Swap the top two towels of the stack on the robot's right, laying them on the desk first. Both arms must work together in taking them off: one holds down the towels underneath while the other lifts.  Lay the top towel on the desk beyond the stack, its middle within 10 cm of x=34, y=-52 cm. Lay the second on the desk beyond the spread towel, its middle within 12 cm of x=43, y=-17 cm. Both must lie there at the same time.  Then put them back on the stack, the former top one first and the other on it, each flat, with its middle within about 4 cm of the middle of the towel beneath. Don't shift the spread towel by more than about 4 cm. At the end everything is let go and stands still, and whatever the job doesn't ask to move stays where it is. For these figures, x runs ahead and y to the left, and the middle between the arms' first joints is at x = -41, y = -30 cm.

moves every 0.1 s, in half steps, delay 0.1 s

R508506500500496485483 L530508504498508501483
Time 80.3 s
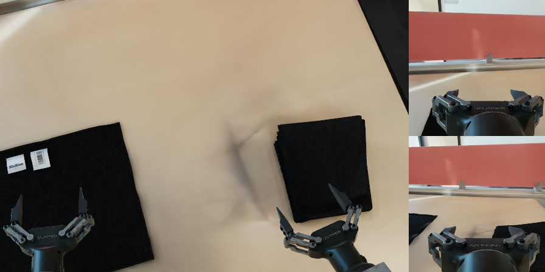C565 R541770349460528587591500541102e610746201 L431765349489524596599498512102e454763188

R516512500499490471483 L558518507496516501483
R512502501501492480488 L546516506498512501488e453490496
R512500503501492480481 L544518507498512501480e445488498
R515508500499490471484 L560522509495518503482
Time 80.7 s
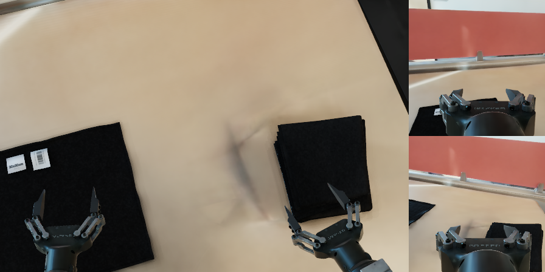C565 R543773348461535585588487546084e615745204 L439768350496525597600499504084e450762187

R510502501502492478489 L548516506496512501487
R510502503501492480481 L544516505496512501479
R516508500499490471483 L558520507495516503482e465494514
R510502501501492480488 L544516505497512503488e466494512
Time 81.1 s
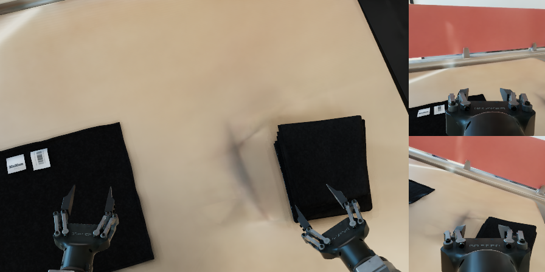C565 R547775348463542583581471551061e622742209 L450771351506528596600500494059e445762189

R508502502501490480481 L544518505496512501480
R515510500499488471483e547478543 L560520509496516501482
R510502503502492478488 L546516508496512501487
R506502500502492478481 L544518505496512501479
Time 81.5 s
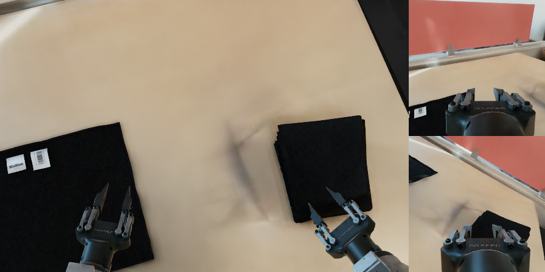C565 R550777349466549581572458556040e630739215 L461774353515530594599501484037e440761192

R513510499499490471483 L558522507495516503482
R508504500499492479489 L544518505498512501488e478498519
R508504500501490480500 L544518507498512501480e476496523
R513508499499488471500 L556522508495516503482
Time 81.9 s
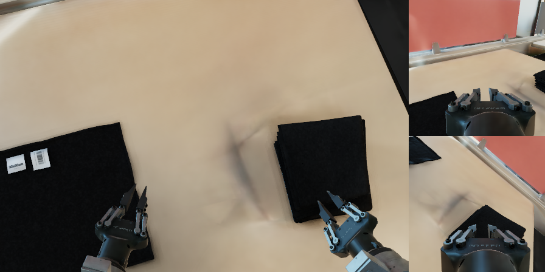C565 R553779348470554579560447559023e635736221 L470777354523533592597501476014e438761195

R510504501499492479500 L546516506496514501490
R506502502501492480500 L542518505495512503500
R513510499499490471500 L556524506495516503500
R512506501498496483500e426560458 L548518506498512501500
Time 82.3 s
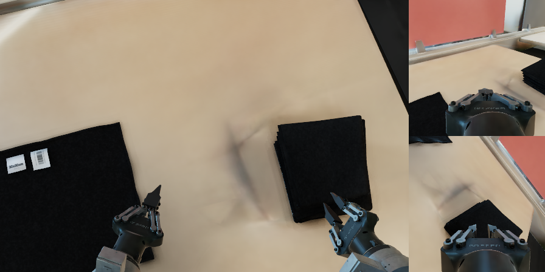C565 R555781348475560576543436564022e635737224 L481780355532536588594502466000e435761201

R509500504500496484500 L544518507498512501500
R516506502501492471500 L558520509495516503500
R506504500501492482500 L544514507496512501500
R506506500499492481500 L546516506496512501500e488498532
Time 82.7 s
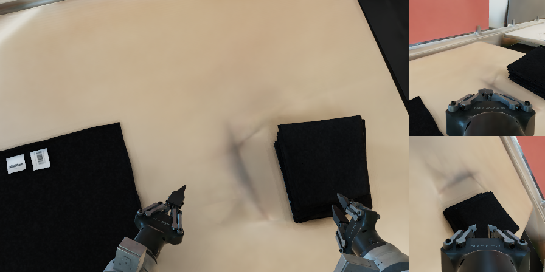C565 R559783348483563575530430565022e627744221 L491783357540538584590502456000e434762207

R515510500499490471500e495510517 L558524507495516503500e487498542
R508504502501492482500e486514505 L544518505498512501500
R506506500499492481500 L542520505496512501500
R516512500499490471500 L558522507495516503500
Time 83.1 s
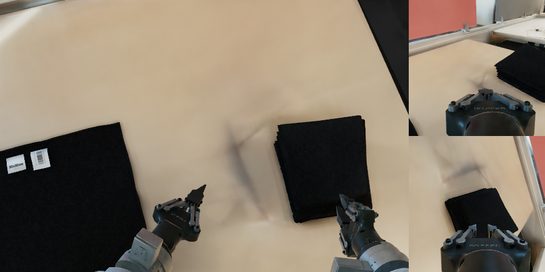C565 R561784348489566574514427567022e626746223 L500787358547540579586501448000e433762213

R510508503499492479500e493508511 L546514508498512501500
R510510501499492479500e481516501 L544520505496512501500
R515512500499492473500 L558524507495516503500
R508508500499492481500 L546516506497512503500e494494540
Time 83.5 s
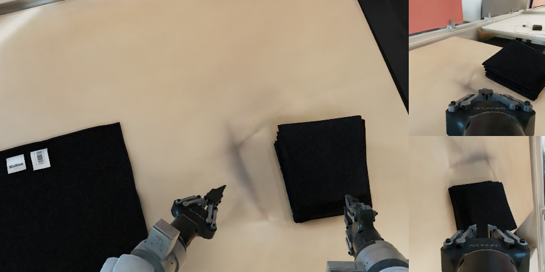C565 R565786348497568574496426568022e626746226 L511790359554542572580501440000e434762220

R506506502501492482500e484514498 L538518506495510503500e492492539
R513508499500492477500e472522489 L540520506495512503500
R507514496497494481500 L546516506496512501500
R504506501499496489500 L526512503498506499500
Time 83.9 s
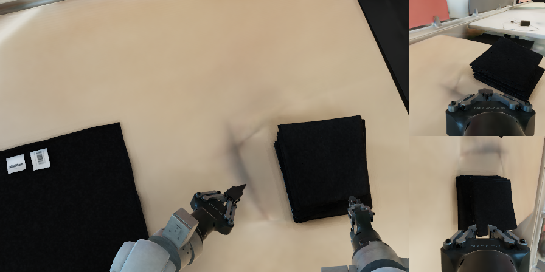C565 R568787348504568573481428567022e625748227 L520792360560545566574500433000e434761228

R502506501500496492500e468518481 L520510503499506502500
R506506500501496490500e456524470 L522510504498506501500e491490527
R505510495498498491500 L524508504498506499500e490490529
R507506498498498491500 L516510502499506502500
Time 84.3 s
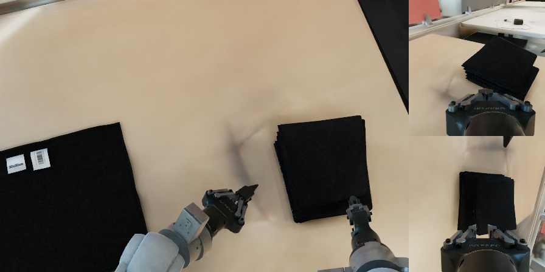C565 R569788349507567574473430566022e620751225 L526794360563546563571500430000e435760233

R502506499498498493500e469516484 L512512501
R502504501500496492500e462518478 L514506502498504501500
R502506499499498496500 L516504502e493492521
R505506497500498494500 L514504504500504500500e490490522
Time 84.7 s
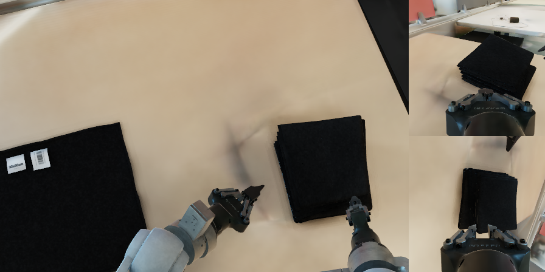C565 R570789349509567574468432566022e616753223 L529795361564547561569499428000e434759236

R504504499 L508508502
R499506498e486506492 L502508501
R501504498e484508492 L500502500
R501504496
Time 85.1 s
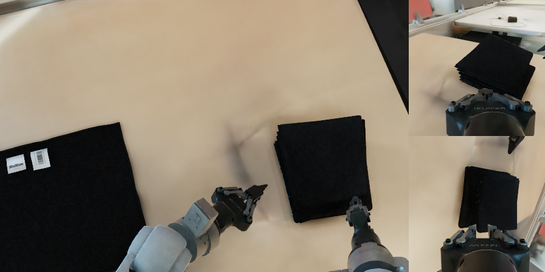C565 R570789349510567574466433565022e615753223 L530796361565547560568500427000e433758238

hold
hold
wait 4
R501512513 L515506500500500500514
R502520523498502499500 L525510500500500500506
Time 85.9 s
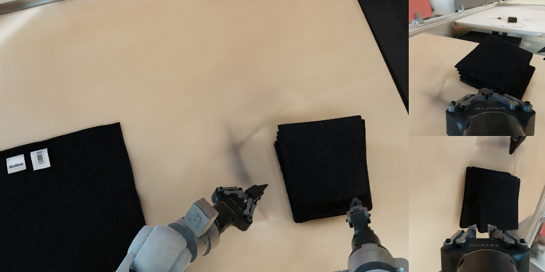C565 R570790349510567574466433566022e614754222 L530796361565547560568500427001e434758239

R502520525 L529512501
R498514522 L520510503e502496517
R498514516 L514508502e495492517
R498512514e482510504 L510506503
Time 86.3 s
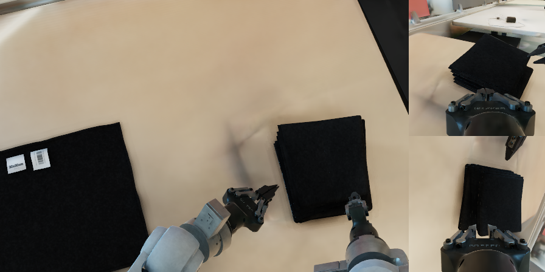C565 R571793353511567573466433567022e613756225 L536797361565547560568499427003e436758241

R499510512e481510501 L508510502
R501508513 L512508503
R502508515 L514504502
R501508513 L510504503e494492517
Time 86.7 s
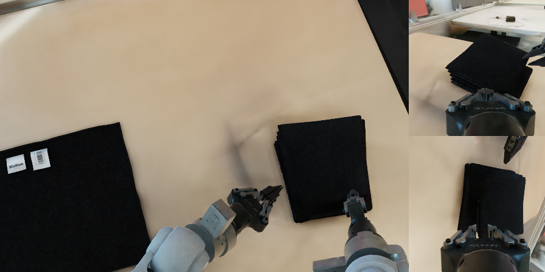C565 R571796355511568573466434567022e610757225 L538799361565547560568499426003e436758242

R500504506 L504502501e490490516
L498504501
L496504501
hold
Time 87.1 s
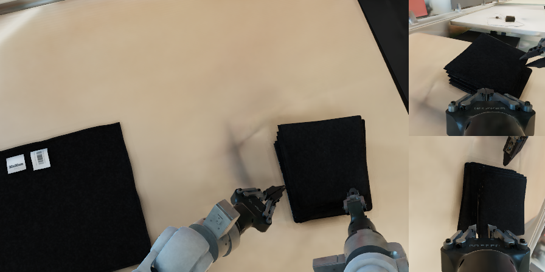C565 R571797356511568573466434567022e610757226 L539799361565547560568500426003e435757244

hold
hold
R499500502500502500488
R499500504500502500488
R499502502500502500481
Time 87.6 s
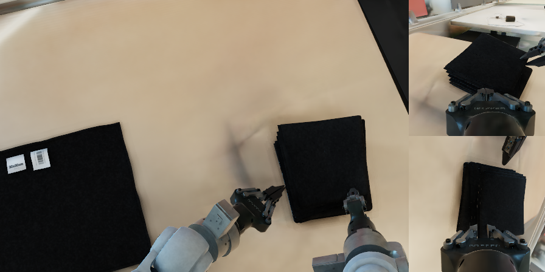C565 R571796356511567573467433567018e610757226 L539799361565547560568500426003e435757244

R500504500500500500484
R500504500500500500486
R501502498500500500486
R502502499500500500488
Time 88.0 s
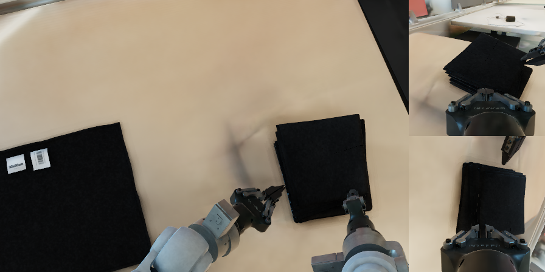C565 R571797357511567573467433567012e609758227 L539799361565547560568500427003e435757244

R501502498500500500490
R502502499501500498490
R516494500501500498490 L512502501498502499500
R526490503 L522504504
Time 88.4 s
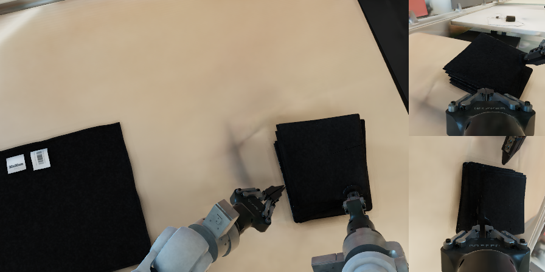C565 R571797357511567573467433567010e610757226 L539799362565547560568500427003e435757244

R531484506 L527502501
R526486505 L521504499
R520486503 L516504500e497492518
R514490504 L512504501e491488518
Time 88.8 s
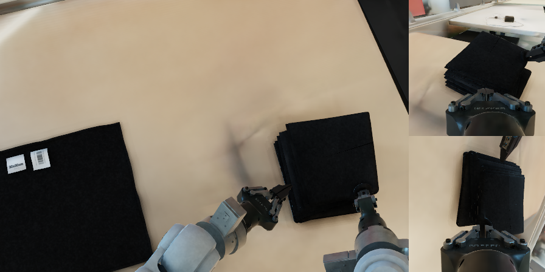C565 R576795357511567573467433567010e612756226 L543800362566547559568499426003e437757246

R508490502 L508506500
R506488502 L504514499
R505486503 L507516498
R507486504 L511514499
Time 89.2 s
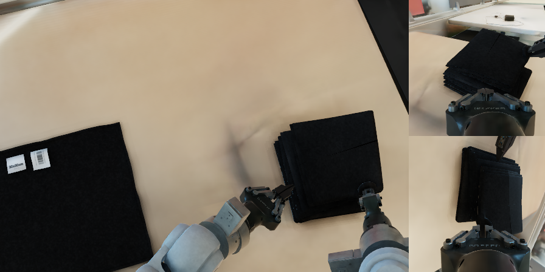C565 R578794357512567573467433567010e613755226 L544801363565547559567499426003e437756248

R505490503 L509510498e495492513
R501492502 L505506495e491492512
R499496502 L503504495
R499496502 L503504497
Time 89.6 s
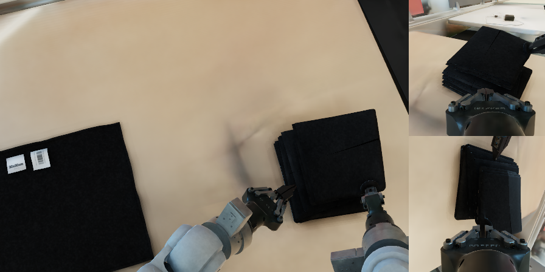C565 R579793357512567573467433567010e614755226 L545802363565547559568499426003e436755250

R499496502 L503502497
R499496502 L503502497
L503502497
L503502497
hold
R498462514
R498424524
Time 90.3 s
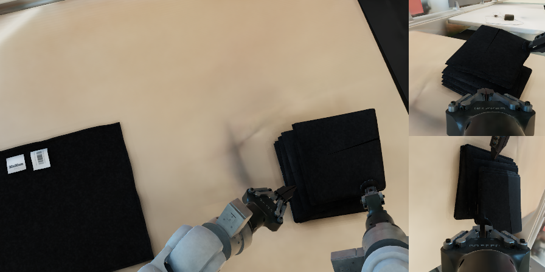C565 R579792358512568573467434567010e614755228 L545803363565547559567499426003e436755250

R494402546
R490408553
R486418562
R484422570
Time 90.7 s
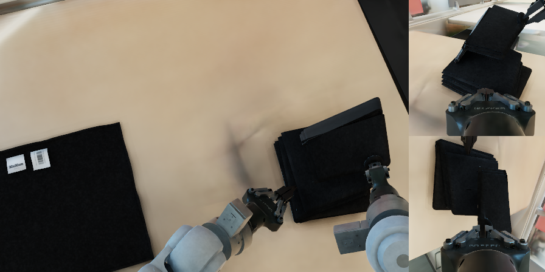C565 R577775365512568573467434567010e613758241 L545803363565547559567499426003e436755250

R488454545
R497484518
R500504500e507496504
hold
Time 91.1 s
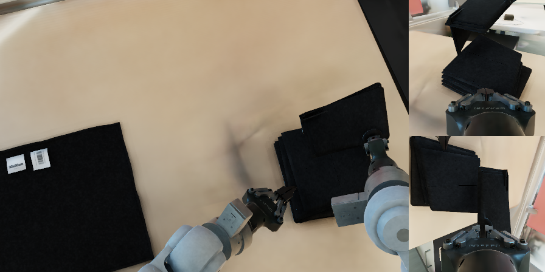C565 R576767373512567573467433566010e611759253 L545803363566547559567499426003e436755250

hold
hold
hold
R477506519499500502491 L498496499
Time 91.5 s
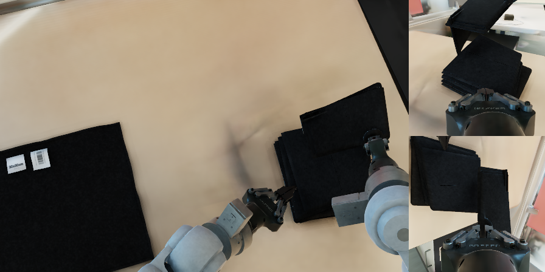C565 R576767373512567573466433566010e611758254 L545803362566547559567499426003e436755250

R454512540499502504491 L494490498
R444514549498500506491 L492486500
R465510532 L493488502
R467508533 L492488506e485488511
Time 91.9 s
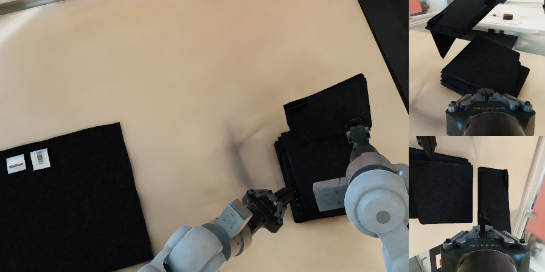C565 R568769379510568573468433567010e605760261 L545802361566548558567499426002e435754249

R456510542501502502491 L490486506e480486511
R444514549 L488484507
R465510530 L493486504
R465510530499500504491 L493490504
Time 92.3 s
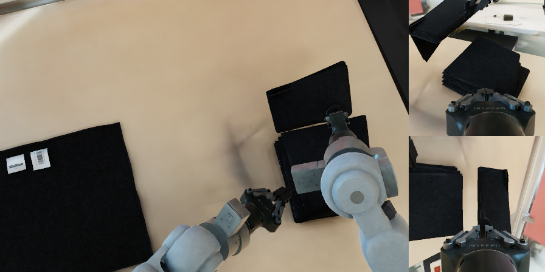C565 R560771387510567573469432567010e598761268 L544801361566548558567498426002e433753250

R456510542 L491492504
R444514549501500504491 L489492503
R465510532 L491492504e483488510
R467512531499500504491 L491494504e483486510
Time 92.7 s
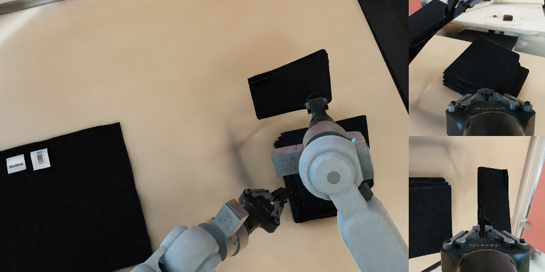C565 R552773395508567574471431566010e592761275 L543801361566548558567498426002e432753250

R456510542e477488541 L490492506
R444512547499500504491e472484551 L491494504
R465508530 L493492504
R467510531 L493492504
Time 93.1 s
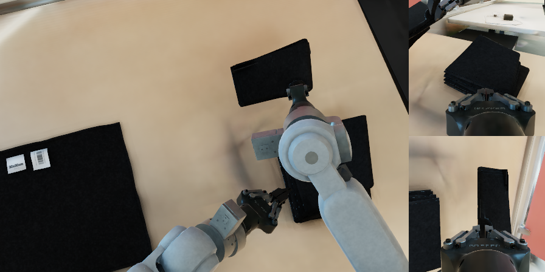C565 R543775403507568573473430567010e586759282 L542801361566548558567499426002e430751251

R456512542501502504491 L493492504
R444514549 L491494504
R466512528e489482534 L493494502e488490507
R465510530e492480537 L493494502e486488507
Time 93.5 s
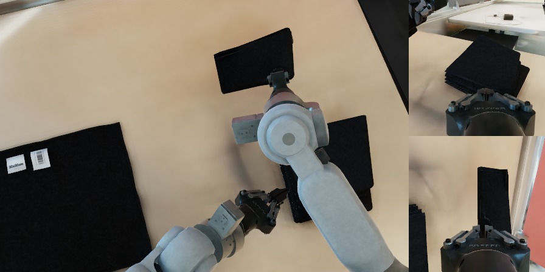C565 R534777410506568574475430566010e579757288 L541801360566548558567498426002e429751251

R464510544500500500491 L491492504
R448512550499500504491 L488492505
R466510528 L492492506
R468510529499500504491 L493492504
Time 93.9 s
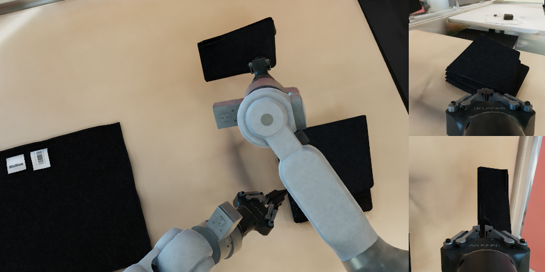C565 R527778418505568574476429566009e574753295 L540801360566548558567498426002e427750251

R456514540e474474537 L493492504
R444514547499502504491e464464544 L491494504
R469508531 L493494504
R468514529 L493492502
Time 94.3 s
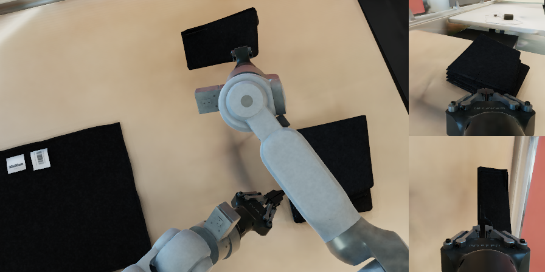C565 R518780426503568574478429567009e568748301 L539801360566548558567499426002e427749251

R459522539499500502491 L493492502
R453522539499500504491 L491494502
R470540519e479480517 L489496501e487492503
R482558504498502501491e492490508 L489494501e487490503
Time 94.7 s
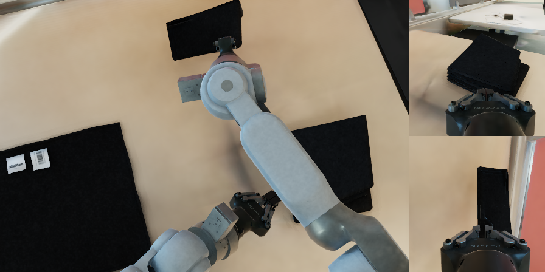C565 R510784433502567574479428566009e561744305 L539801359566548558567498426002e426749251

R509562475494502498491 L487494503
R524552455492502498491 L489492503
R524538457 L491494504
R525534451494500500491 L493492502
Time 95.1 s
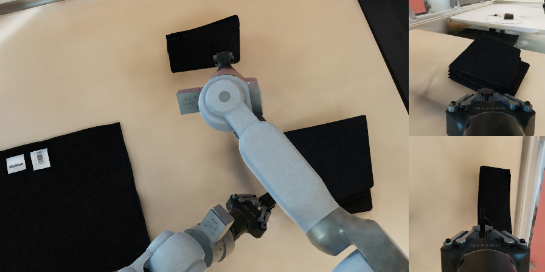C565 R511794428503570572480430569009e563746303 L537801359566548558567499426002e424748251

R532530442492500500491 L491492502
R533526447494502498491 L491494502
R527528451494502498491 L491494502
R520528454494500498491 L491494502
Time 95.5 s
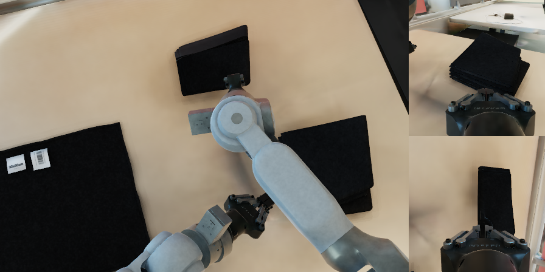C565 R516799418504573568480434572009e569751297 L536801358566548558567499426002e423748250

R523526459494500498491 L491494502
R518518472 L493494502
R514516479496502499491 L495494503
R511516480 L495494503
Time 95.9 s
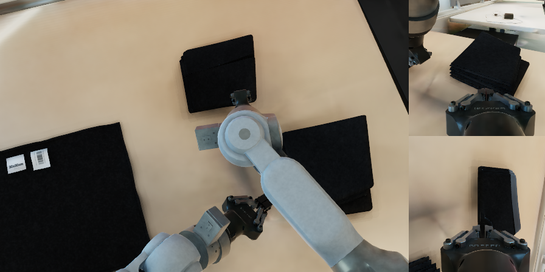C565 R520804411504575565480436575009e573754293 L535801358566548558567499426002e423748250

R510516484496500499491 L495494503
R510516486 L495496503
R509512488 L496496501
R510514486498500501491 L496498501
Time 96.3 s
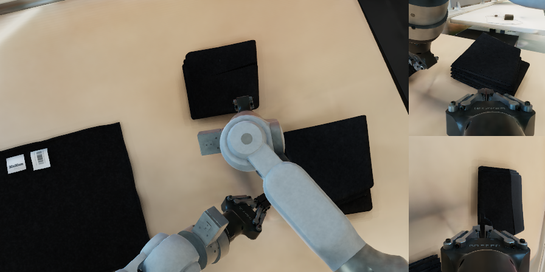C565 R521806408505577564480438576009e575755292 L534800358566547559567499426002e422748249

R509512488496502501491
R509510490 L498500499
R506508493e495508488
R505506495e494506490
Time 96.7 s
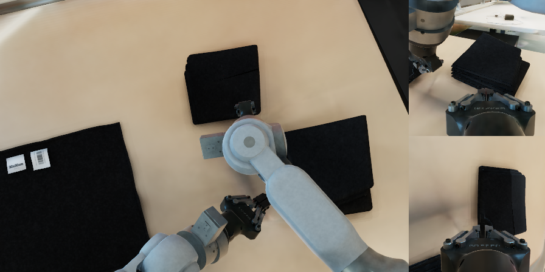C565 R522808406505578563481439577009e575756291 L534800358566547559567499426002e422747249

R499504496
hold
hold
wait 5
R499498498500500500514
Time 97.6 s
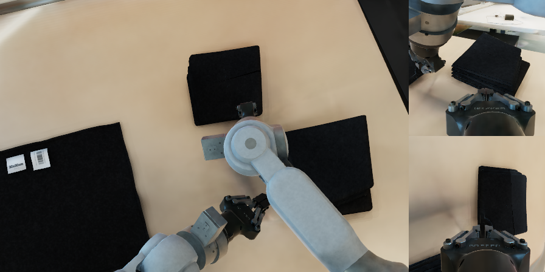C565 R523809406505578562481439577009e575756289 L534800358566547559567499426002e422747249

R499496496500500500513
R508464486500498500510
R519434476502496499500
R538412489508492500500
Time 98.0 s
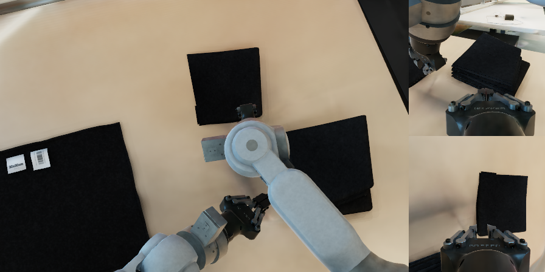C565 R523804403504579562480440578021e578756289 L534800358566547559567499426002e422747249

R549412496508488502500
R566422492508490502500
R570430487510490501500e564502469
R562460467506492500500e558508453
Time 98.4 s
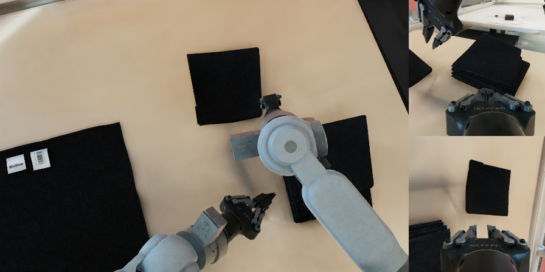C565 R532788401498575566475436573021e590756286 L534800358566547559567499426002e422747249

R556480453504494501500
R544492458
R545498456502498499500
R545502448504496501500
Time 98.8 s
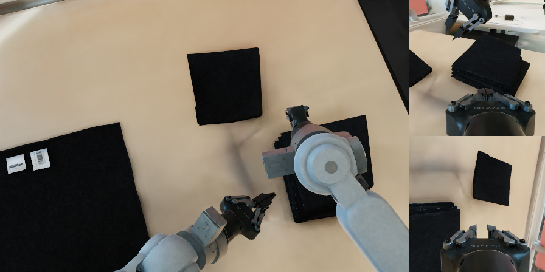C565 R542784393495574567473434570021e601757277 L534800358566547559567499426002e422747249

R546506442
R550504443502496499500
R546502442
R548504444502496499500
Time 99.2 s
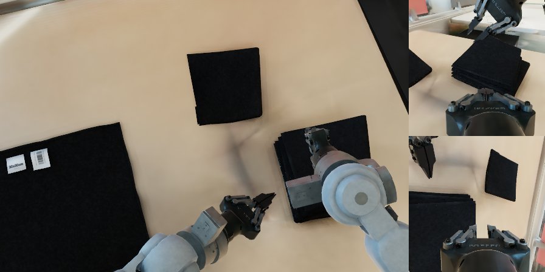C565 R551785381492573568471433568021e611756265 L534800358566547559567499426002e422747249

R546504444
R551506441502496499500
R546506442
R544510441502498499500
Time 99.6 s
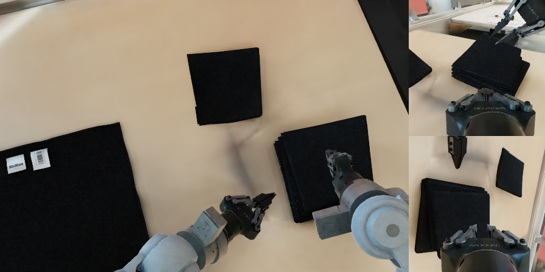C565 R559786370490571570469431566021e622752250 L534800358566547559567499426002e422747249

R542510443502496501500
R539512444
R529506466
R517510474
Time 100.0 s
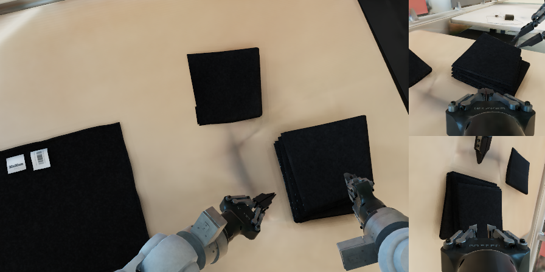C565 R567788359489571570469431565021e629746236 L534800358566547559567499426002e422747249

R515512475
R513516472
R510514478
R509510482501498498500
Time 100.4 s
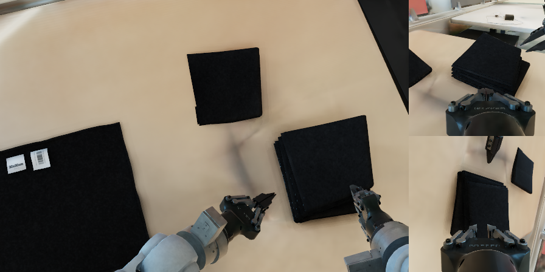C565 R569790355489570570468431565021e631743230 L534800358566547559567499426002e422747249

R508508486
R507508487
R507506487
R507506487
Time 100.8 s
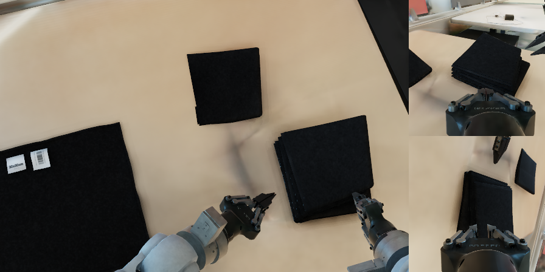C565 R571792352489570570467431564021e632742227 L534800358566547559567499426002e422747249

R504506491
R503504495
hold
hold
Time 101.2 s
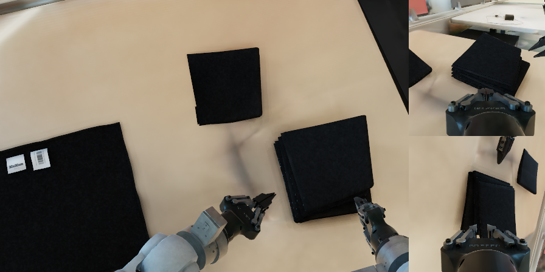C565 R571793350489570570467431564021e632740225 L534800358566547559567499426002e422748249

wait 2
R508508517502494501500 L515504506
R515516529502490501500 L527508509502498501500
R527520532501492498500 L529510508
R515510521 L514510502
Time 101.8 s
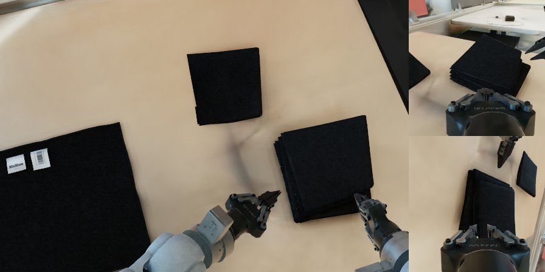C565 R572795353484570570465430562021e633740225 L537800359565546560568499426002e424748250

R510508517500498500500 L501508502
R504510518 L499504502
R506512518501498498500
R502510515
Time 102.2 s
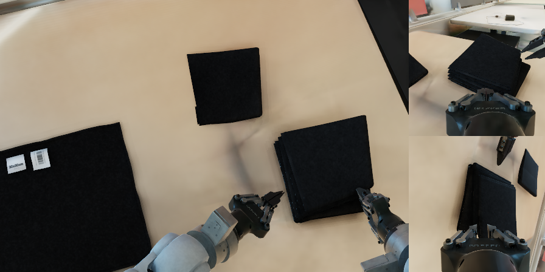C565 R574797356483570570464430561021e633740227 L538801359565547560568499427002e425749251

R503510513500498500500
R504510516
R504510516501498498500
R501508511
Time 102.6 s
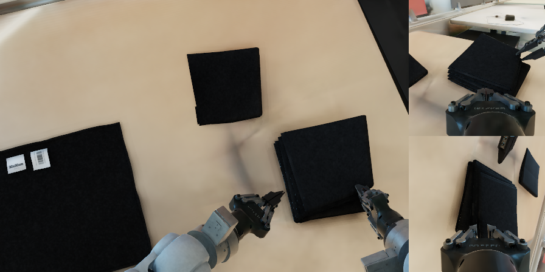C565 R574798359482570570463430561021e633741229 L538801359565547560568500427002e425749251

R503504505
hold
hold
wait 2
R501502502498498499490
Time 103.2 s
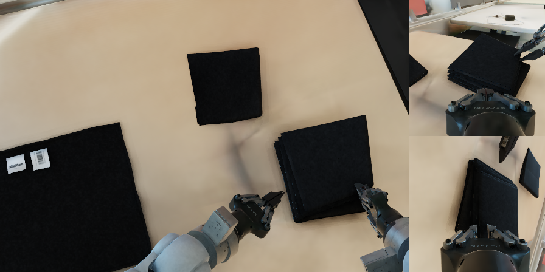C565 R574799359482570570462430560021e633741230 L538801359565547560568500427002e426749251

R501504502498498499490
R503504503500500500482
R502506501500500500485
R500504500500500500488
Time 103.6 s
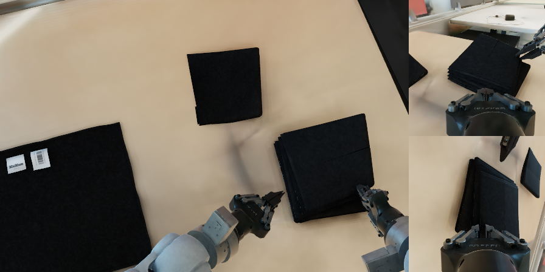C565 R574800360482570569462430560011e634741231 L538801359565547560568500427002e426749251

R498504499498500499490
R498502499498500501491
R498500499499500502491
R514494502 L512502503
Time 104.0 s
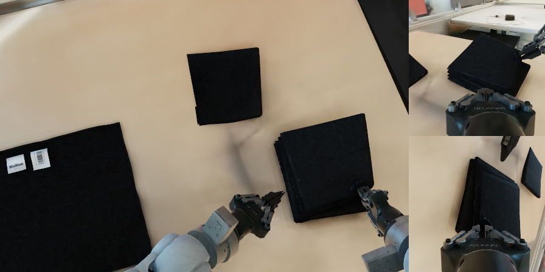C565 R574800360482570569462430561010e634741231 L538801359565547560568500427002e426749251

R526490503 L522504504
R530488504 L524504504
R524490502 L515506504
R520492501 L511504505
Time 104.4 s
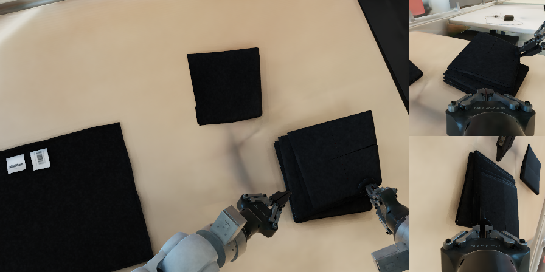C565 R578798361481570569462430561010e635739230 L542802360565547560568500426002e428750252

R514494502 L508502502
R508494502 L506506502
R506492502 L503512503
R506490502 L506512502
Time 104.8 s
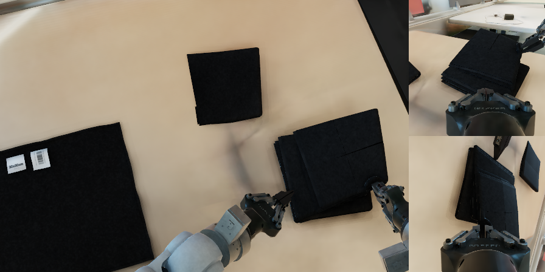C565 R581797361482570569462430561010e636738230 L544803360565547560568500427002e430750253

R506488502 L506514502
R502492499 L504510499
L501508496
L501504496e497494505
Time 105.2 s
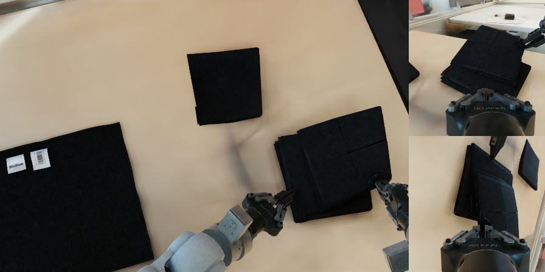C565 R582795361482570569462430561010e636737230 L545805361565547560568500427002e431751253

L501504496e497494505
L501504496
L501504496
L501504496
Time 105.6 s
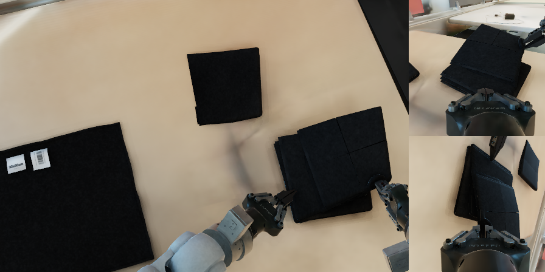C565 R582795361482570569462430561010e637737230 L545805361565547560568500427002e431750254

L501502496
L501502496
L501502498
R497464512
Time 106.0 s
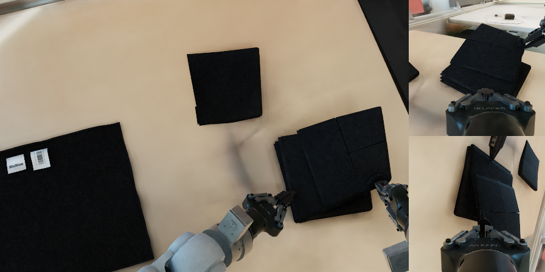C565 R582795361482570569462430561010e637737230 L545805361565546560568500427002e431750254

R496426524
R492402547
R489406557
R487414565
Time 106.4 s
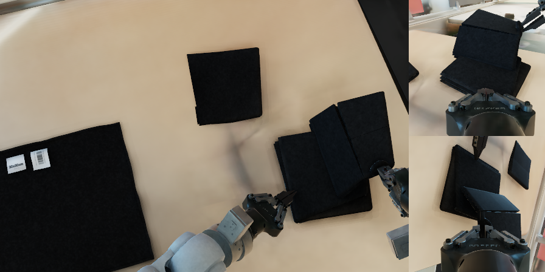C565 R581783366482571568462431562010e638737237 L545805361565547560568500427002e431750254

R483420572e507490593
R490454547e507490560
R499482520
hold
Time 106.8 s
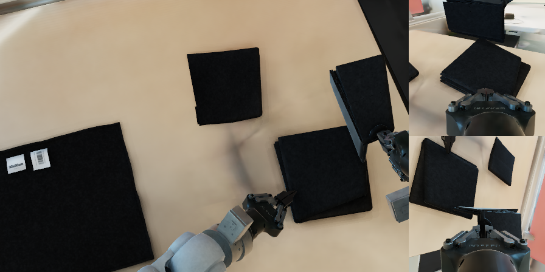C565 R578771376481570569462430561010e639736250 L545805361565547560568500427002e431750254

hold
hold
R472504511 L496490499
R443506520499498502491 L494480498
R426506522501494504491 L494474500
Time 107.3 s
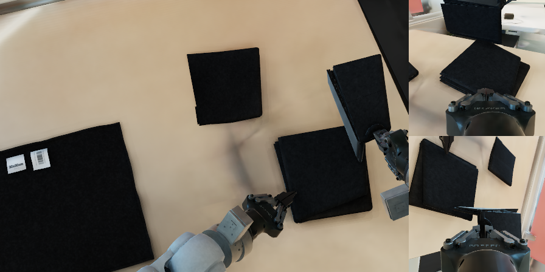C565 R575771377482570569462430561010e638737253 L545805360565547559568499426002e430750254

R457502516 L494476507
R455506513 L491472510
R443506520499498502491 L487468511
R422508521498496506491 L485464511
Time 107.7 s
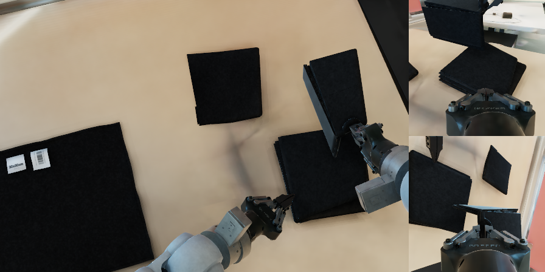C565 R565773381479570569461430560009e634740260 L544803358565548559567499426002e428749253

R454502517 L491470510
R453504515501498502491 L484476506502496499500
R443506522501496502491 L477476502
R424508522499494504491 L471476499502496499500
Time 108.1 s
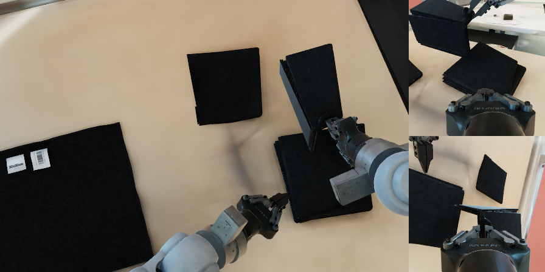C565 R554774384477569568462429559009e627744267 L541800358565548559568499427002e426748252

R455504515 L483480502
R453504515501498502491 L482482499502496499500
R443506520 L474482497502494499500
R424508522501496504491 L466482495502494499500e471488484
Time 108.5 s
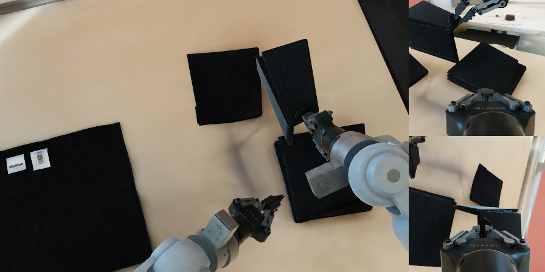C565 R543775388475569568461428558009e620748273 L537798356564548560569499428002e422748249

R453504515 L482482499e481488495
R455504515499498504491 L482480499504496499500
R441506520 L476478498504496499500
R424506522499496504491 L469482494502494499500
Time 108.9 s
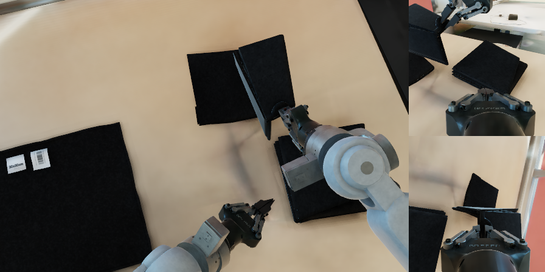C565 R533776391472568568462428557009e613750278 L532798353562548562571499429002e418746247

R451504512e473502524 L479482501
R455504515501498502491 L482480499
R443506522501498502491 L474480497504496499500
R426508522499496502491 L466482497504494499500
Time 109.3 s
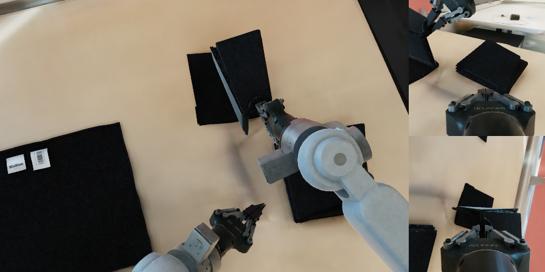C565 R522777395470568567462427557009e605752284 L527797351561549563572499431002e415745243

R455502515 L484482500
R453502515501496502491 L481480501503496497500
R441506520 L474480497503494497500
R425508520499496504491 L464482495502494499500
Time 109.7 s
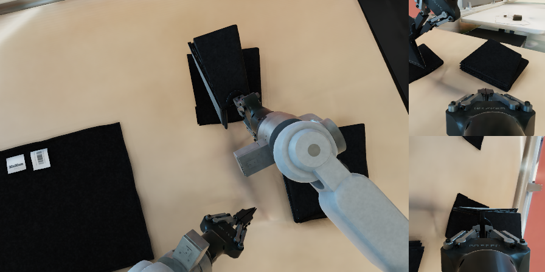C565 R511778398468567567462426556009e597752288 L523796349559548564574499433002e411744239

R451504512 L481480501
R455504515499498502491 L481478503504496499500
R441506520501496502491 L474480497504494499500
R422506521501496504491 L467482493504494499500
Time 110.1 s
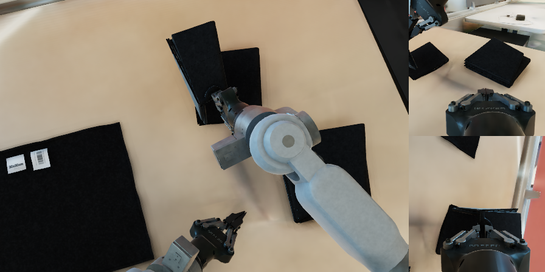C565 R500779402465567566462426555009e589752292 L518795346558548566575499434002e408743236

R455506513 L482482499
R453504515499498502491e477486525 L481480501
R443506522501496502491e471480534 L473480499503494497500
R428506523 L464482497502494499500
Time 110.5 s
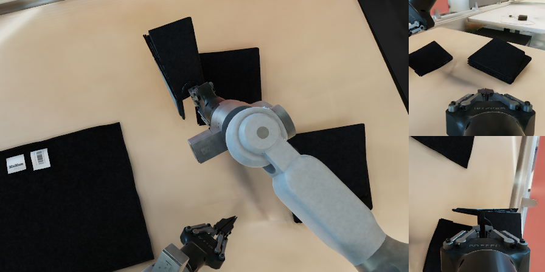C565 R489781405463566565463425554009e582751296 L513794344556548567577499436002e405741232

R456506511 L482482499
R453504513499498502491 L481480501504496499500
R441504522499496502491e465476530 L474480497505494497500
R422506521499494504491e457468538 L467482493502494499500
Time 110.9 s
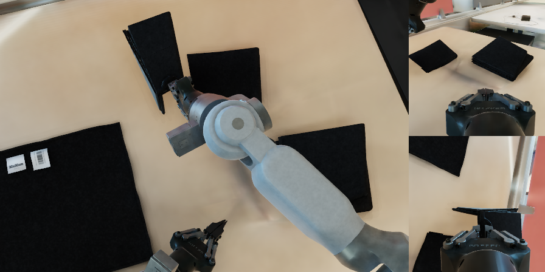C565 R479782409461565565463424554009e574748301 L508793342555548568578499438002e402739228

R457502516 L479482501
R459506514 L481480501
R442508518501498502491 L472482497504496499500
R423504519e447464530 L464482495504494499500
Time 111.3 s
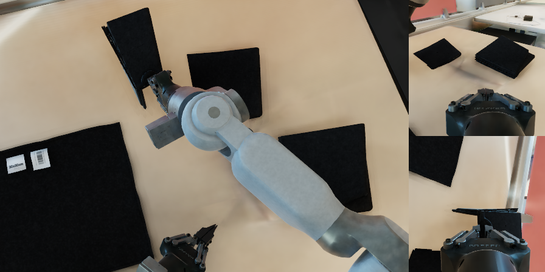C565 R468783412458565564463424553009e568743306 L504792339554548569579499439002e399736224

R456506511e476468529 L482482499502496499500
R460506518501498498491 L479480501504496499500
R444510523499496502491 L472480497504494499500
R433512518 L466484495504494499500
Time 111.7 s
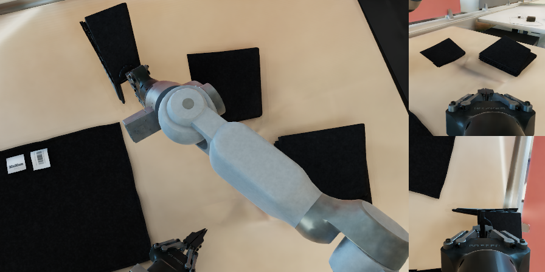C565 R457784416456564563463423552009e559738310 L499792337552548571581499441002e396733220

R455526515 L463478492504494499500
R474544514499500502491e474466520 L454478488502492499500
R514554508500506500491 L455478488502492499500
R550554505503512495491 L461478490504494499500
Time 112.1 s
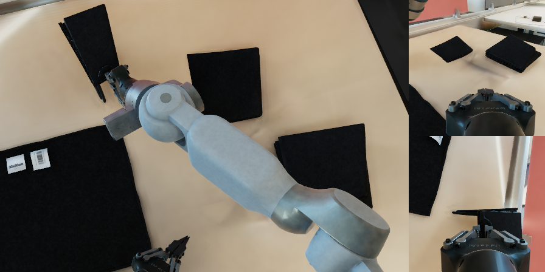C565 R449790418454563563465422552009e551733312 L491790333549548573583499445002e393728215

R546542500501510498491 L472480495504496499500
R537544491496508499491e525510498 L470482496504496499500
R540554488495510497491e523508500 L470480496504494499500
R545560487494508492491 L470482496504494499500e492484475
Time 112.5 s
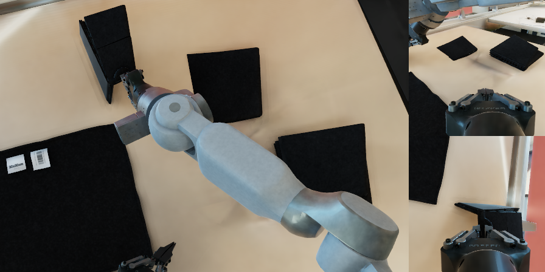C565 R457794421459561568470421553009e555735312 L484789330547548574585499447002e390723210

R526554480493504496491 L484482500
R511554474490500497491 L483484502
R503556472486500496491 L482482504
R499554471485500494491 L482484504502496501500
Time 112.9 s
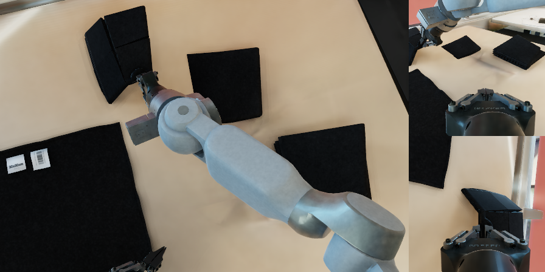C565 R464800422464564568470423556009e557735312 L481788328546547575586499448002e388721207

R495534480493500496491 L487484503
R501514498496500499491e496488509 L491484504
R504514501e497484512 L488486505
R507510504499500496491 L488484505
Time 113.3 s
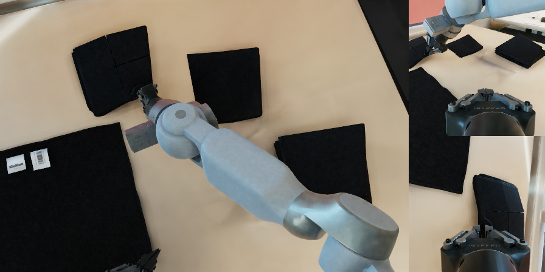C565 R463808418465569564469428562009e555735312 L478788327545548575586499449002e387718205

R510512503497502495491 L488486505
R504508501 L492486506504498499500
R496502499 L496486507
R494498498 L498486508
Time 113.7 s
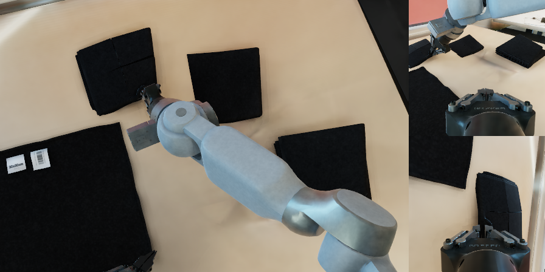C565 R466810418468571563468429563009e555734313 L477788326545548576586499450002e387717205

R494498498 L497486510
R494498498 L497488510
R496498499 L497488510
L498490508
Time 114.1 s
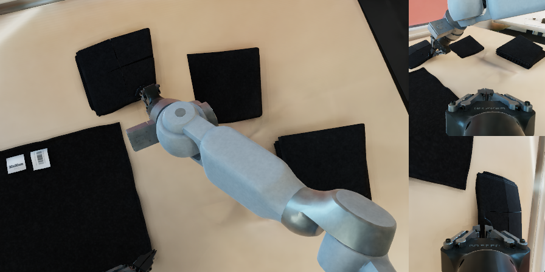C565 R465810418468571563468429563009e555733313 L477787326545547576587499450002e387717205

L499494504
L499496502
hold
hold
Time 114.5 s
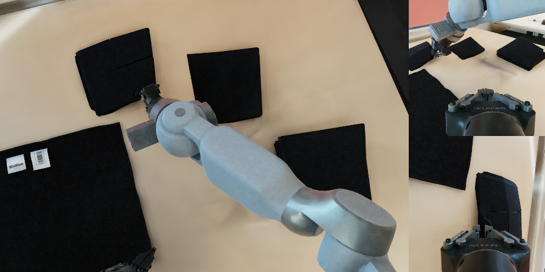C565 R465810418468571563468429563009e555733313 L477786327544546577587499450002e387717205

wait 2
R501498498500500500514
R501496496500500500513
R521470485501504498510
R543446476500510494500
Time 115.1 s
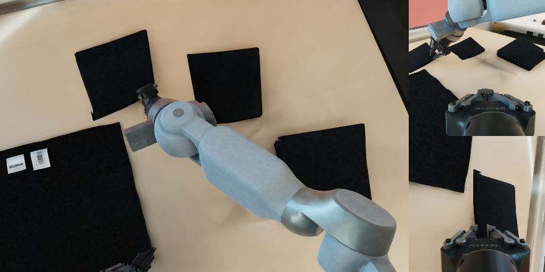C565 R465808417468571563468429563019e556733313 L477786327544546577587499450002e387717205

R554436477502516492500
R555436481504520491500
R561456481504518491500
R565470480504516491500
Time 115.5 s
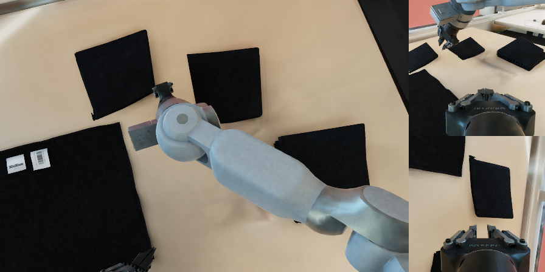C565 R477797413481572567472430566020e566734314 L477786327544546577587499450002e387717204

R556486482502512492500
R548506465496510499500
R555504465501508498500
R563508463501510498500e526556441
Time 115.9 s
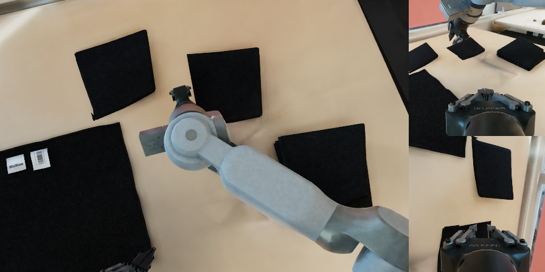C565 R488793409491570570473430566020e570742307 L477786327544546577587499450002e387717204

R568512462499510498500e526550441
R566508461499510498500
R567506466501510498500
R567514472501508498500
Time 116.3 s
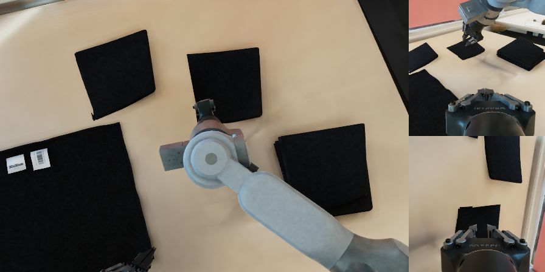C565 R502794403498570571476430568020e576751297 L477786327544546577587499450002e387717204

R567522474499506498500
R563520481499506496500e518530449
R538512489e494530451
R523520492
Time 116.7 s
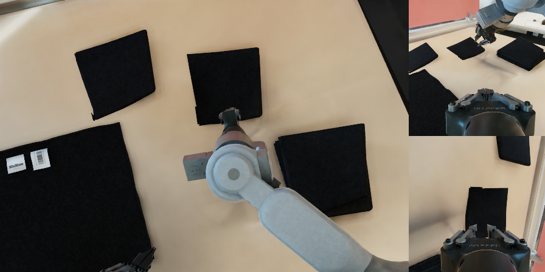C565 R514796399503570572477431568020e581756290 L477786327544546577587499450002e387717204

R523522498
R531524500e495518466
R529522499e487520463
R516522494498504501500
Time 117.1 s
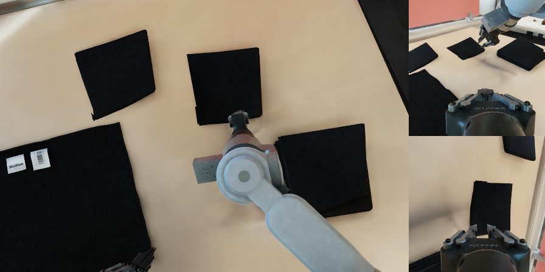C565 R518800399502570572477431568020e580759284 L477786327544546577587499450002e387717204

R515516498
R515514500
R517516498e495510480
R519516499e493510478
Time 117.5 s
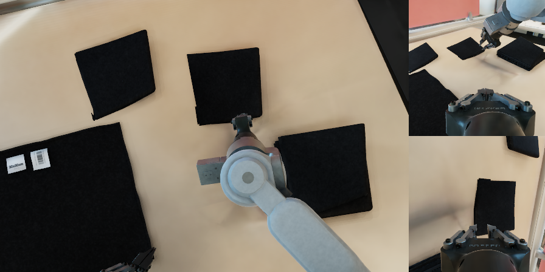C565 R520802399503570572478430568020e579760281 L477786327544546577587499450002e387717204

R513516497
R509510498
R505506497
R505506497
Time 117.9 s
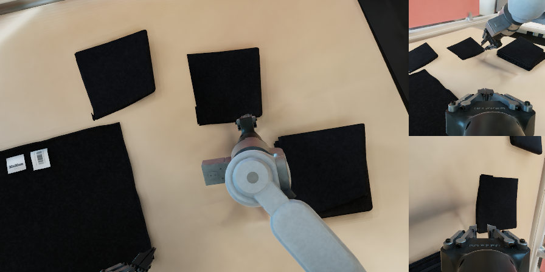C565 R522803399503570572479431569020e578761279 L477786327544546577587499450002e387717204

R505506497
R502504499
hold
hold
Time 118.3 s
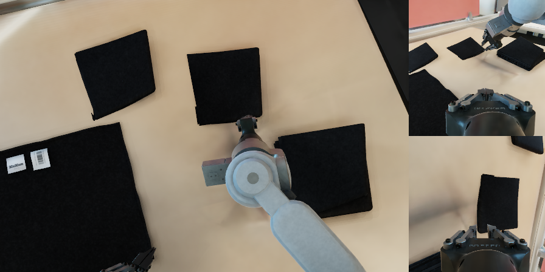C565 R522804399503570571478431569020e578761279 L477786327544546577587499450002e387717204

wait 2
R501510511
R503520519502502499500
R501520521
R498514516
R498510516
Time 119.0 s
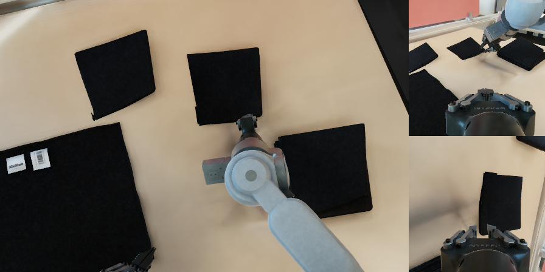C565 R523808402504570572478431569020e577761279 L477786327544546577587499450002e387717204

R498508514
R497508512
R498506514
R498506514500502500500
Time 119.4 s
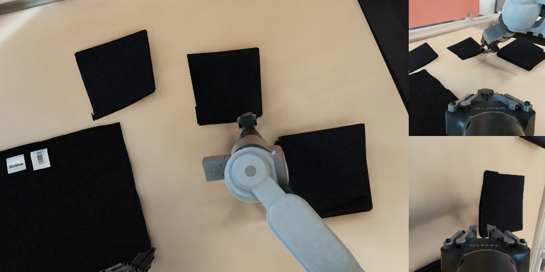C565 R523810404504569572478431569020e575761280 L477786327544546577587499450002e387717204

R497502510
R495498505
R497496503
R497496503
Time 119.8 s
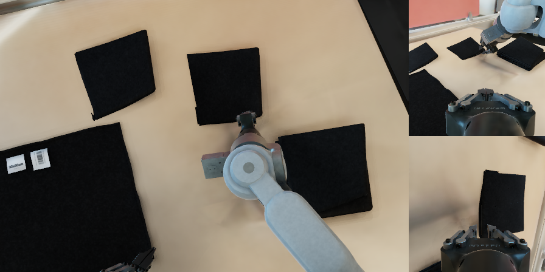C565 R523811405505570572479431569020e574761281 L477786327544546577587499450002e387717204

R497496503
R498496501
hold
R498500501500500500490
R498500501500500500490
R498502501500500500482
R500506500500500500486
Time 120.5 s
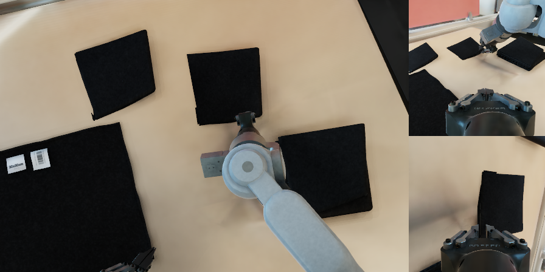C565 R522811406505570572479431569013e574760282 L477786327544546577587499450002e387717204

R500504500500500500489
R500504500500500500490
R501504498500500500491
R501504498500500500491
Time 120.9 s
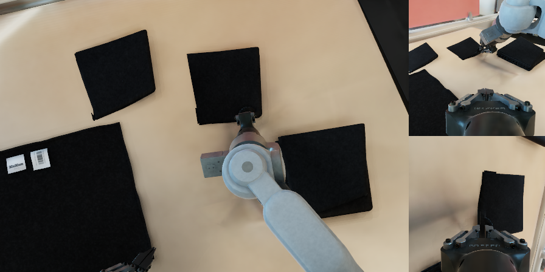C565 R522811406505569572479430569010e574760282 L477786327544546577587499450002e387717204

hold
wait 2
R503456495
R508412494
R517378498
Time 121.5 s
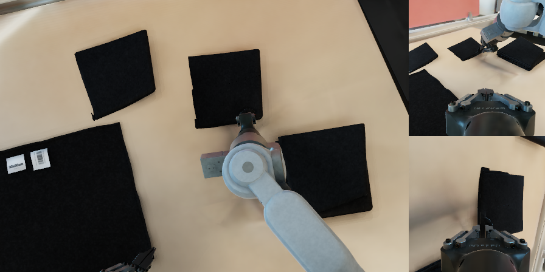C565 R523807404505571571479432570010e575760282 L477786327544546577587499450002e387717204

R523376498
R530380489
R535382486
R522424495e511496505
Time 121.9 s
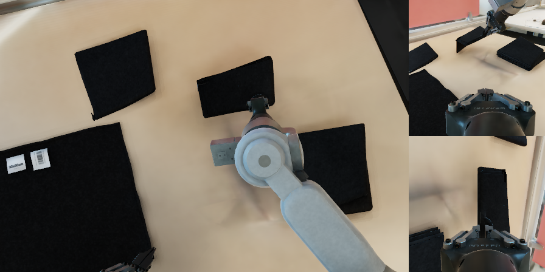C565 R528786401505571571479432570010e581758285 L477786327544546577587499450002e387717204

R507466506e496502499
R498496499
hold
hold
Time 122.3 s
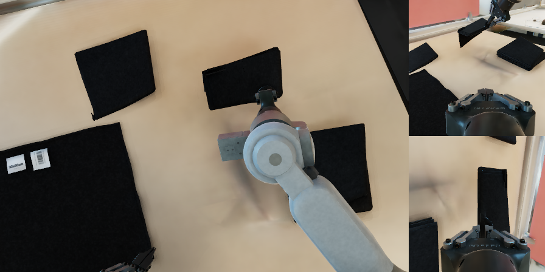C565 R530779401505569572479430569010e582758285 L477786327544546577587499450002e387717204

hold
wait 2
R529498491
R557498480502500499491
R573498476
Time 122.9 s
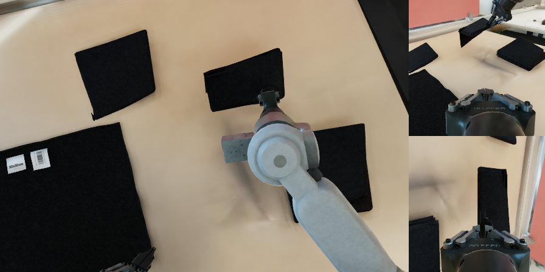C565 R533779400505569572479430568010e584758284 L477786327544546577587499450002e387717204

R569496475503500497491
R571494475e534512451
R569496475503500497491e528512447
R566500470
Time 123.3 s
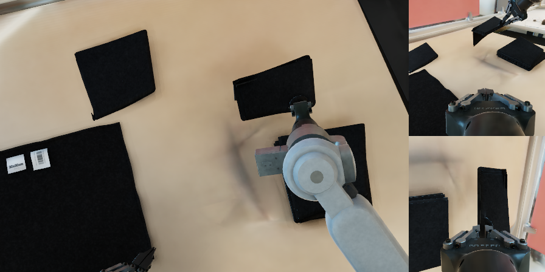C565 R547778395506568573477430567010e594760275 L477786327544546577587499450002e387717204

R565500463503500497491
R558498468
R539506454e525506444
R532512442e518508430
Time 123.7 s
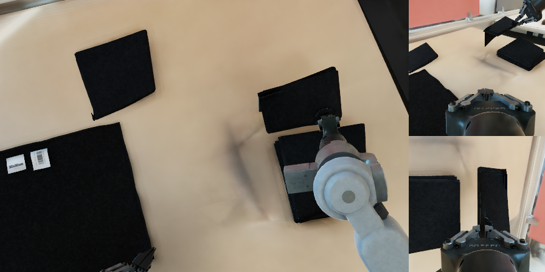C565 R558778388508567574476429566010e602760265 L477786327544546577587499450002e387717204

R522516446
R517516444
R516518438499500498491
R514522438496500499491
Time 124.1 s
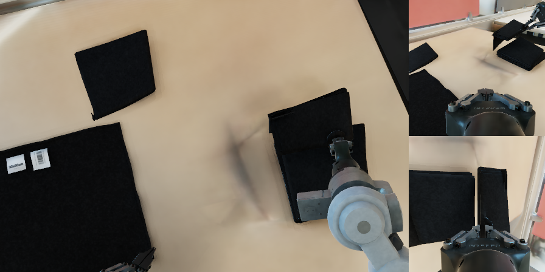C565 R563782376508567574476429566010e606761253 L477786327544546577587499450002e387717204

R516524440494502498491e501502440
R524526440492502498491e498500435
R516526446491502502491
R518528453492502500491
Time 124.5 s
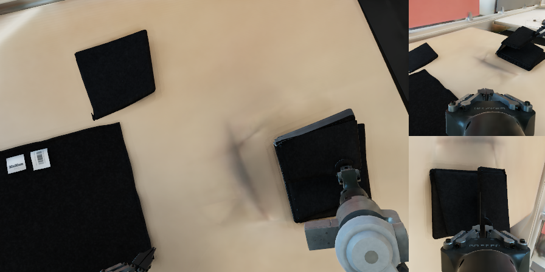C565 R567787364509570571476432570010e608761241 L477786327544546577587499450002e387717204

R517532459492502500491
R516532463492502500491
R512518476e491500471
R510516484496502499491e488502476
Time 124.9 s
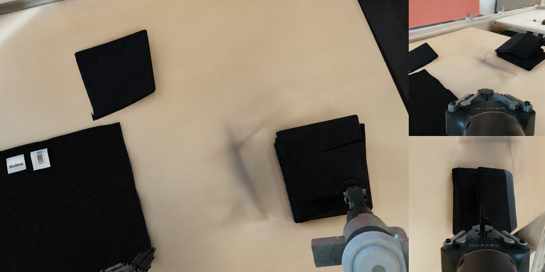C565 R570792357510574567476436573009e609759234 L477786327544546577587499450002e387717204

R506518485
R506520485496500499491
R505518487
R506516491496502501491
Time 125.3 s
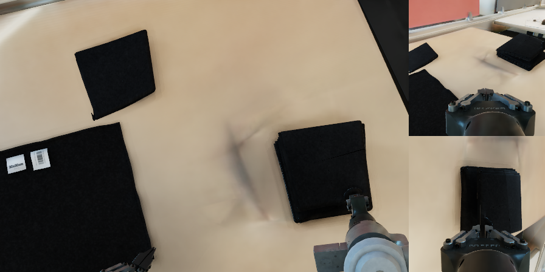C565 R571795354511575566477438575009e608759231 L477786327544546577587499450002e387717204

R506514491
R504514491496500499491
R503516488
R502512492e490502491
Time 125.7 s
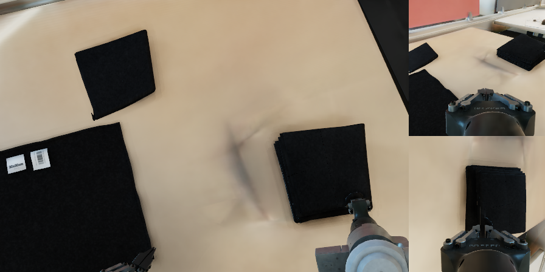C565 R572797352511576564477439576009e608759229 L477786327544546577587499450002e387717204

R501508496e489504495
R501504498
R501504498
R501504498
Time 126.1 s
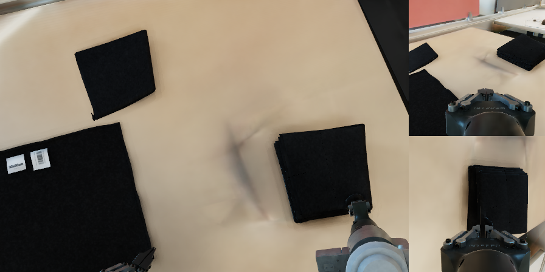C565 R572798352511576564477440576009e607759228 L477786327544546577587499450002e387717204

R501504498
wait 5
R499498498500502500514
R499496498500502500513
R481466485500500500510
R463434474
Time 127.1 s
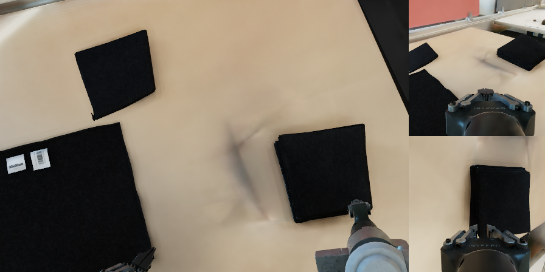C565 R572798350512577562477441578020e606759228 L477786327544546577587499450002e387717204

R438430490503496503500
R430446507503496505500
R441462512
R440474526505494505500
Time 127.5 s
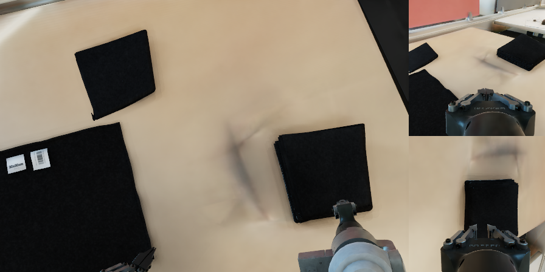C565 R562788347511578562477441578021e602762233 L477786327544546577587499450002e387717204

R437486537505490505500
R438494540501490502500
R441498543501492504500
R440502548503490505500
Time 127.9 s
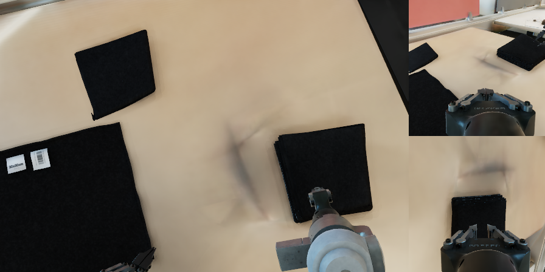C565 R550787354505577563474440576021e596765242 L477786327544546577587499450002e387717204

R442506549503490505500
R463502532501494502500e501498542
R463502532501494502500e506496547
R455502544501490502500
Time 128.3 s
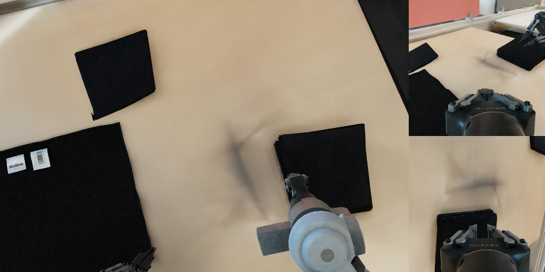C565 R540788361499577564472438574021e592766250 L477786327544546577587499450002e387717204

R446504550501490504500
R467500533501494502500
R463502532501494502500e503492542
R450504543503490505500e504490555
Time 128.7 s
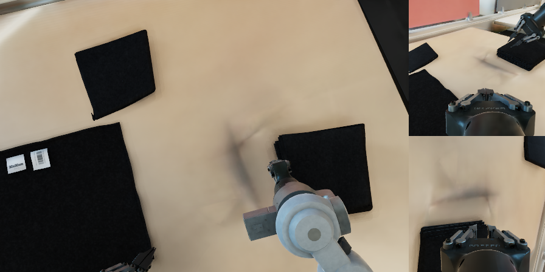C565 R531789368493577563470438572021e590766258 L477786327544546577587499450002e387717204

R447502552503490503500
R471502532
R463500532501494502500e498490541
R450504541501490504500e499486551
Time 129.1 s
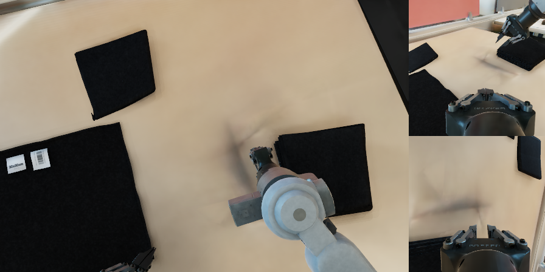C565 R522791375487576563468436570021e588764266 L477786327544546577587499450002e387717204

R449504553503490503500
R472502534502494501500
R465502530501494502500e496486538
R450502541501490504500e493482550
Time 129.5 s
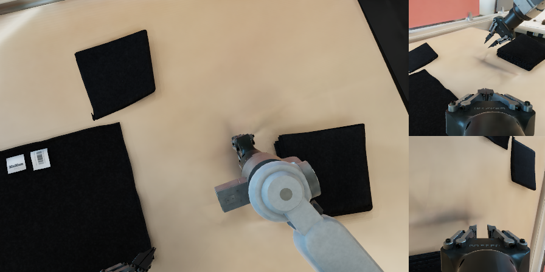C565 R513792382481575563466435568021e586762274 L477786327544546577587499450002e387717204

R449504551503490503500
R472502536
R463504530499494502500e490484537
R450502541501490504500e487478548
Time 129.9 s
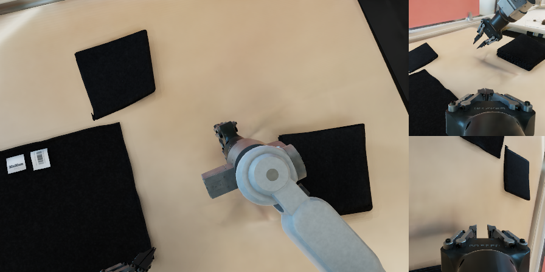C565 R504793389475575562464434566021e583760281 L477786327544546577587499450002e387717204

R449502553503490503500
R472504534
R465502530501494502500
R452502541501492504500e484474545
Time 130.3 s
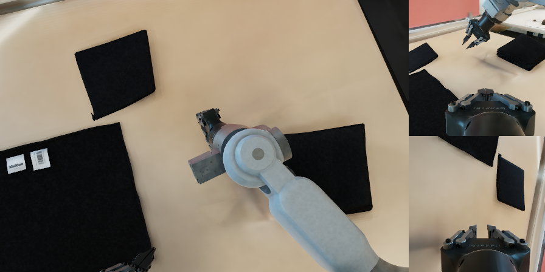C565 R495795396470574561462432563021e580756289 L477786327544546577587499450002e387717204

R442504549501490504500e477466556
R470500536502494501500
R471508532502496501500
R451512537501494502500
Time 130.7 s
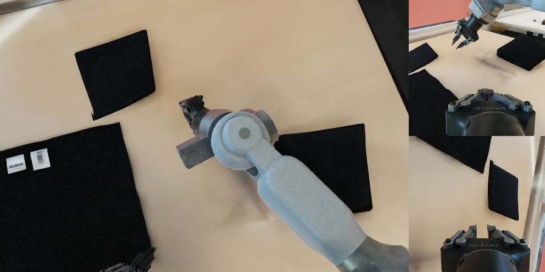C565 R486796403464572559460431561021e575752296 L477786327544546577587499450002e387717204

R446514540501492502500e468466543
R468508529e490468539
R485512525
R486516523
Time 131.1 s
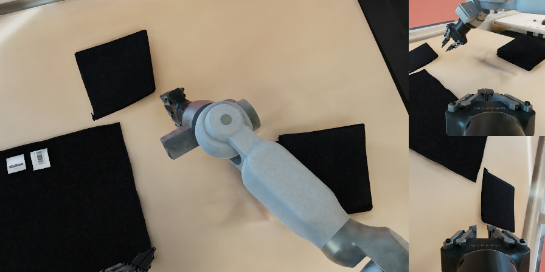C565 R477799409461571558459430559021e570747302 L477786327544546577587499450002e387717204

R477516517500498500500
R478510515e490480522
R486506515e498478524
R494504515
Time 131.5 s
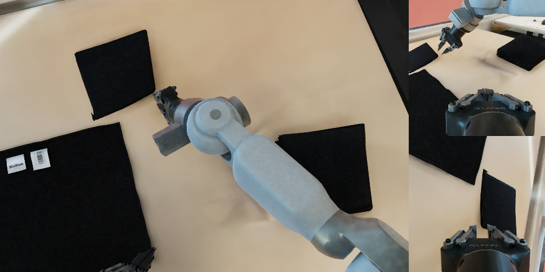C565 R472802411460572557459430559021e566745305 L477786327544546577587499450002e387717204

R498506514
R491504512
R487502511
R489500510e499482518
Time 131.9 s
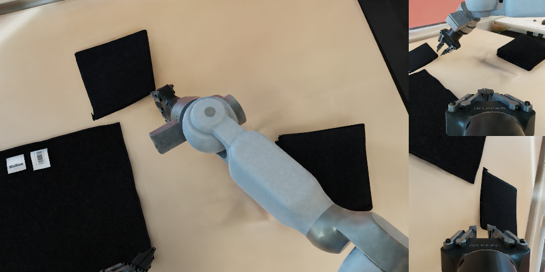C565 R471804413460572557459430559021e564743307 L477786327544546577587499450002e387717204

R494500507e508484517
R506494510
R510496509
R506496508
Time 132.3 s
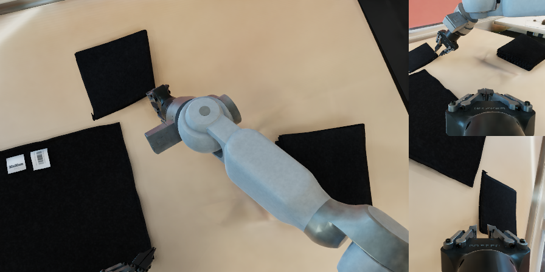C565 R469805413460572557459430559021e564741309 L477786327544546577587499450002e387717204

R502494507
R503494505
R503496505
R503498503
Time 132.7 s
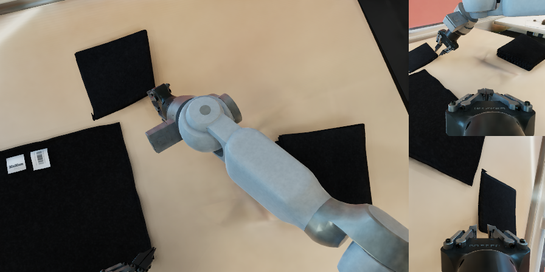C565 R470804414460572558459430558021e564740309 L477786327544546577587499450002e387717204

hold
hold
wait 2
R491510510501498502500
R485518517
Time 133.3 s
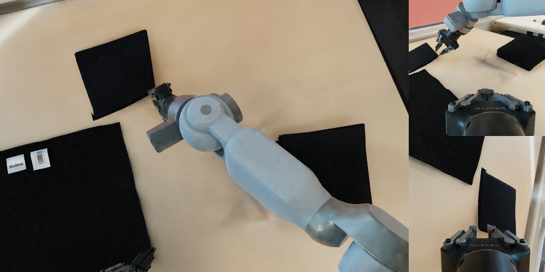C565 R470804415460571558459429558021e564740309 L477786327544546577587499450002e387717204

R486524515500500500500
R484518512
R487516509
R490514508502500501500e491484512
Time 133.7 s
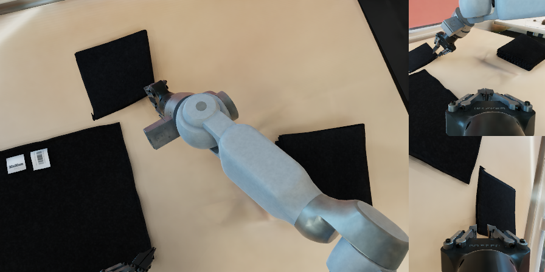C565 R468808418459570559459429557021e559738310 L477786327544546577587499450002e387717204

R490514506e493482513
R496514509
R497514510
R489508503
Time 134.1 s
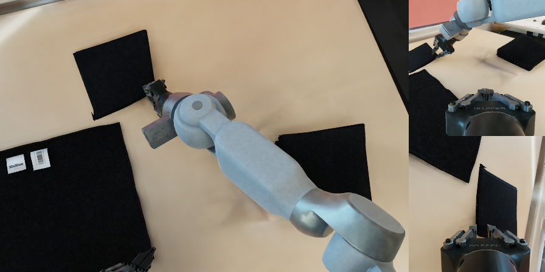C565 R466810420459569559459428556021e557736312 L477786327544546577587499450002e387717204

R494506498
R497502497
R497502497
R497502497
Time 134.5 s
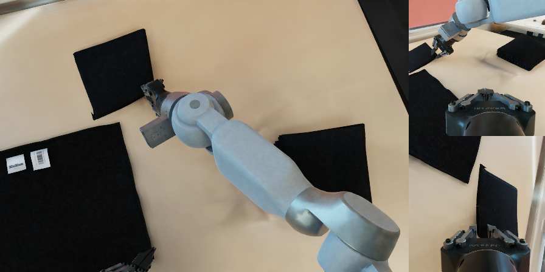C565 R466810421459569559459428556021e555735312 L477786327544546577587499450002e387717204

R497502497
R497502497
R497502497
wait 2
R498504499500500500490
R499508498500500500490
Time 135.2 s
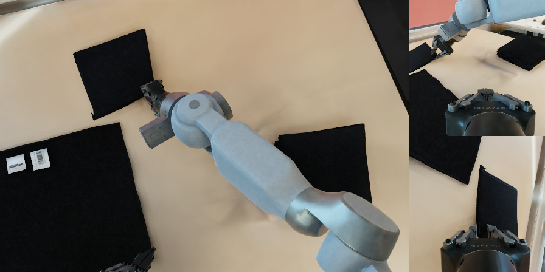C565 R465811420459569559459428556020e555735312 L477786327544546577587499450002e387717204

R501508498500500500482
R500508500500500500485
R500506500500500500487
R501504498500500500488
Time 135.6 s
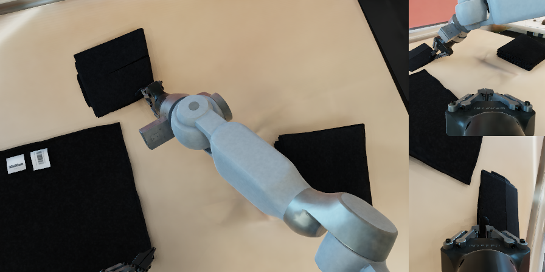C565 R465812420459569559459428556012e554735312 L477786327544546577587499450002e387717204

R501502498500500500489
R500502500500500500490e505494505
R500502500500500500490
hold
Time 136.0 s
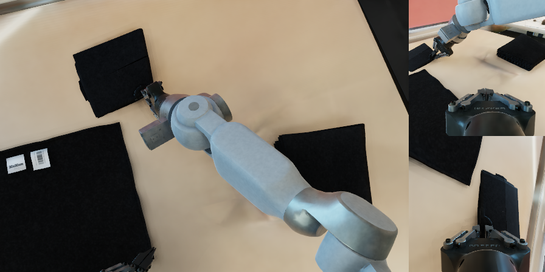C565 R465812420459569559460428556010e555735312 L477786327544546577587499450002e387717204

hold
R507456498
R512412495
R515382498
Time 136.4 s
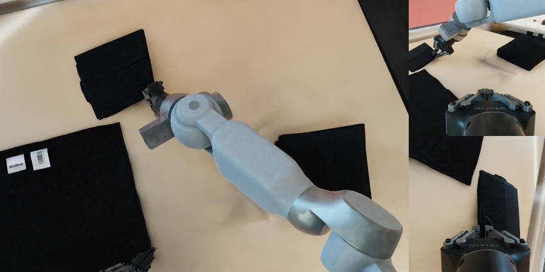C565 R466808419460571558459429557010e558734313 L477786327544546577587499450002e387717204

R516376496
R524378494
R531380492e570466525
R518424494e547472518
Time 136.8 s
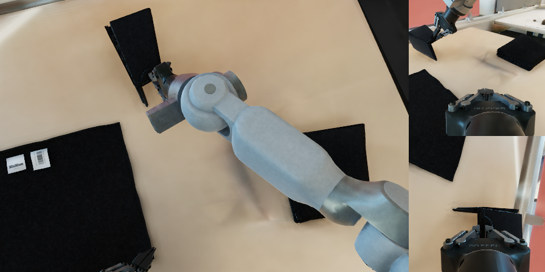C565 R472786417460570559459429557010e570732316 L477786327544546577587499450002e387717204

R504466501
R495500495
hold
hold
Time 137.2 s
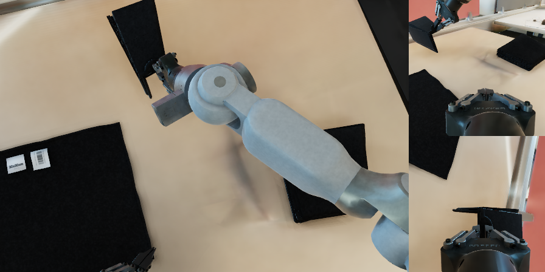C565 R473780417459569559459428556010e575729318 L477786327544546577587499450002e387717204

hold
hold
hold
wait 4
R525498484501504498491
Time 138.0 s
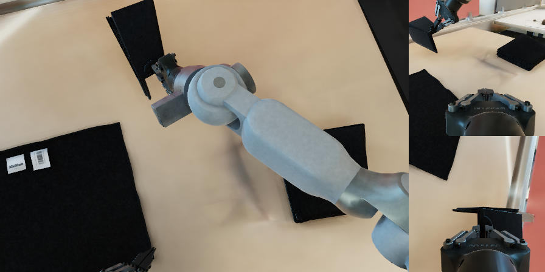C565 R473780417459569559459428556010e576729318 L477786327544546577587499450002e387717204

R548496465501506496491
R557500455501506496491
R554500452501504496491
R552498450502504494491
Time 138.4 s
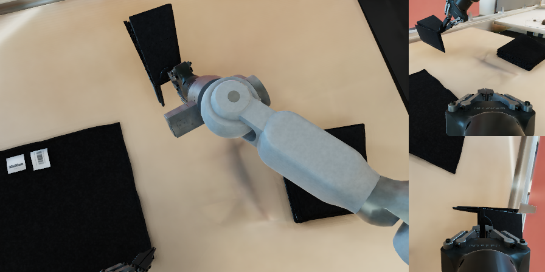C565 R483779411463570562461428557010e585731315 L477786327544546577587499450002e387717204

R552498452502506494491
R551498449501506496491e546524467
R554498450501506496491e546528460
R554500452501506498491
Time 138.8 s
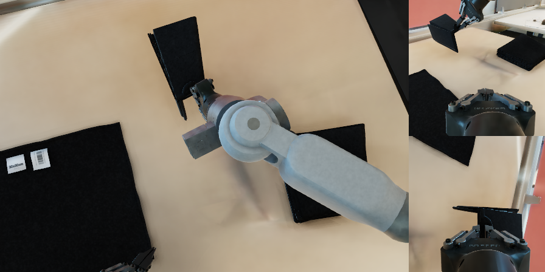C565 R494778402469570564461429558010e595733311 L477786327544546577587499450002e387717204

R553496454501506496491
R556498453501506496491
R552498452503504497491e537528454
R556500451501506496491e531536446
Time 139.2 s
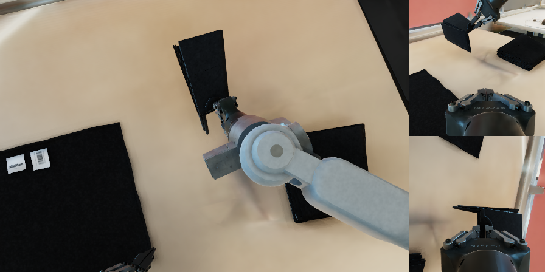C565 R506776394474570567462429559010e605735305 L477786327544546577587499450002e387717204

R553500448499506498491
R555496455501506496491
R557496455501506496491e534520451
R556498453501506496491e527528443
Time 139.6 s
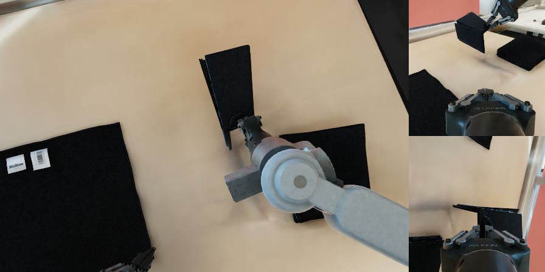C565 R517776385480570569462430560010e613738296 L477786327544546577587499450002e387717204

R552500452501506498491
R556500453501506496491
R561500456501506496491e531514444
R557500457501506496491e525522436
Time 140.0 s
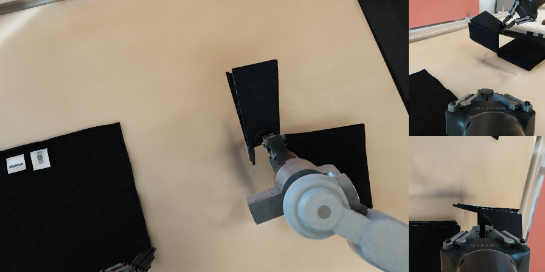C565 R529775376485569570463430561010e620740287 L477786327544546577587499450002e387717204

R555506455
R559508457499502498491
R565510463e538502427
R563512465e532508415
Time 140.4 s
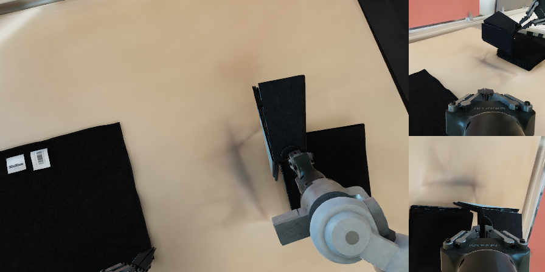C565 R541776368488569571463431562010e628740275 L477786327544546577587499450002e387717204

R563518463
R564518467
R567522472e529488419
R569526473497502497491e519496412
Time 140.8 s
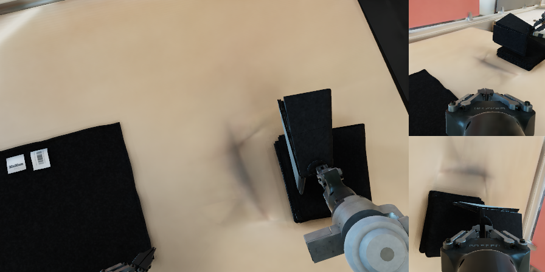C565 R553778362488569571463430562010e636738260 L477786327544546577587499450002e387717204

R558528474496504499491
R549532480496502499491
R544542481e501502442
R542546482494502498491e490512444
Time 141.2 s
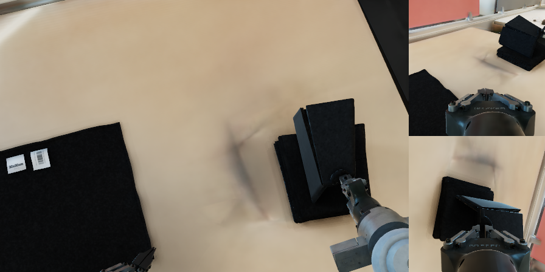C565 R563782359489569571463430562010e639736247 L477786327544546577587499450002e387717204

R527542482492502500491
R517542482492500498491
R515530491496502499491e488512476
R514528493e485516478
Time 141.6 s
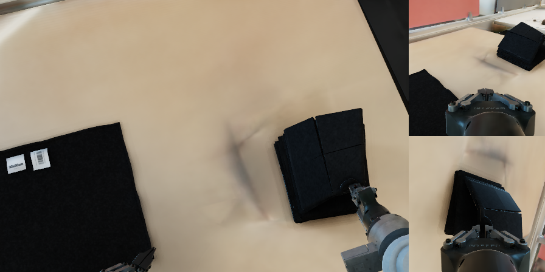C565 R568788357489571569463433564010e639737241 L477786327544546577587499450002e387717204

R512524495
R512520495
R510520494496500499491
R510520494
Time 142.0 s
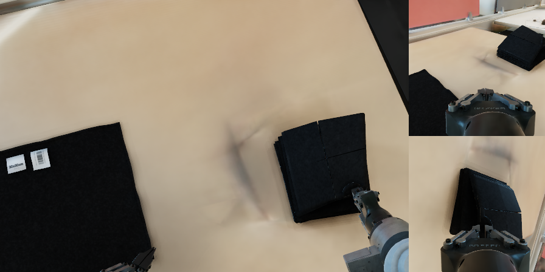C565 R570792356490572569463433565010e637738238 L477786327544546577587499450002e387717204

R511518497e489510487
R509514496e489512487
R505510497
R502506499
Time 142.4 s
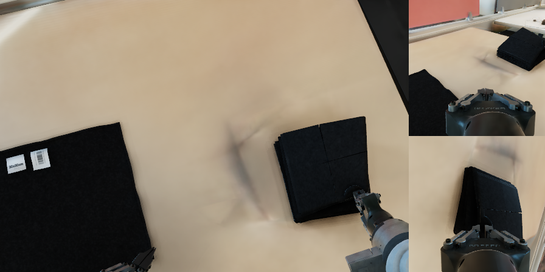C565 R571794356490573568463434565010e636739236 L477786327544546577587499450002e387717204

R502506499
R502504499
R502504499
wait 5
R501498498500500500514
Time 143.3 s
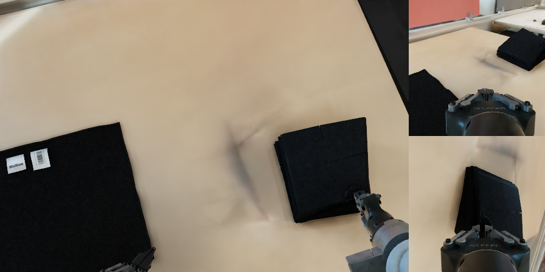C565 R571795356490573568463434566010e636739235 L477786327544546577587499450002e387717204

R499496496500500500513
R501464473500500500510
R504434452
R504412443
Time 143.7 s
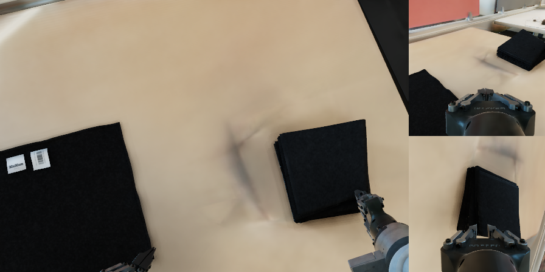C565 R572791352491573567464435566021e637737233 L477786327544546577587499450002e387717204

R505410439
R501444463e506482470
R497480487e497502489
hold
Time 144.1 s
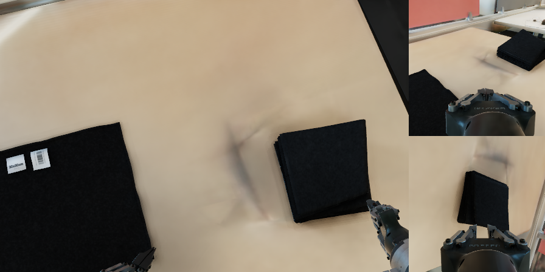C565 R573778343490573568463434566021e641731227 L477786327544546577587499450002e387717204

hold
hold
hold
hold
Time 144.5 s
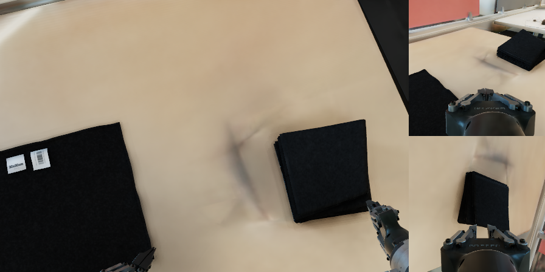C565 R573778343490573568463434566021e640732226 L477786327544546577587499450002e387717204

hold
hold
hold
hold
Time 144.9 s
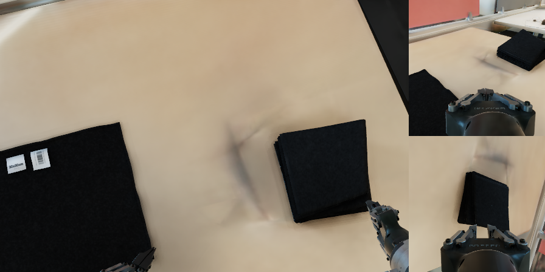C565 R573778343490573568463434566021e640732226 L477786327544546577587499450002e387717204

hold
hold
hold
hold
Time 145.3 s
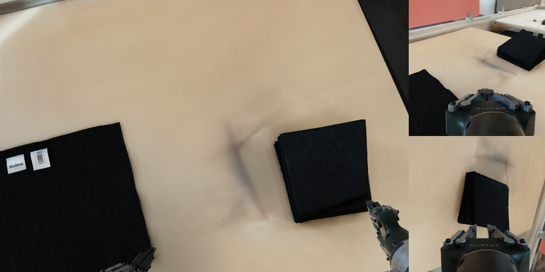C565 R573778343490573568463434566021e640732226 L477786327544546577587499450002e387717204

done
